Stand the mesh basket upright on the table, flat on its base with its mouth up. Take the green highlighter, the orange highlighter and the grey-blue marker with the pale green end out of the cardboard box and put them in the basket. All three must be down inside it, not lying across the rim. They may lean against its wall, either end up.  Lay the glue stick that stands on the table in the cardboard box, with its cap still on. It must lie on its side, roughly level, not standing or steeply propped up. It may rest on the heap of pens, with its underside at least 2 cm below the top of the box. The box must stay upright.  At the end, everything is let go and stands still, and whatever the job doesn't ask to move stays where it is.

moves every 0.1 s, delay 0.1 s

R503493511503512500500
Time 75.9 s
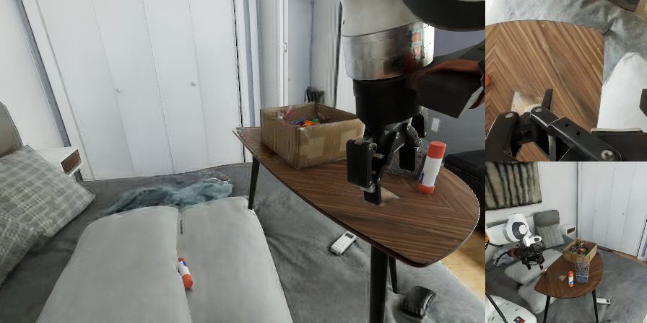C523 R552549338525597507421524444088e618452252

R505487522505525500500
R516483536508542499500
R524481545510555497500
R530483549510563495500
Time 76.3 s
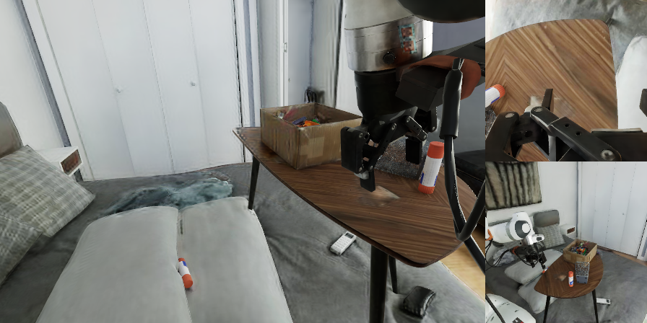C523 R555547344525597506409525469088e615452252

R532486550510566495500
R532490550510567495500
R532492550510567494500
R532494550510568494500
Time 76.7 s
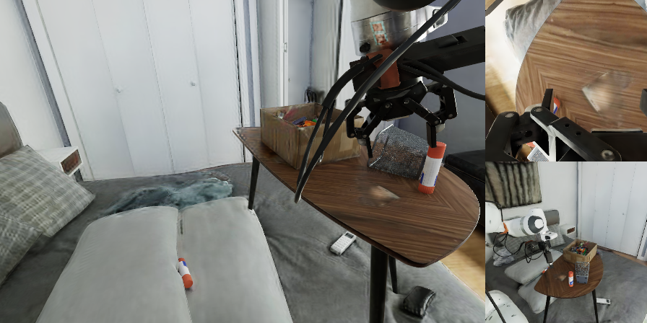C523 R566544359528596499410527536088e606450259

R531495550510568495500
R531497550510568495500
R531498549509568495500
R532500549509568495500
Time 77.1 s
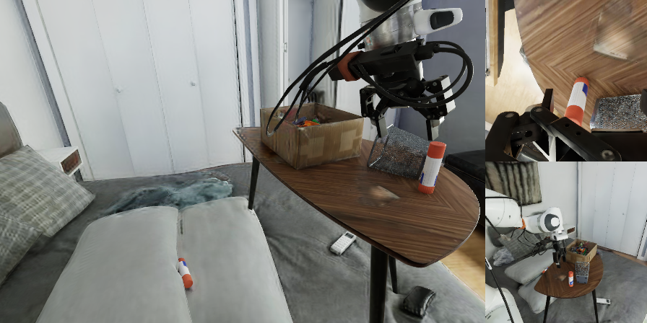C523 R577544373527596491457521588088e601449271

R531502549509568495500
R532503547510568495500
R533503545510568495500
R528502540509560495500
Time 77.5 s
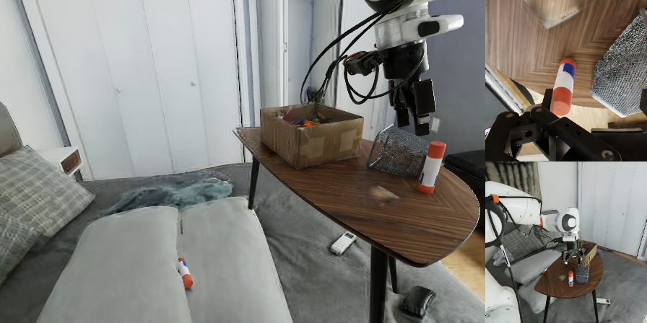C523 R588546387522596484526510596088e602448285

R524502537509551496500
R513500526506533497500
R506499517504518498500
R501497510502508499500
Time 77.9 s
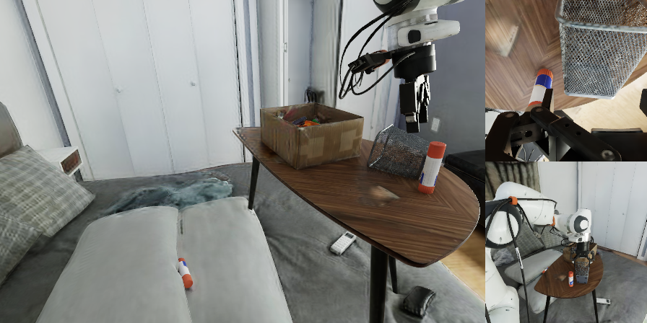C523 R595548395517597482568502574088e604449293

R500496508502504499500
R500495507
R500496506
R500497505
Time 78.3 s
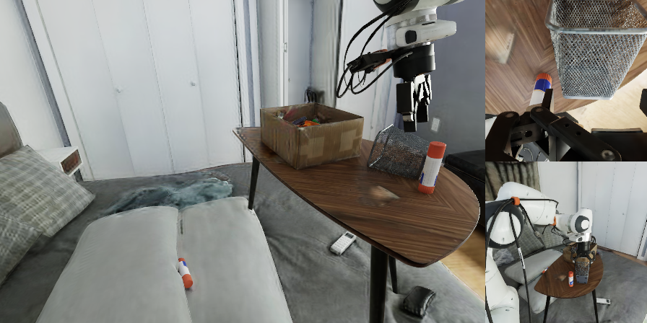C523 R595547396516597482571501570088e605449294

R500499504
R500500502
hold
hold
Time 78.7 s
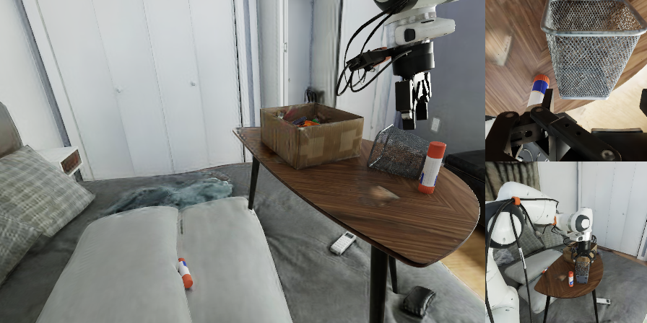C523 R595547397517597483572500570088e605449295

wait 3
R501509496
R501519492
R503527490
R504533489
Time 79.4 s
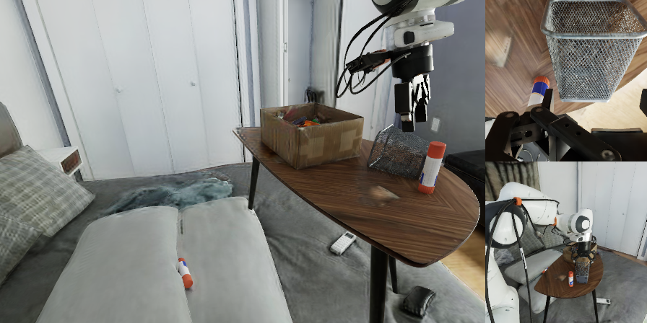C523 R595549397516597483572501570088e605449296

R505533489
R506532490
R506530490
R507529491
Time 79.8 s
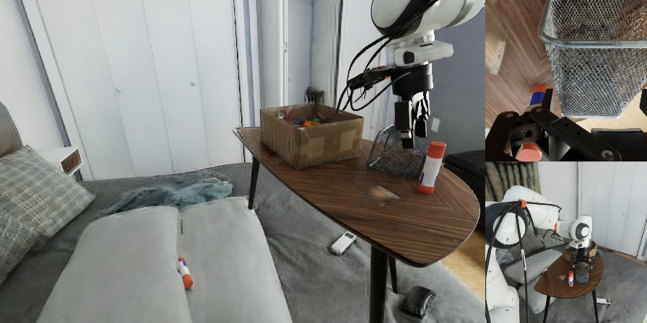C523 R596558395516597482572501570088e606449297

R506520492501501499460
R505512494501501499460
R504506495501501499460
R503501495501500500460
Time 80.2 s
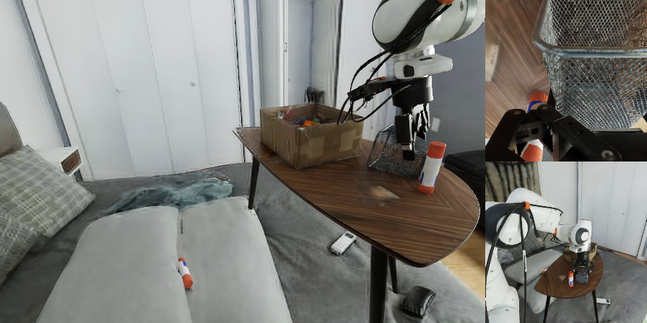C523 R596563394516597482572501570080e606449298

R503477498504497503460
R502453502507494507460
R502441500507490517490
R502437496506486525490
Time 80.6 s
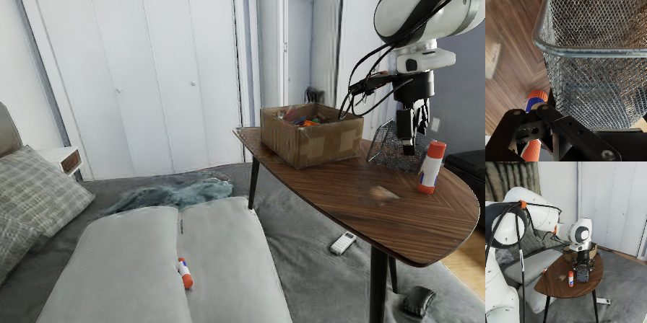C523 R596558396513598485570501572080e605449295

R502451493505482531490
R501467495505479534490
R498483500506478536490
R496494503507477537490
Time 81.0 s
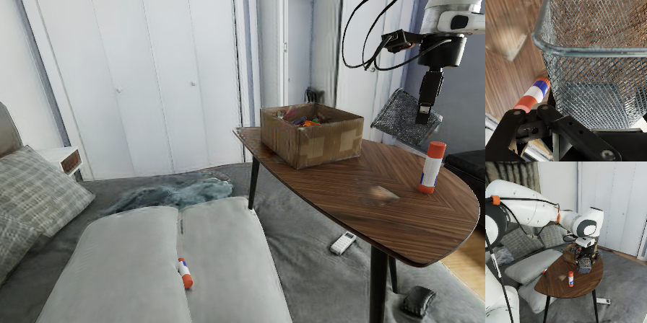C523 R597544398486599492555514583080e605448287

R495502504508477538490
R494506505508477538490
R494512506508478538490
R493515508508478539490
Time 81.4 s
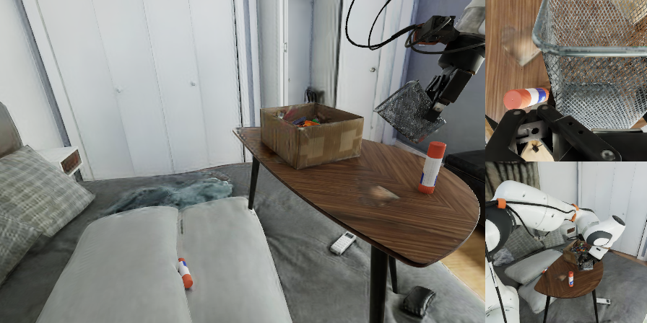C523 R597544399454588493528522593080e610448291

R494522512509478539490
R496527515509479540490
R497527514511479539490
R498525512512479539490
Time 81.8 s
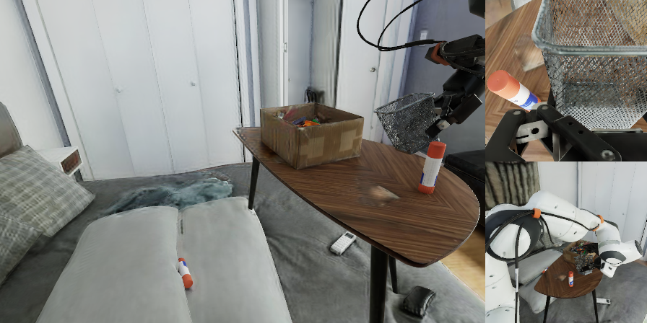C523 R596553400427567486499519598080e618452306

R498519509512481534490
R498513508511484530490
R498503508508490521490
R499494507505495513490
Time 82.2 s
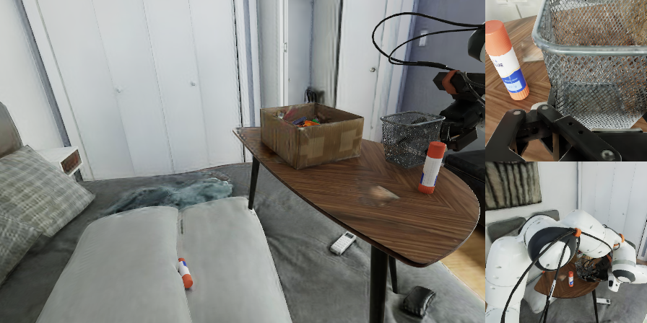C523 R596562401413544476476506597080e627461324

R499488506503498507490
R499484504503499505490
R498484502502500504490
R498487501502500504490
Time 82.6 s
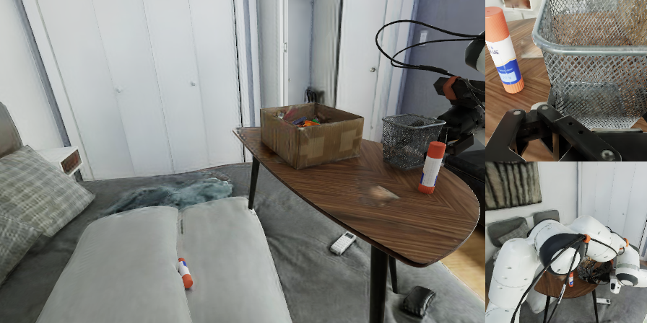C523 R596563403412539474472502596080e630465328

R499490499501500503490
R500494499
R500496499
R500498499
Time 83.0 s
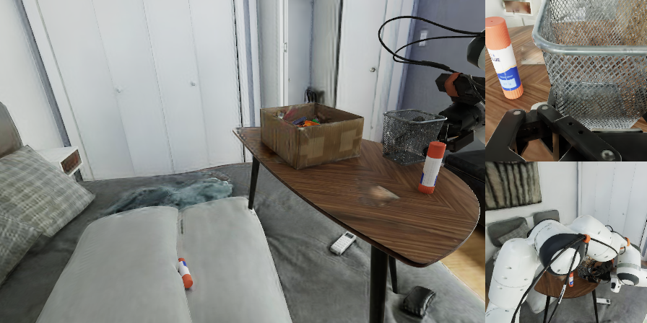C523 R595560403411537474472500596080e630465328

hold
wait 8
R500506499
R500512499
R500516500
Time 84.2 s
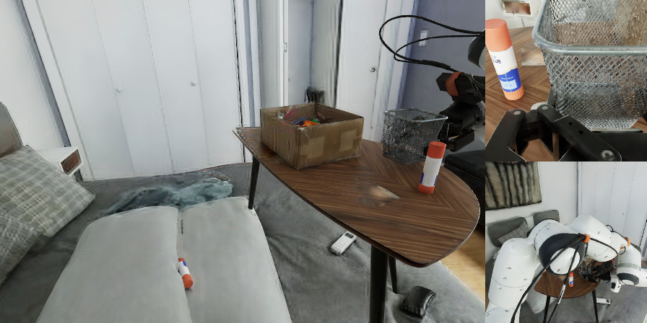C523 R595560403411536474472500596080e630465328

R500521502
R501520504
R502518505
R502514506502501498514
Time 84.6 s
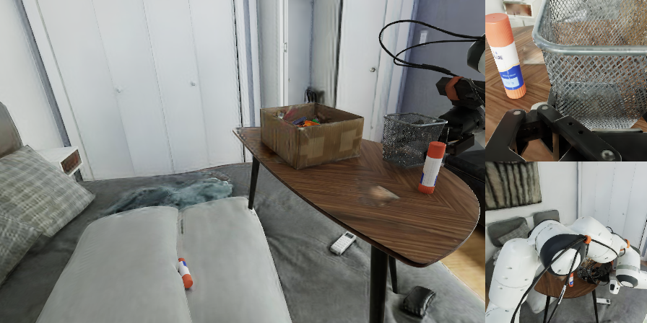C523 R595562401410535474472501596080e630465329

R502512506502501498508
R501508505502500498508
R500505503
R513500512502500499500
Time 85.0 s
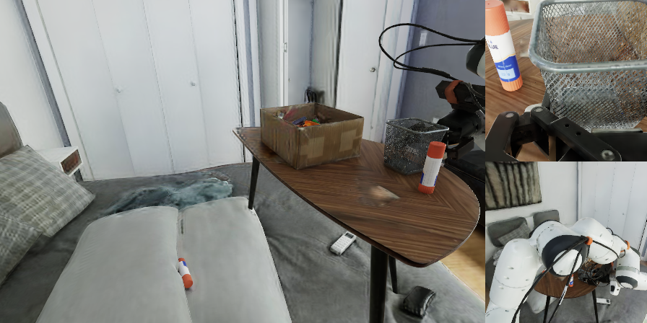C523 R596565402410537475473500596088e631466329

R527495521503500499500
R544481524503500498500
R555469522503499498500
R547448514502496498500
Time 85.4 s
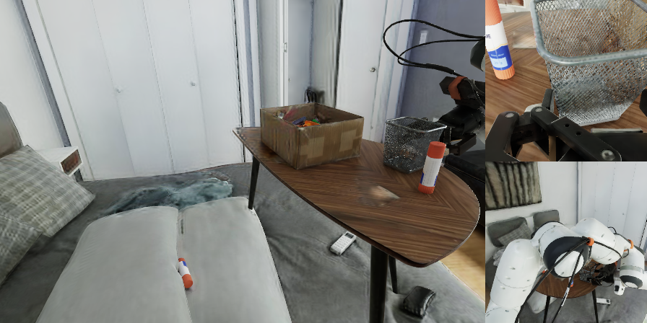C523 R602563408411540478474496597088e632467330

R535432509502495498500
R513421507502493496500
R498415505503492494500
R487412505504491493460
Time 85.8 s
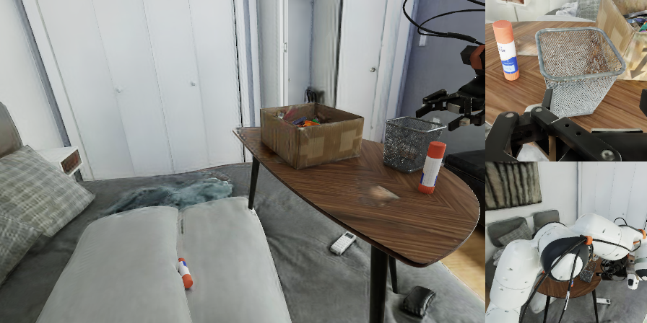C523 R611545413412541478472490595088e633466328

R482413506505490492460
R470425509508486489460
R460438513511482486460
R447461519516476483460
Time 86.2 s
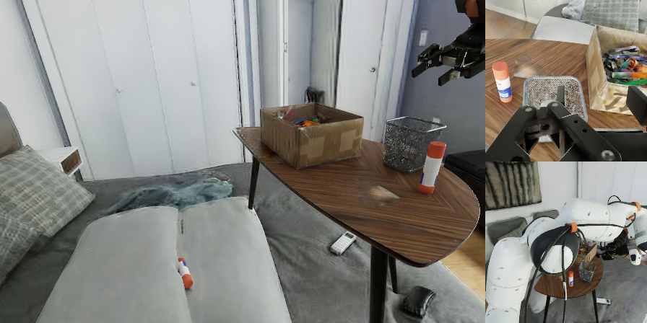C523 R604520417417550474462483591061e628462324

R438478524520473480465
R434494529524471479474
R434503536527470479483
R435511537527469479493
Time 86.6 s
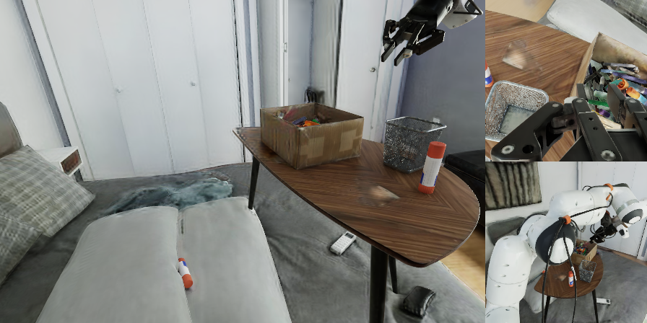C523 R583512423437571468435475572025e620462327

R437516536526469479500
R440526533525469479500
R441535531525469479500
R445545531526468480500
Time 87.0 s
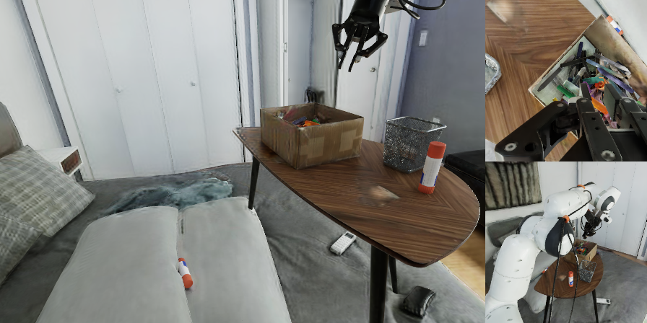C523 R561517431465590474411477540022e608466332

R447552532526468480500
R449553539528469481500
R450553545530470482500
R460548542523475485500
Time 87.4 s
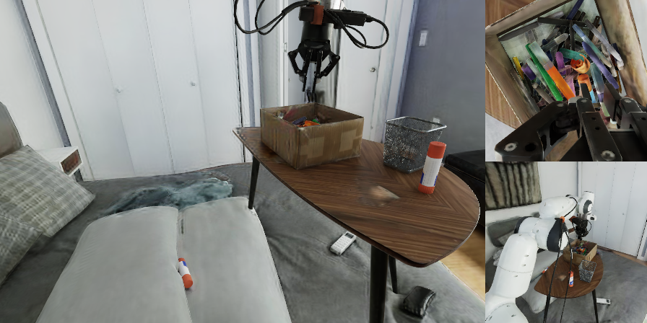C523 R541533441490599495401490504022e596470335

R470543536516479487500
R487539526505487490500
R499536520497492492500
R505523517496496495500
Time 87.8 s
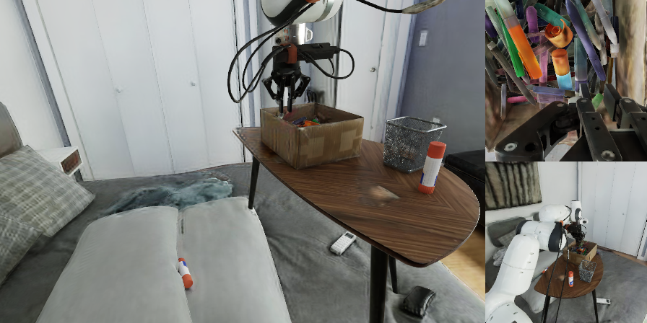C523 R530547449501600509401503483022e589476338

R508511513497498496500
R507501509499499497500
R507496505499500497500
R507494502499500497500
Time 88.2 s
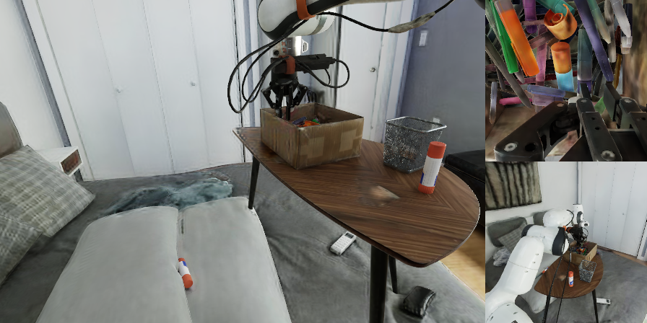C523 R530553452502600507402503481022e587483342

R507495501499500497500
R505498502
R503500502
R502502501
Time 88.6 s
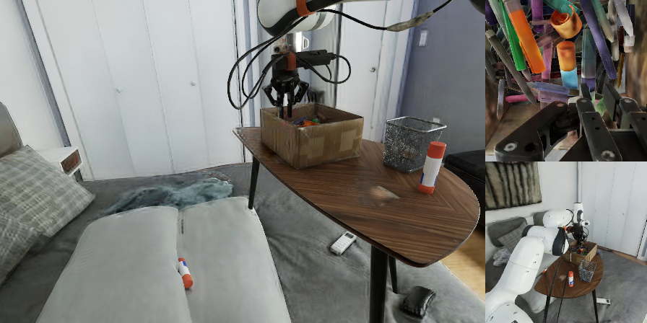C523 R531551452504600506402505481022e587484343

R501502501
hold
hold
hold
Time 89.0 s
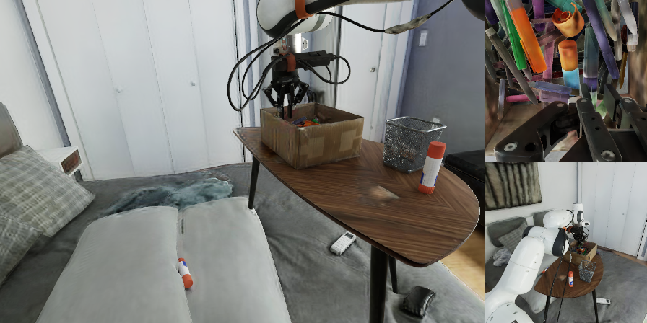C523 R531552453505600506402506481022e586485343

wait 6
R500506500500499500500
R499512501
R499517502
R499521502
R499522503
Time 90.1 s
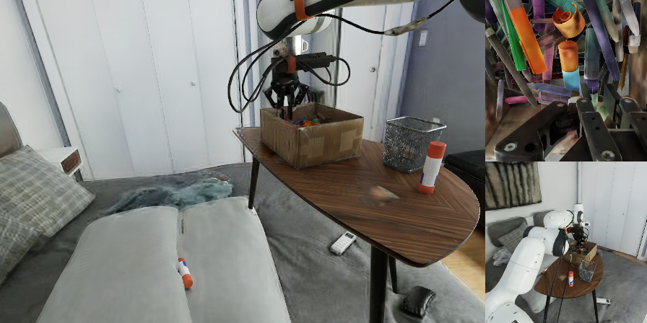C523 R531554452505600505402506481022e586485343

R499521504
R499516504
R499511504
R499506504
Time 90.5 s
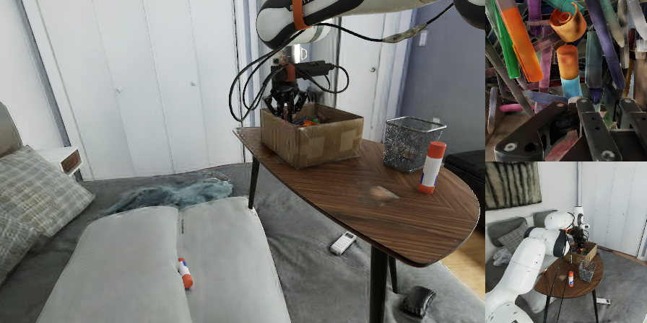C523 R531558452506600504402506480022e586486344

R499504504
R499504504502499501478
R499504504502499501478
R500504502502500500481
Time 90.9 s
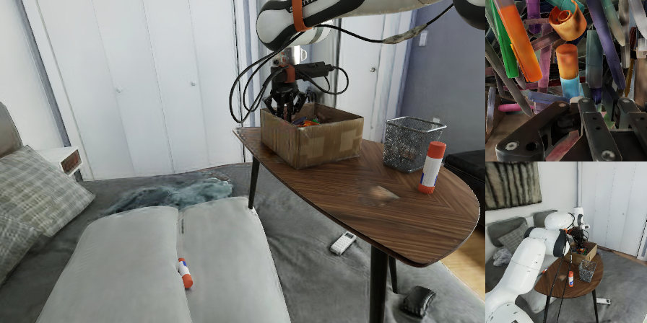C523 R531559453505600505402506480017e586486344

R500505501501500500485
R502500495501498500485
R505496489500496500485
R506491487502494501490
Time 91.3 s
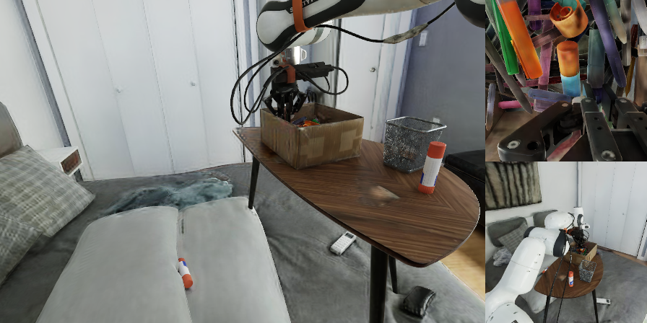C523 R531559453505600506403507479015e586485344

R507486486504493503490
R506472488510494506490
R506460489515495508490
R506442485518497509490
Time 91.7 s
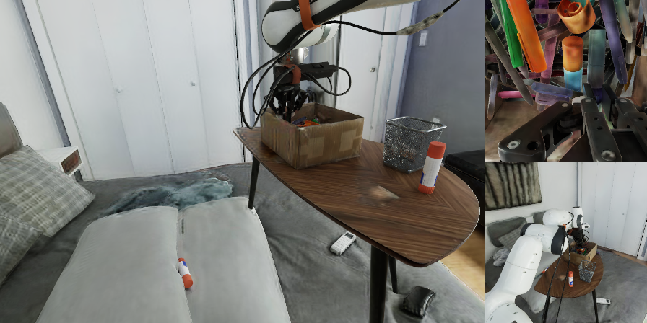C523 R531556454501599515404505473015e589478339

R508430478520498508490
R522432466517502506490
R535439455513505504490
R554458446507511503490
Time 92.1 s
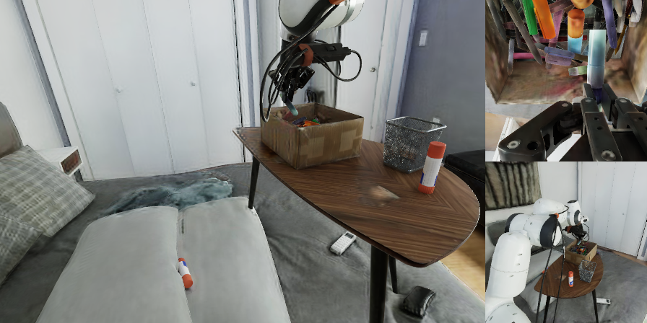C523 R533537454493593535404503472015e595464326

R566472441503514502490
R573485439501517502490
R574491439500518503490
R573494439500518503490
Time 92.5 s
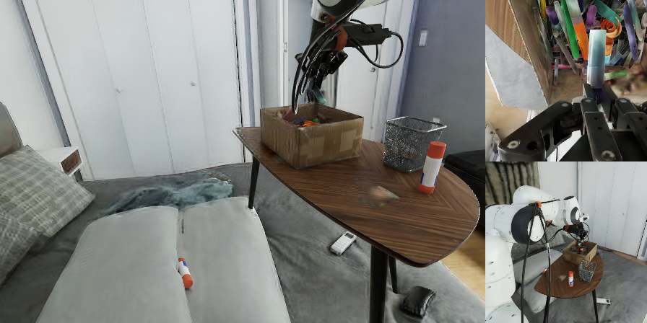C523 R552528441498592540401504484015e602452306

R571495440500518503490
R569495441501518503490
R567494442501518504490
R565494446502517504490
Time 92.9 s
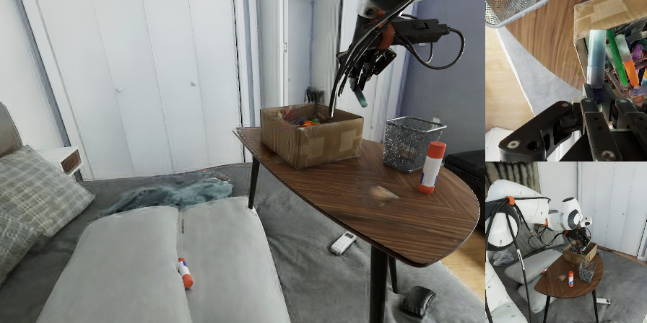C523 R574528426504592540400504501015e608448288

R563494451502517504490
R554495459501515504490
R546495465501514503490
R526495477501509503490
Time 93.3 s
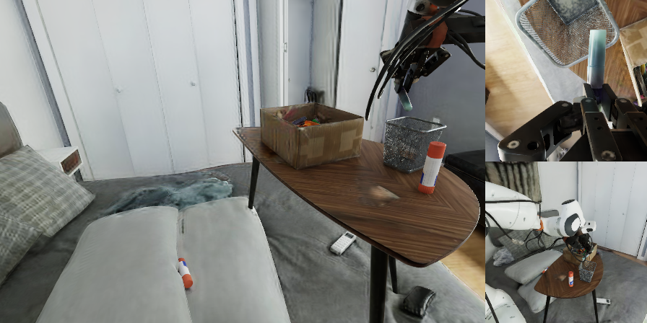C523 R594528413509591539401503516015e611447272

R511495486501506502490
R501495493500504502490
R497495497500503502490
R497495499
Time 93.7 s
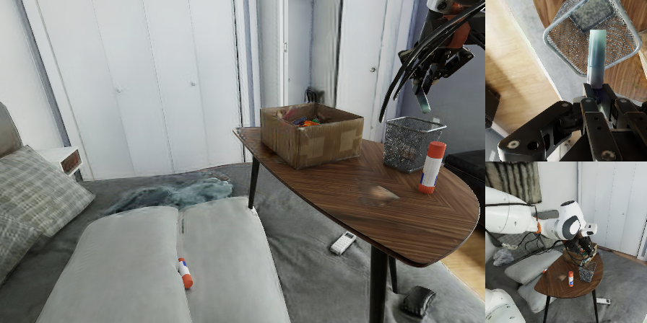C523 R600528408510591540402502521015e611448266

R497494500
R497494500
R497495500
R498496500
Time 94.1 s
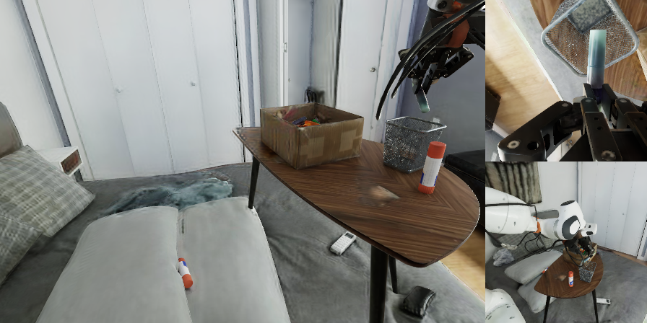C523 R599527408509591540403500523015e611448266

R499497500
hold
hold
hold
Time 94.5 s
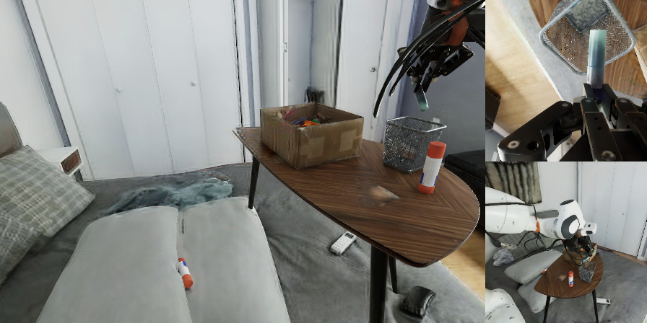C523 R599527408509591540403500523015e611448265

hold
hold
hold
R500502501
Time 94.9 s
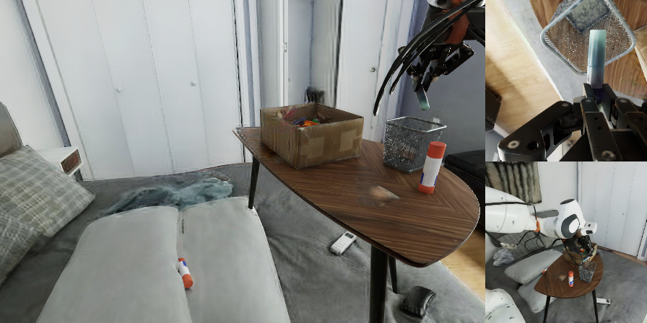C523 R599526408510591539403500523015e611448265

R503536492501500498490
R507571482502500497490
R505571495513500496490
R502555510523499495490
R499539511521498497490
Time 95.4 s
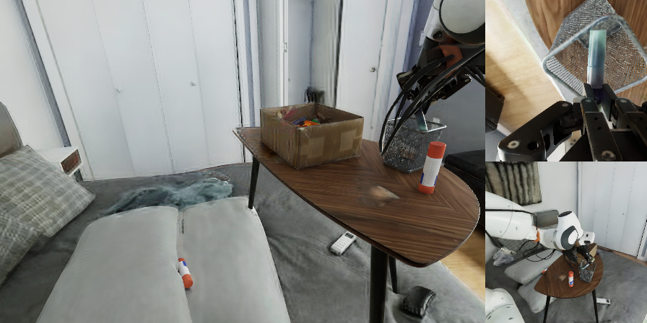C523 R600541407513589544403502525015e609448267

R497532505514498499490
R497521500507498500490
R496511499505498500490
R496504499504498501514
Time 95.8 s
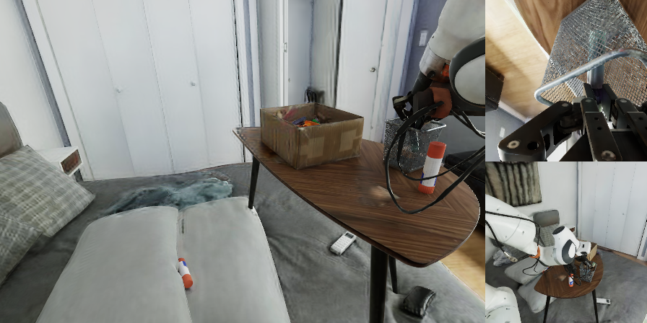C523 R601550409515583554403501525015e604448271

R496502499503497501506
R496502498503497501506
R496502498503497500500
R495471503505498500500
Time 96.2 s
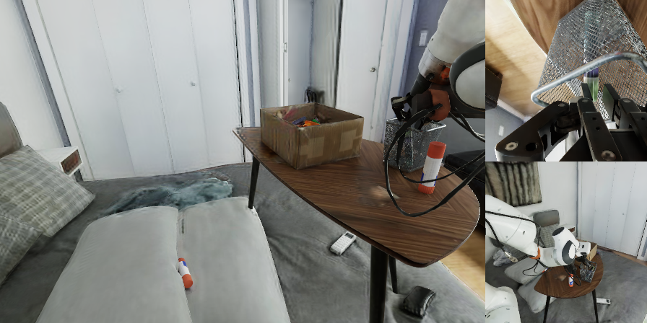C523 R600550410514582556403501524020e603448271

R493440509507498501500
R483422514503493501500
R473418514496488499500
R457437515487479498507
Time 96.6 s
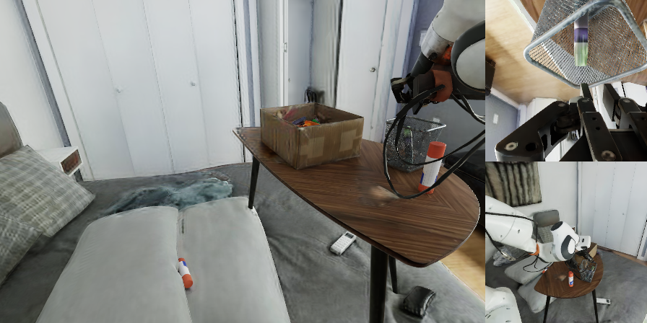C523 R598537413512578561402499520020e605448268

R444457519480472497507
R433490521475465496505
R426516525472461495500
R428543524472460496500
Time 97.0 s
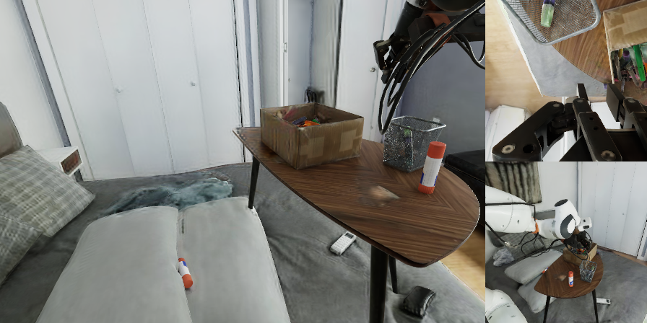C523 R583522416501587550400504494027e611448271

R431559522474461496500
R445559522481470498500
R456551522487478500500
R469539522492486501500
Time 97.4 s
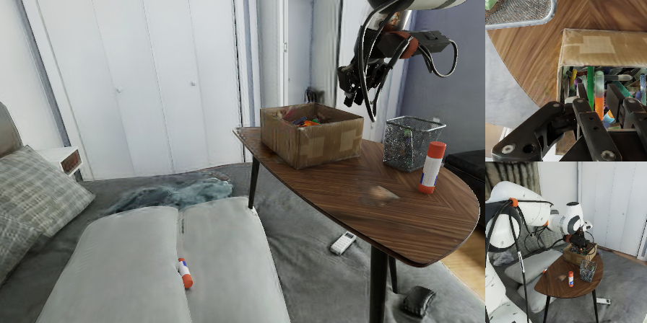C523 R566538422491595528408503461027e608448292

R477530521496491501500
R484516516498494502500
R487507510499496502500
R489500506499497502500
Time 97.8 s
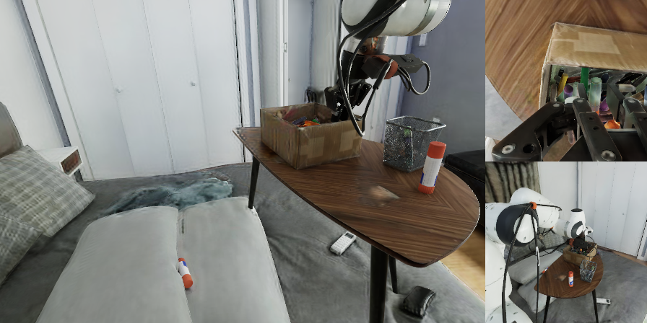C523 R562549427490597523411502454027e605451303

R490496503500497502500
R490496502500497502500
R491497501499497502500
R492498501
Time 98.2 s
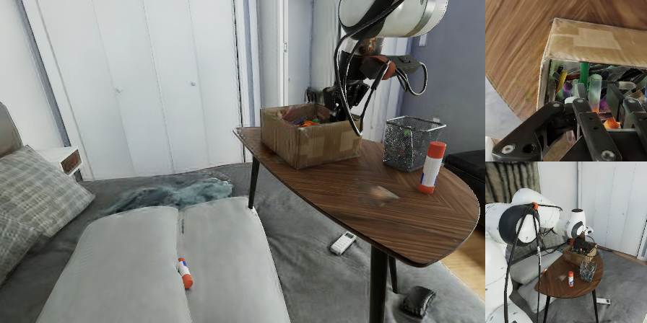C523 R560549427489597523412501453027e604451304

R495499501
R498501500
hold
hold
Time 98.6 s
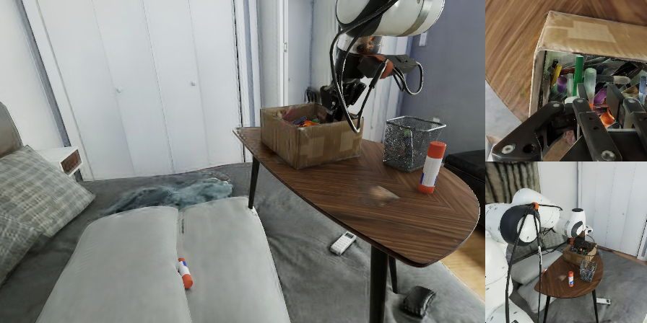C523 R559548428487596523412500452027e604451304

R501500498
R501499498
hold
hold
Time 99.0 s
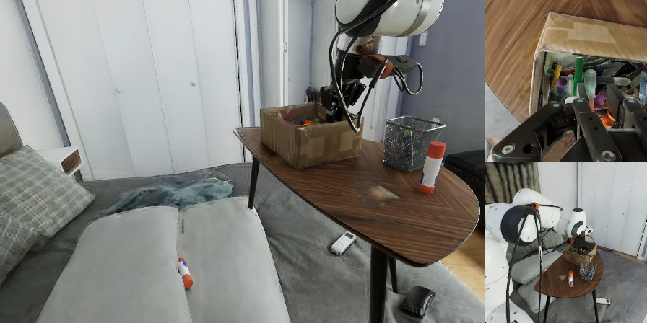C523 R559548428488597522413500452027e604451305

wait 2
R500506501
R500512503
R500517504
R499519506
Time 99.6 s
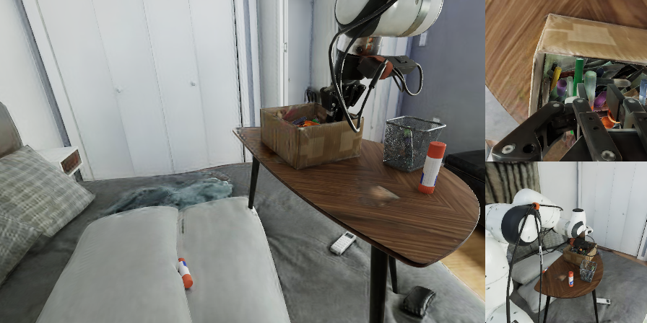C523 R559550428488597521412500452027e604452305

R498519507
R497518509
R497513508503499501500
R498508507503499501500
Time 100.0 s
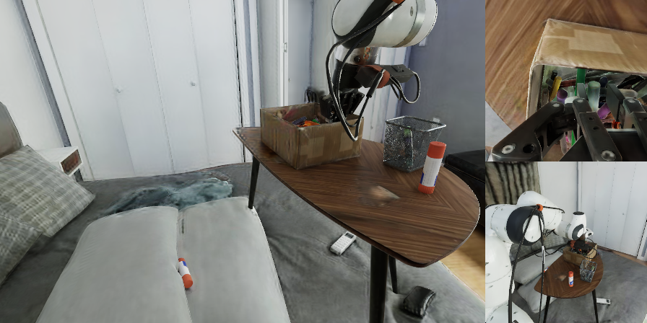C523 R559555428488597520412499452027e603453308

R498504506503500501472
R499501505503500501472
R499501505503500501475
R499501505503500501484
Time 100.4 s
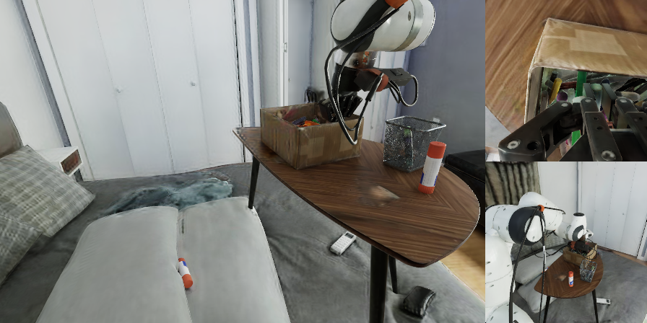C523 R559556429488597520413499451014e602453309

R498471508506500502486
R497440511508500502487
R502422506503500500487
R509413499498500498490
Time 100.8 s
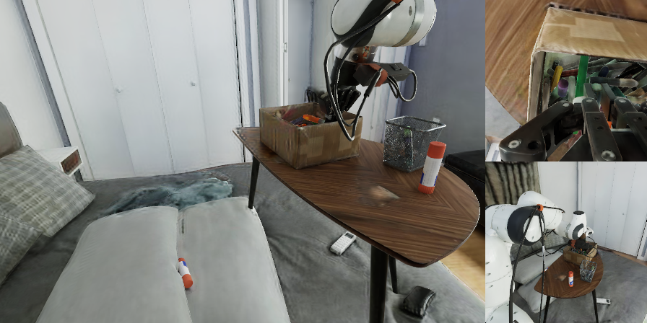C523 R557549432486596525413500451013e603453308

R528432481485501491490
R545454469475501485490
R557472463469501480490
R561481464466501478490
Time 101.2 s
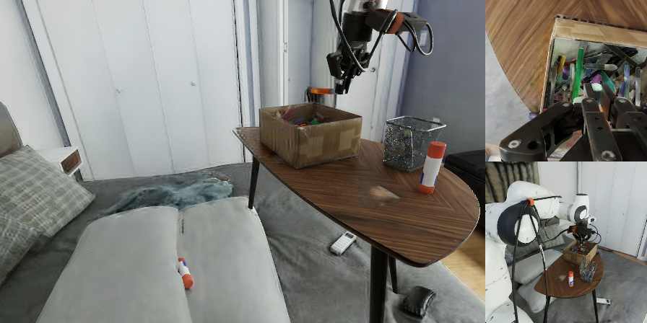C523 R564529425492599511413499451013e605451305

R560484465465501477490
R560485467465501477490
R560482464464501477490
R562477460464501477490
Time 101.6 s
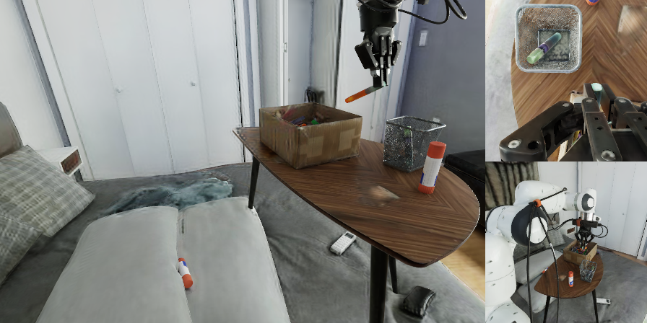C523 R581524411512596475413498451013e603455313

R556475463468501480490
R549473468473501482490
R532479481483501487490
R519484492491501491490
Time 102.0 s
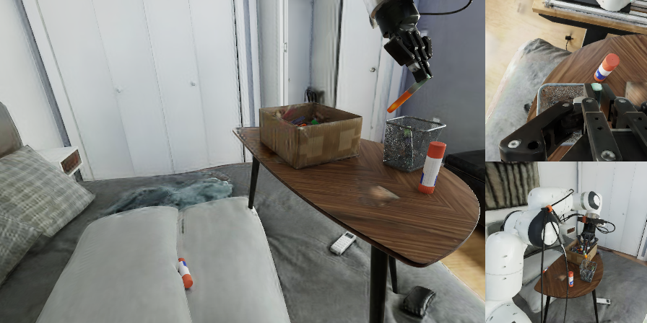C523 R596519398528579446413497451013e601460323

R511488498496501494490
R509489499498501495490
R508490499499501496490
R508490499499501496490
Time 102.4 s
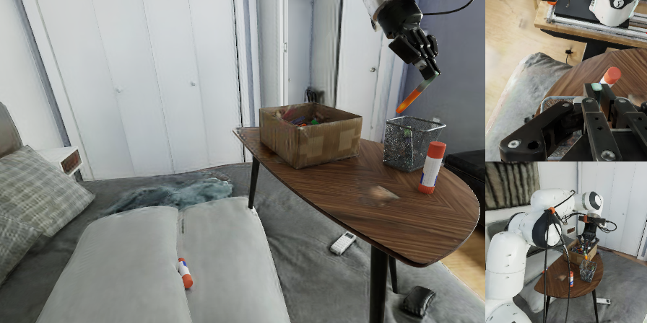C523 R598517397530575442413498451013e600462326

R507493500499501497490
R504496501
R502499501
hold
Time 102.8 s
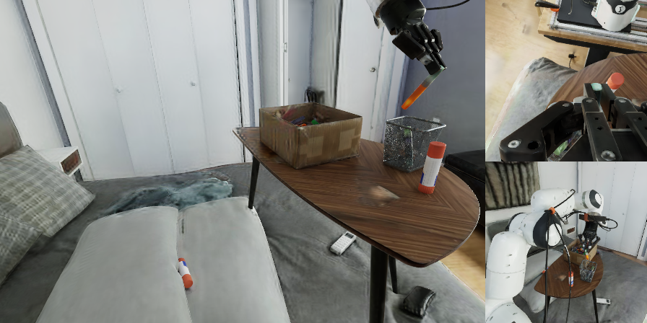C523 R600515397532574441412499452013e600463326

hold
hold
hold
hold
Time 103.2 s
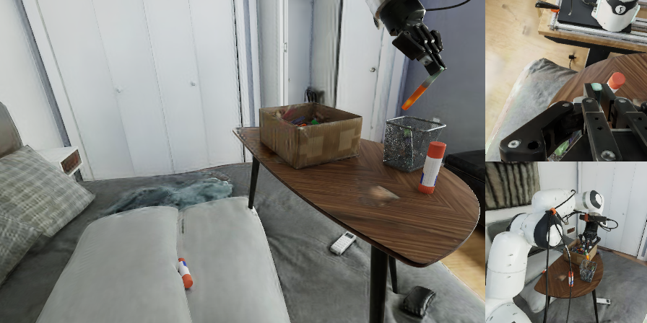C523 R600516397532574441412499452013e600463327

R501518494498500499490
R503537489496500499490
R502555491497500499490
R501568496
R498566501503501500490
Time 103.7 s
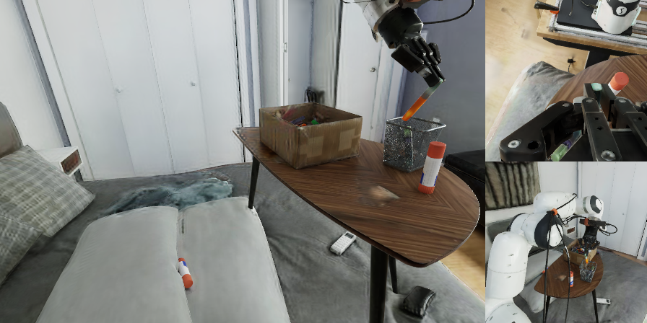C523 R600524396533571438413498451013e600464328

R496559503505501501490
R496547500505502501490
R496538497504502501490
R497525495504502501490
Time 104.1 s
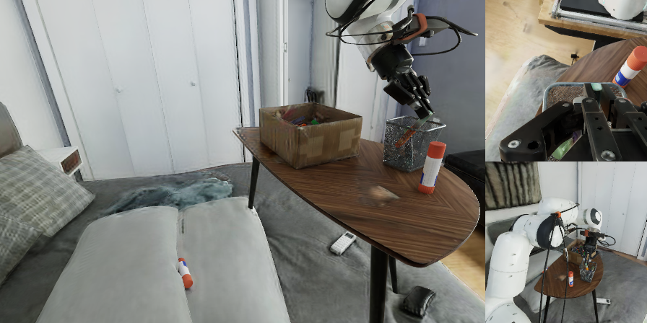C523 R600540398534572439413499450013e600465329

R497517495503502502490
R497510496503503502514
R497507496503503502508
R496506496503503502508
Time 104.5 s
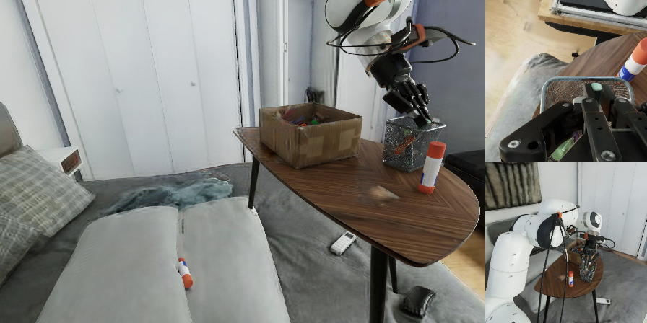C523 R601544398535572440413500450017e600465329

R495506496503502502500
R493486503504502502500
R492465511506501502500
R479461524510501504500
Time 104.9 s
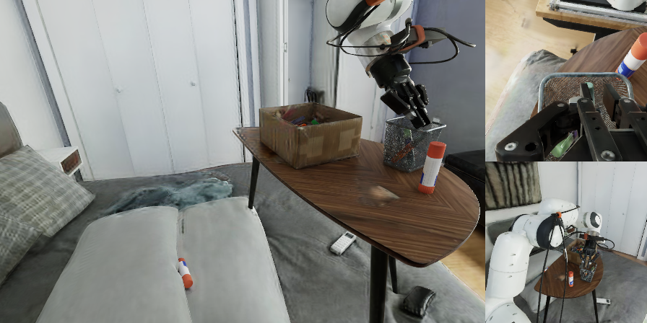C523 R600544399533574441413500451021e600464329

R466464534512502505500
R453478542515502507500
R446492550518502507500
R443504558520502508500
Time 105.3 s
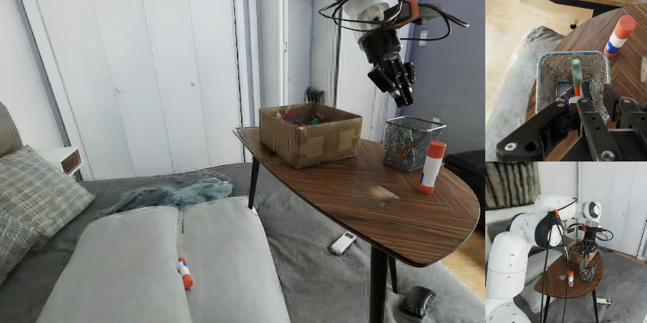C523 R590534408527584453412502453021e600464328

R441509561520502508500
R441511563520502508500
R441511564521502508500
R442513563521502508500
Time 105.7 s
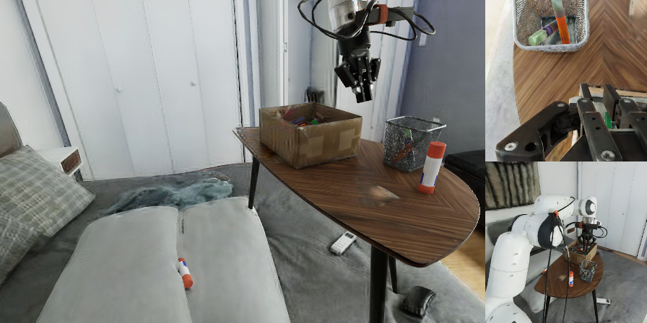C523 R573535425518595474411504455021e597466330

R442516561520502508500
R449520556518502507500
R456523552516501506500
R471529541510501504500
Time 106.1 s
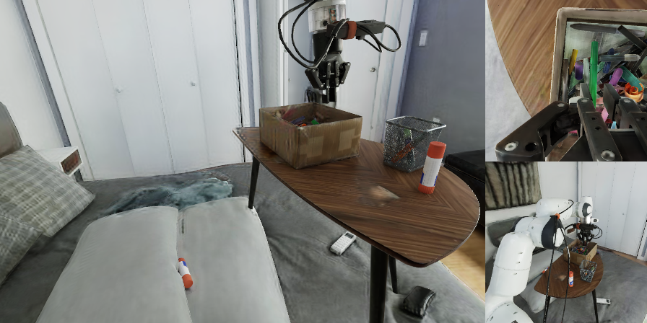C523 R557539441509599495409506459021e594469332

R483533531506500502500
R492525521
R495516514
R497507509
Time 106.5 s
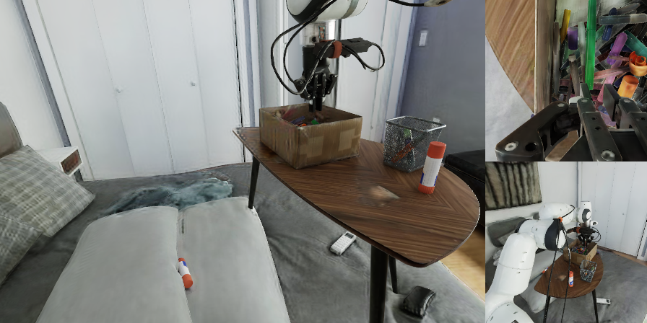C523 R552547449506600502409506460021e592472335

R498502507
R498502506
R499503506
R499504505
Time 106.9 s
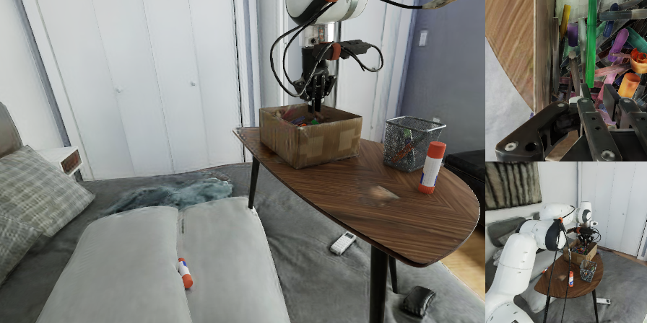C523 R552547450505600503409506460021e592473336

R499504504
R500503502
hold
R501499498
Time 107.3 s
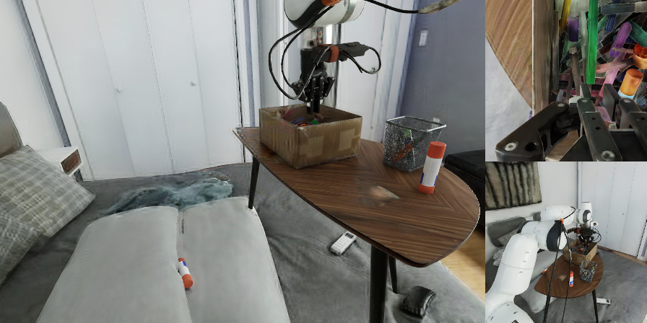C523 R551549452505600503409506460021e592475337

R502498497
R502498497
R503498497
R502499498
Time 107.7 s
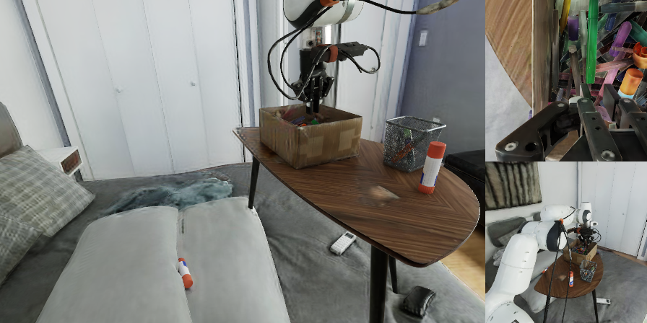C523 R551548452506600503409507460021e591475338

R502499498
R501499498
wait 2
R502506498500501500500
R503513497500502500500
R503518497
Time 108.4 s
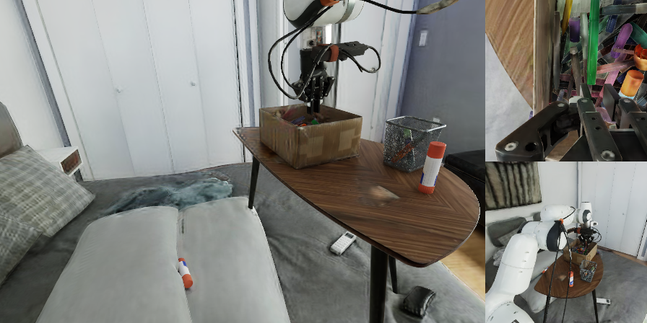C523 R551549451506600503409507459021e591475338

R503521497
R502522500
R501522502502502501500
R500516503502503501500
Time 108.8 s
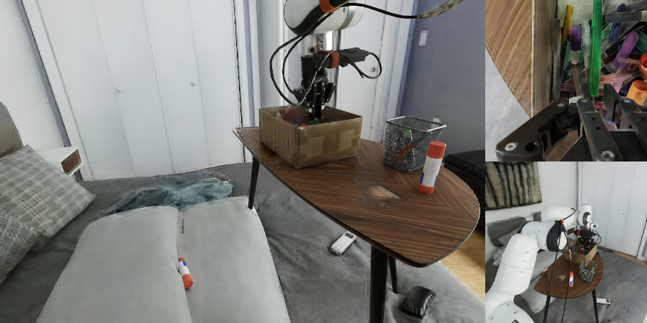C523 R553553450507600501409507459021e591475338

R499512503502502501500
R498508503502502501479
R498506504503502501479
R498506504503502501482
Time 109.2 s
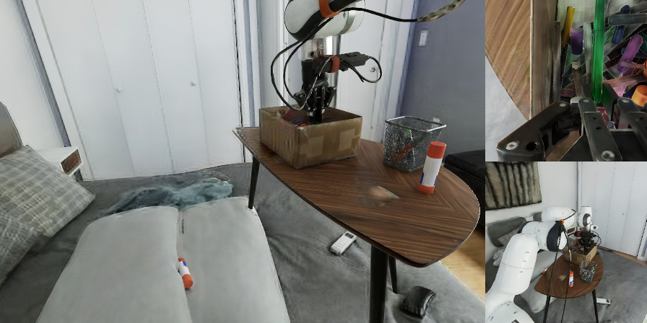C523 R553555450508600500409507459014e591475338

R498506504503502501490
R497480507505502502491
R495454510506501503491
R503435493503501501491
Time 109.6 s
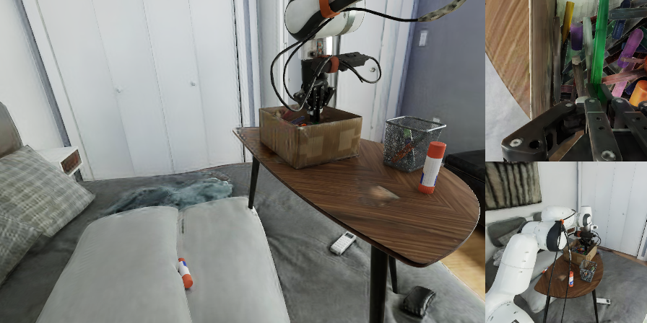C523 R552554451506600503408507461009e592474337

R511422475500500500491
R523422458501499502491
R532426449503498504491
R542437441508496507491
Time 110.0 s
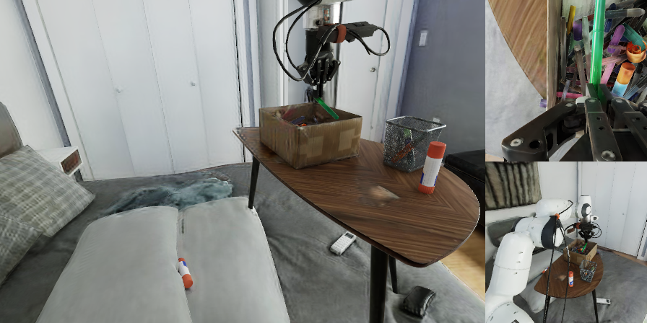C523 R554534449505600509408508462009e595467330

R548445436512494511491
R554466430517492514491
R559485424520492515491
R562504419522491516491
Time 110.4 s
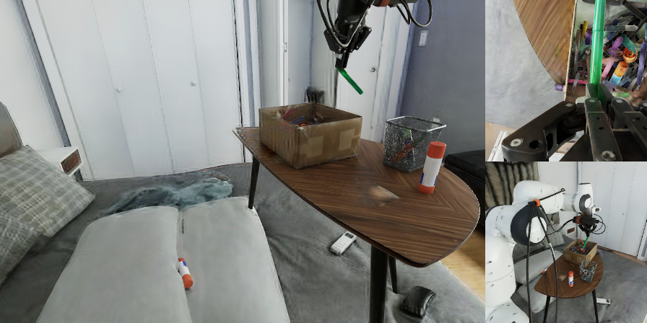C523 R566513440493596526409504459009e605453306

R564527411521491516491
R564545413519490516491
R562555418518490515491
R551553431516491513491
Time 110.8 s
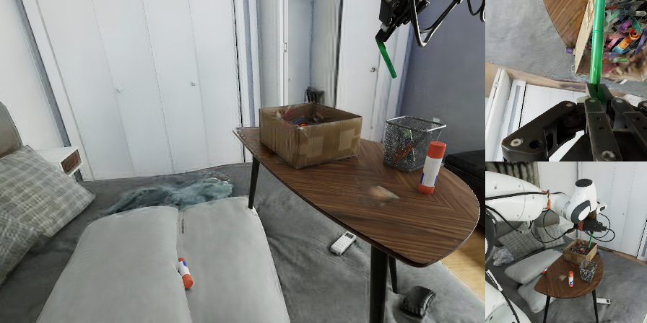C523 R585503426473581553412502453009e617448275

R539529448517492512491
R518505467514493508491
R503493480509494505491
R494489490506495502491
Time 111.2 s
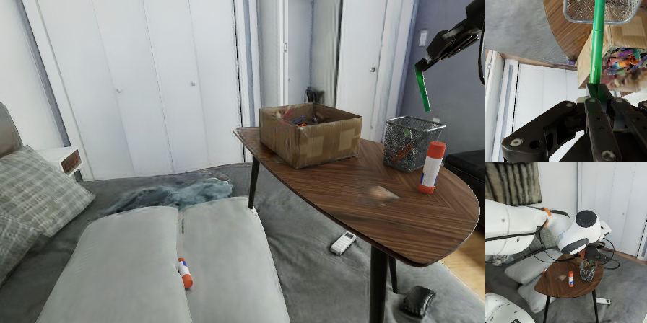C523 R600515412463570561414499449009e629452258

R492490496504496501491
R493492500503497501491
R495493501502498500491
R497494501
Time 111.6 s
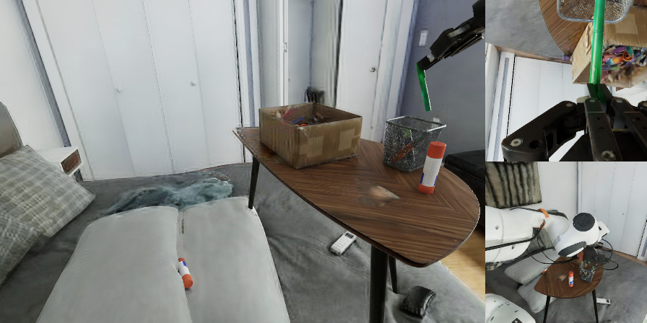C523 R598514410461568562415500447009e632453255

R499495501
R499495501
R499497501
R499498501
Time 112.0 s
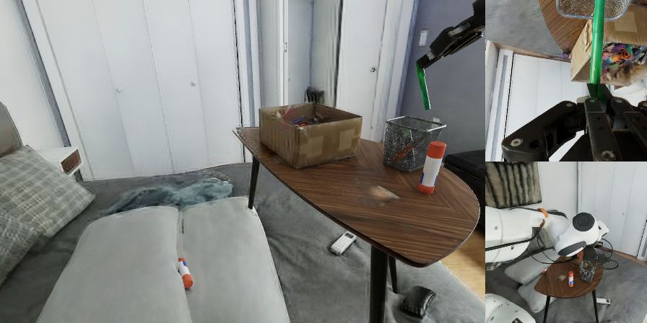C523 R598513410460567563416501446009e632453254

R499499501
hold
hold
hold
hold
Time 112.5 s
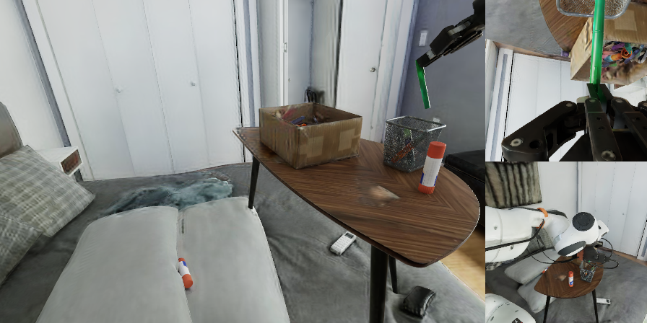C523 R598513410460567563416501446009e632453254

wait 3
R502523499497500500491
R503546497495499499491
R504561498497499499491
R504566500
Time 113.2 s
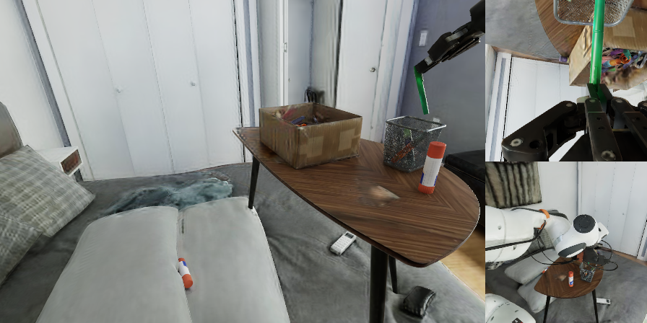C523 R598518410460568561416499446008e632453257

R504560503502500500491
R503553503504500500491
R502543502503500500491
R502537499
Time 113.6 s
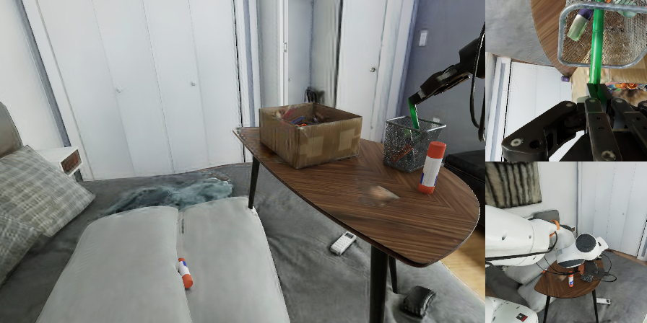C523 R599535411460568561416499446008e637452266

R501524498
R501514497
R501507497502500499514
R502504497502500499509
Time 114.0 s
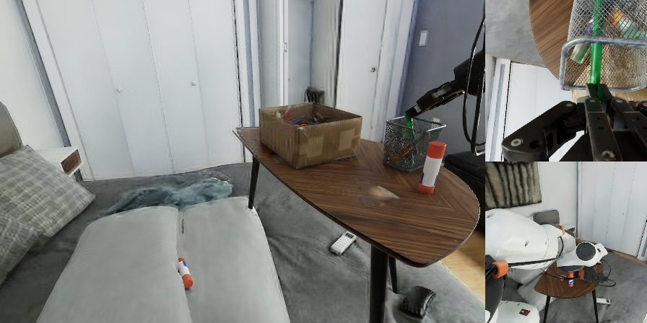C523 R599542412460568562416499446008e641452272

R502504496501500499509
R501505496
R503476494504500502500
R504445493506500504500
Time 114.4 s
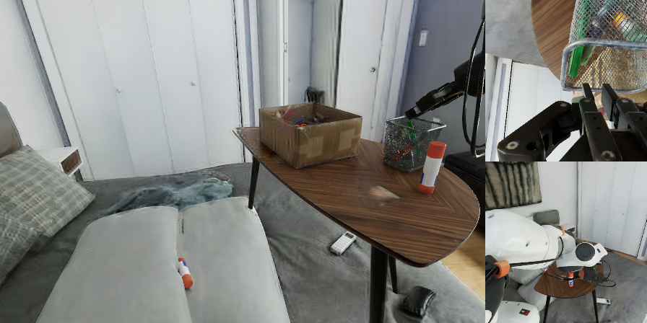C523 R599542412460568562416500446017e642453270

R505437478506488503500
R506441462504476502500
R506463444501466502528
R505481432500459501528
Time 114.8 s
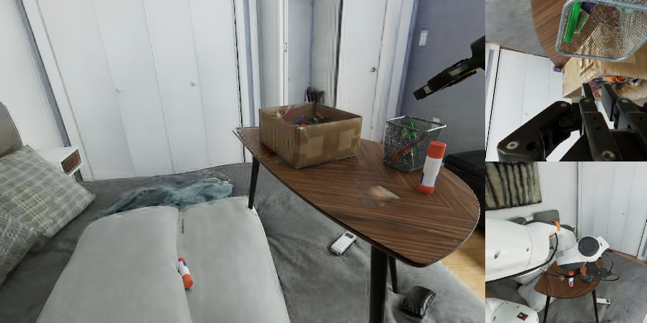C523 R599529407451564559423502436018e643456259

R501509419497456500526
R497530412495455500517e522524473
R500546426497463499508
R504557442499471499500
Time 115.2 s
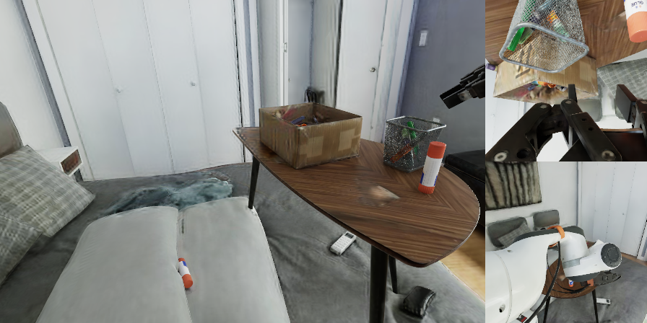C523 R599531385430564532458499409046e651464248

R506556462500481498500
R505550475501488499500
R504532486500493498500
R504519493499496497500
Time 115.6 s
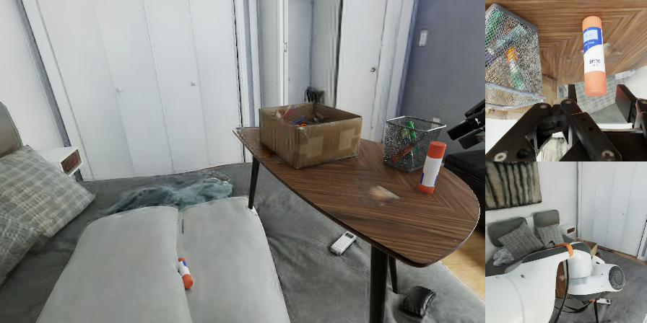C523 R599546374424562519476500403046e655466248

R505509497499498497500
R505506499499499496500
R506505499499499497500
R506505499499499497500
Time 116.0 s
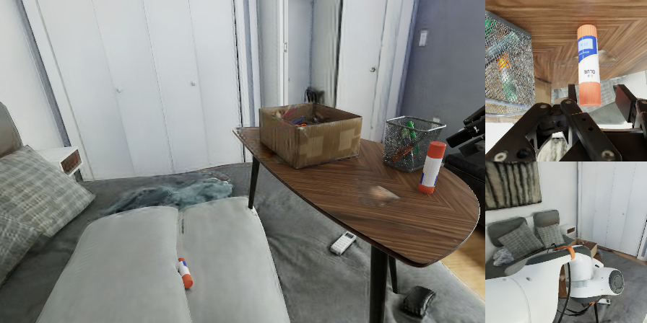C523 R599549373424562517478501402046e656466249

R506504500
R504502500
R503500501
R502499501
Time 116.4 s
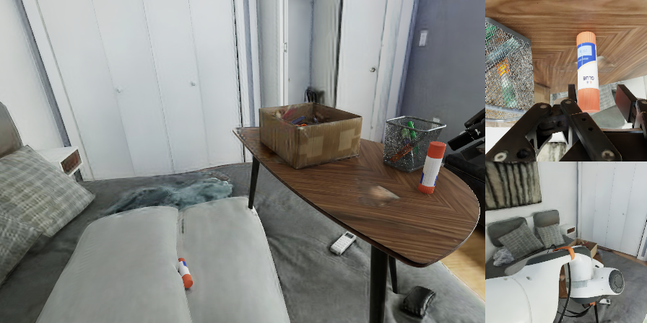C523 R600550372425564517479501402046e655466250

R501498501
hold
hold
R499499499
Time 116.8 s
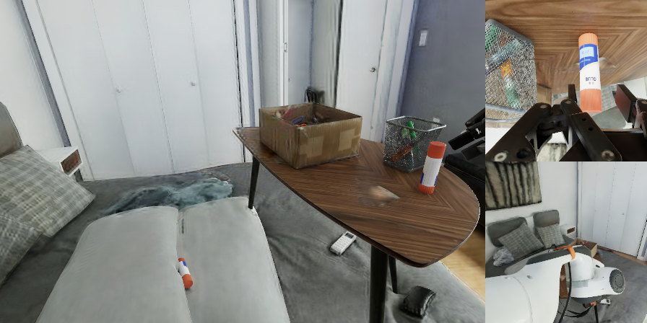C523 R601550373425564517479501402046e655465250

R499499498
R499499498
R499499498
hold
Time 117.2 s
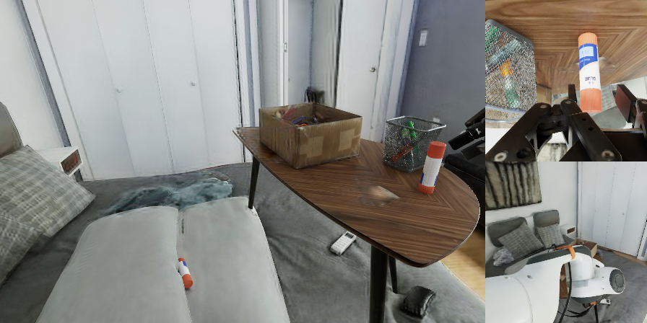C523 R601550373425564517479500402046e655465250

hold
hold
hold
R492507502500500500494
R485514505500500500494
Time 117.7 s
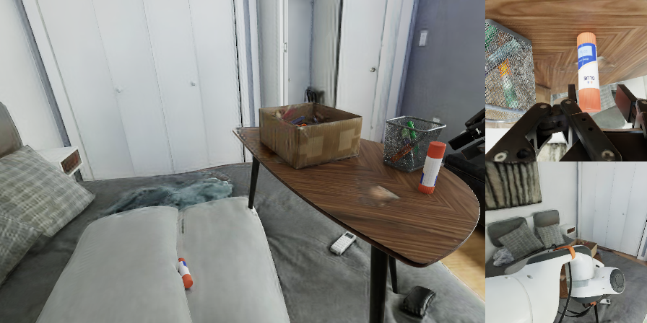C523 R600550373425564516479500402045e655465251

R479520506500501500495
R476525508
R475525508
R476525507
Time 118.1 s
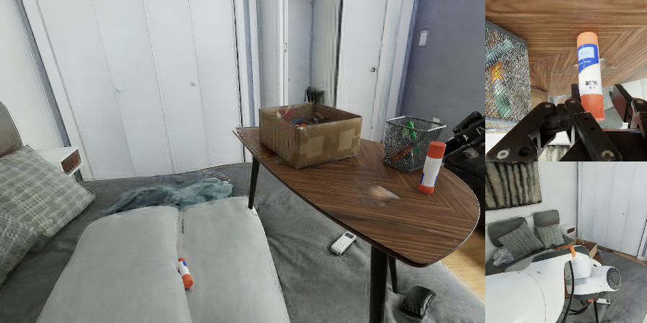C523 R595554374425565514481499402040e657465255

R484519506
R491513504502502500500
R497509503503502500460
R500506503503502501460
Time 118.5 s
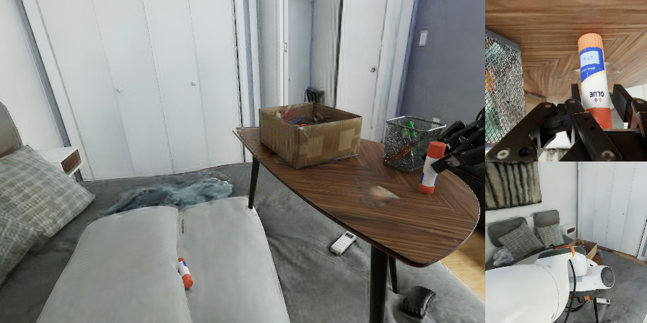C523 R590558375425565513481497402038e658463260

R500505503503502501463
R499505503503502501472
R499505502503502500473
R499505500502501500473
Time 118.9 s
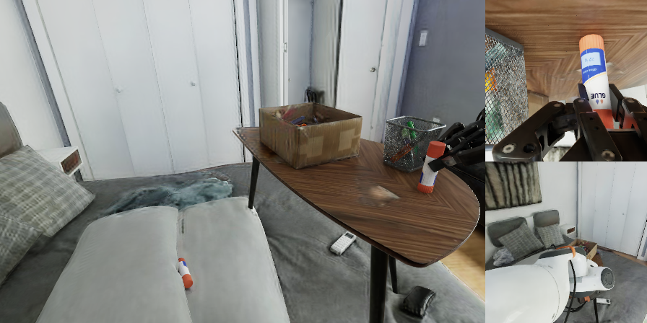C523 R590558375425564515479499402026e658463260

R506481505503502499473
R513457510504502499490e490502474
R512434517504502495490
R508416522501501492490
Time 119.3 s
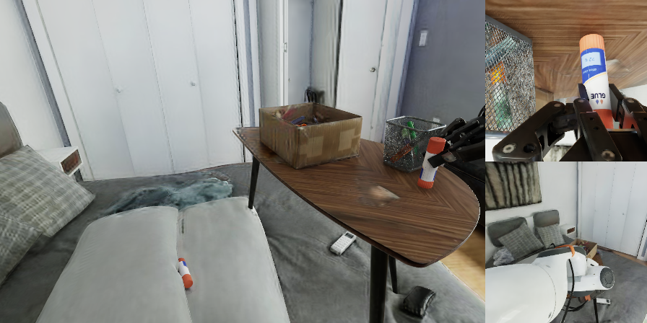C523 R591554378426564519478503403026e657463259

R494414529498499485490
R484422536496496478490
R470442544495493470490
R460461553494492464490
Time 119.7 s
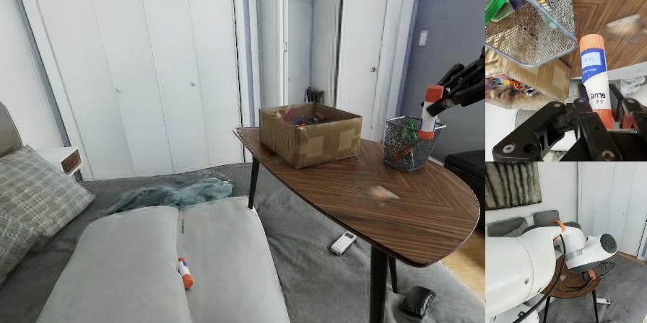C523 R589530387434572521479510403026e650459258

R453480562495491460490
R451492568496491458490
R452500571497492457490
R455502572497493457490
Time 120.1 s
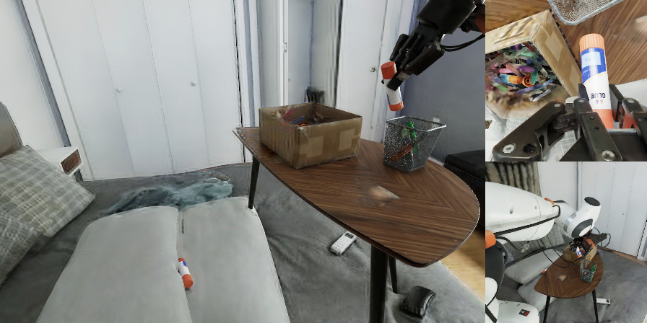C523 R574523402461591516495516401026e632450276

R457504571498493457490
R459505569499494457490
R461509567500495457490
R462512565501495457490
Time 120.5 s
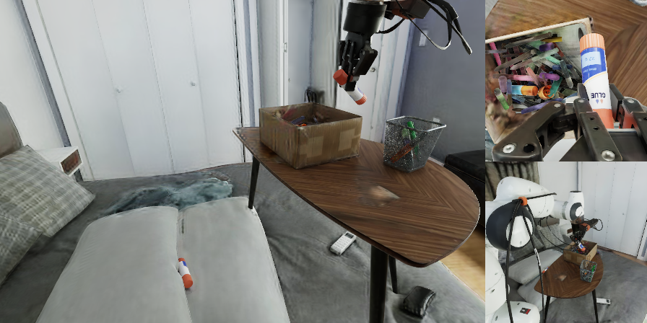C523 R560527420498599515513515402026e606450299

R465518562502496457490
R466523559503496458490
R479526548501497460490
R492527538500499461490
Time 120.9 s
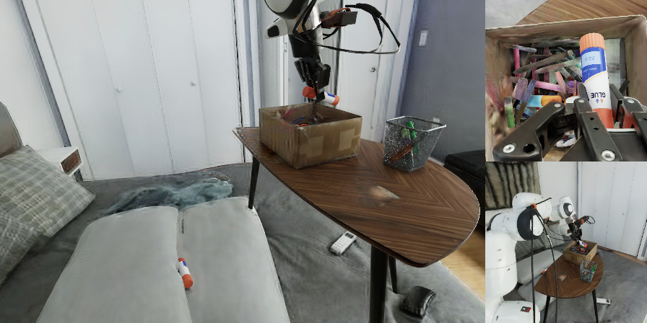C523 R548536436535592517529507405026e582464317

R499524529501501472490
R501520523503502482490
R504505515504503490490
R507490508503504494490
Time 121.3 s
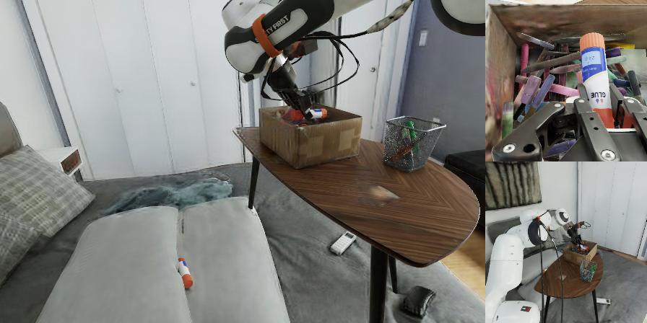C523 R545550443556581519534498406026e567481328

R507481504503504496490
R507479502503504497490
R507481500502504497490
R508483499502504497490
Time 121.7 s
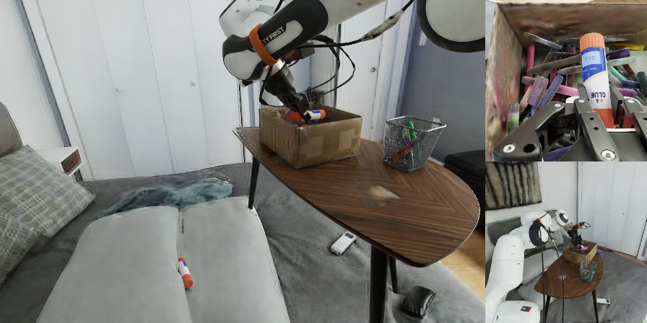C523 R545550445558579520534499406026e566483329

R507487498501504498490
R505492499501503499490
R503497499501503499490
hold
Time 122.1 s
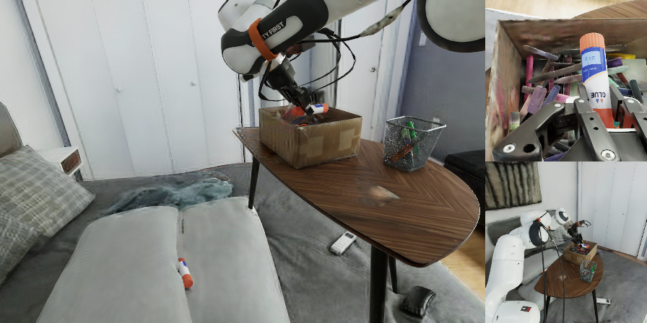C523 R546546445560578519532499405026e566483329

R500502500
R499503501
R499503501e504500503
R499502501e504499503
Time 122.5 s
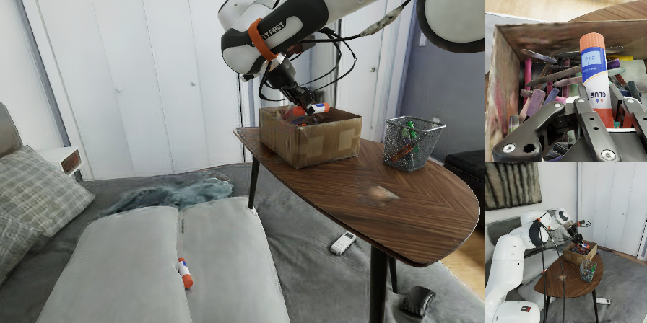C523 R547546445561577519530500405026e566484329

hold
hold
hold
R499499498
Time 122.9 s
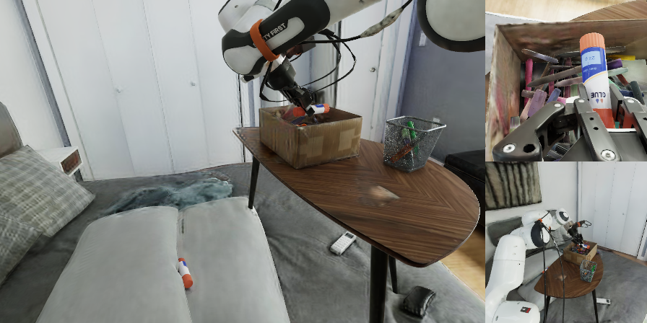C523 R547547445561577519530500405026e567484330

hold
hold
hold
hold
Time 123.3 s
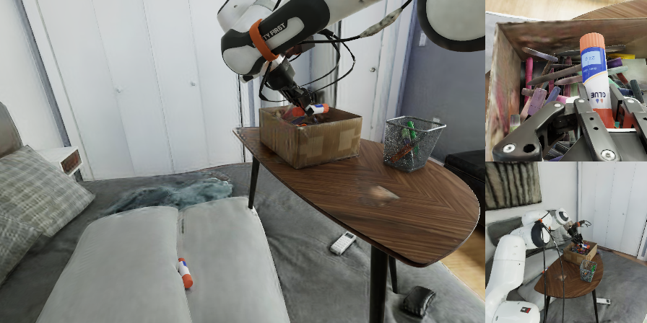C523 R546547445561577519531500405026e567484330

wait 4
R499507498
R497514498
R496521497499500501490
R496526498
R497522501
R498517504
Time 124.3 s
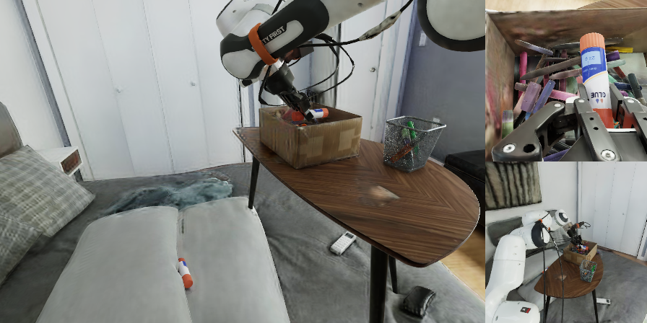C523 R546550443561577517530498405026e567484330

R498512505501499502514
R498509506502499502511
R497508506502498502511
R498507505501498502505
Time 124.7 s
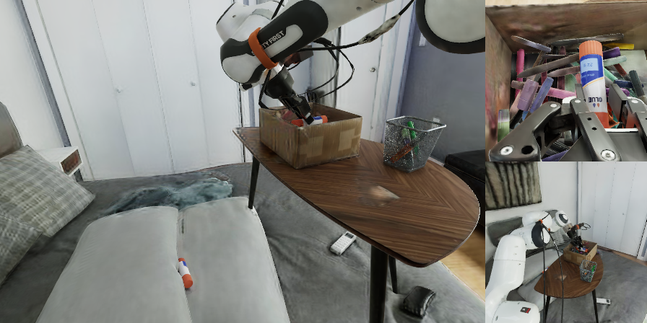C523 R545552443561577517530498404035e567485330

R495488502501499502500
R492467500502500503500
R494450489501500503513
R498439478499501502513
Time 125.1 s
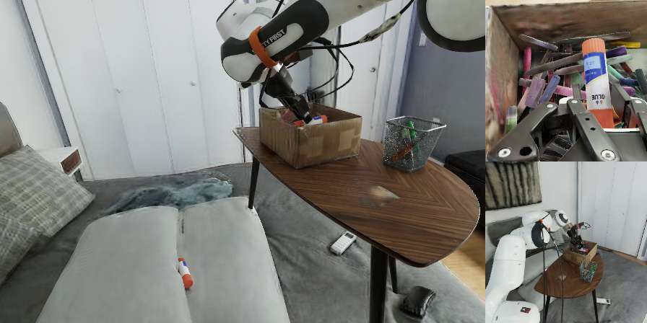C523 R544550445559578520531501405038e567483330

R500439464498501500510
R499442458497499498500
R500452459497498496500
R504461461497498496500
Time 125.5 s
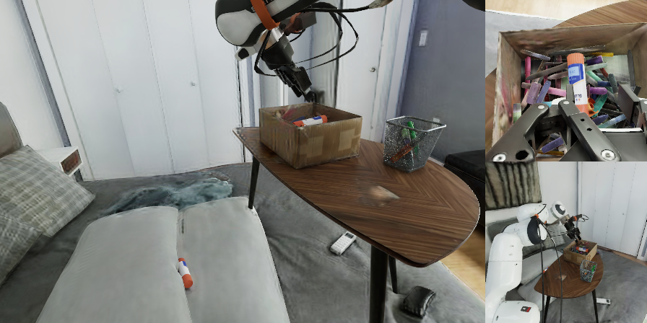C523 R542532438557580520530503405050e569476325

R507477472497499496500
R509488482497500497500
R509495489498500497500
R508498493498500497500
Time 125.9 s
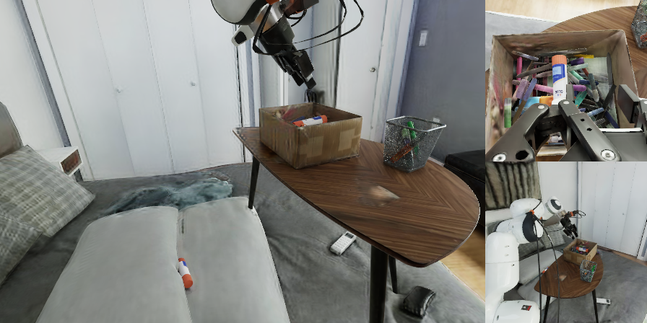C523 R541525431557580520531502405050e571471320

R507498494498500497500
R506496494499500497500
R505495495
R503496496
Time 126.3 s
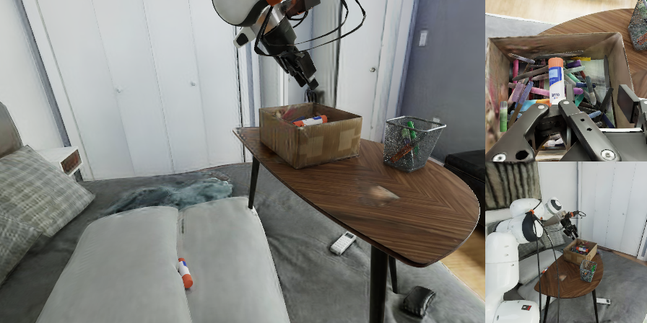C523 R543526430559579519530501405050e571471320

R501497497
R501499498
hold
hold
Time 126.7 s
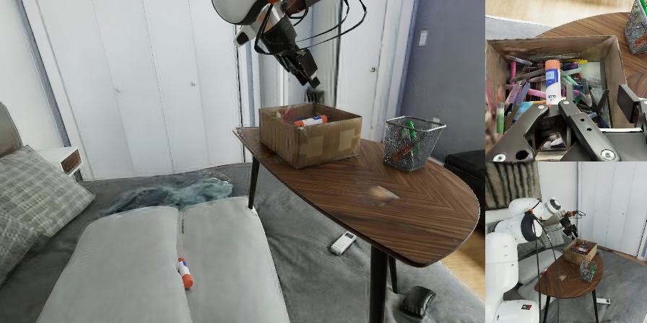C523 R543525429560578519530500405050e571471319

hold
hold
hold
hold
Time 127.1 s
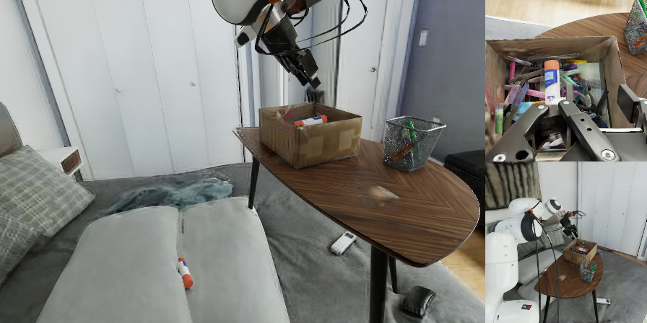C523 R543525429560578519530500405050e571470319

hold
hold
hold
hold
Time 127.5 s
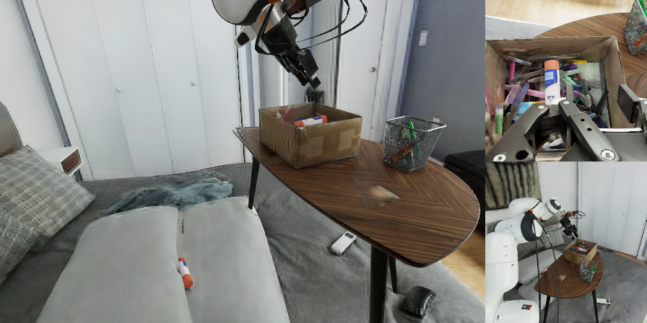C523 R543525429560578519530500405050e571470319

hold
hold
hold
hold
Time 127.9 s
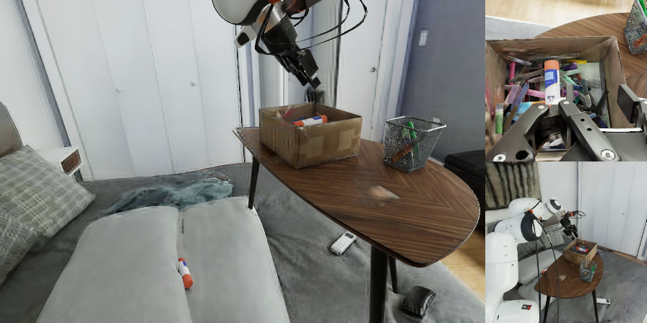C523 R543525429560578519530500405050e571470319

done
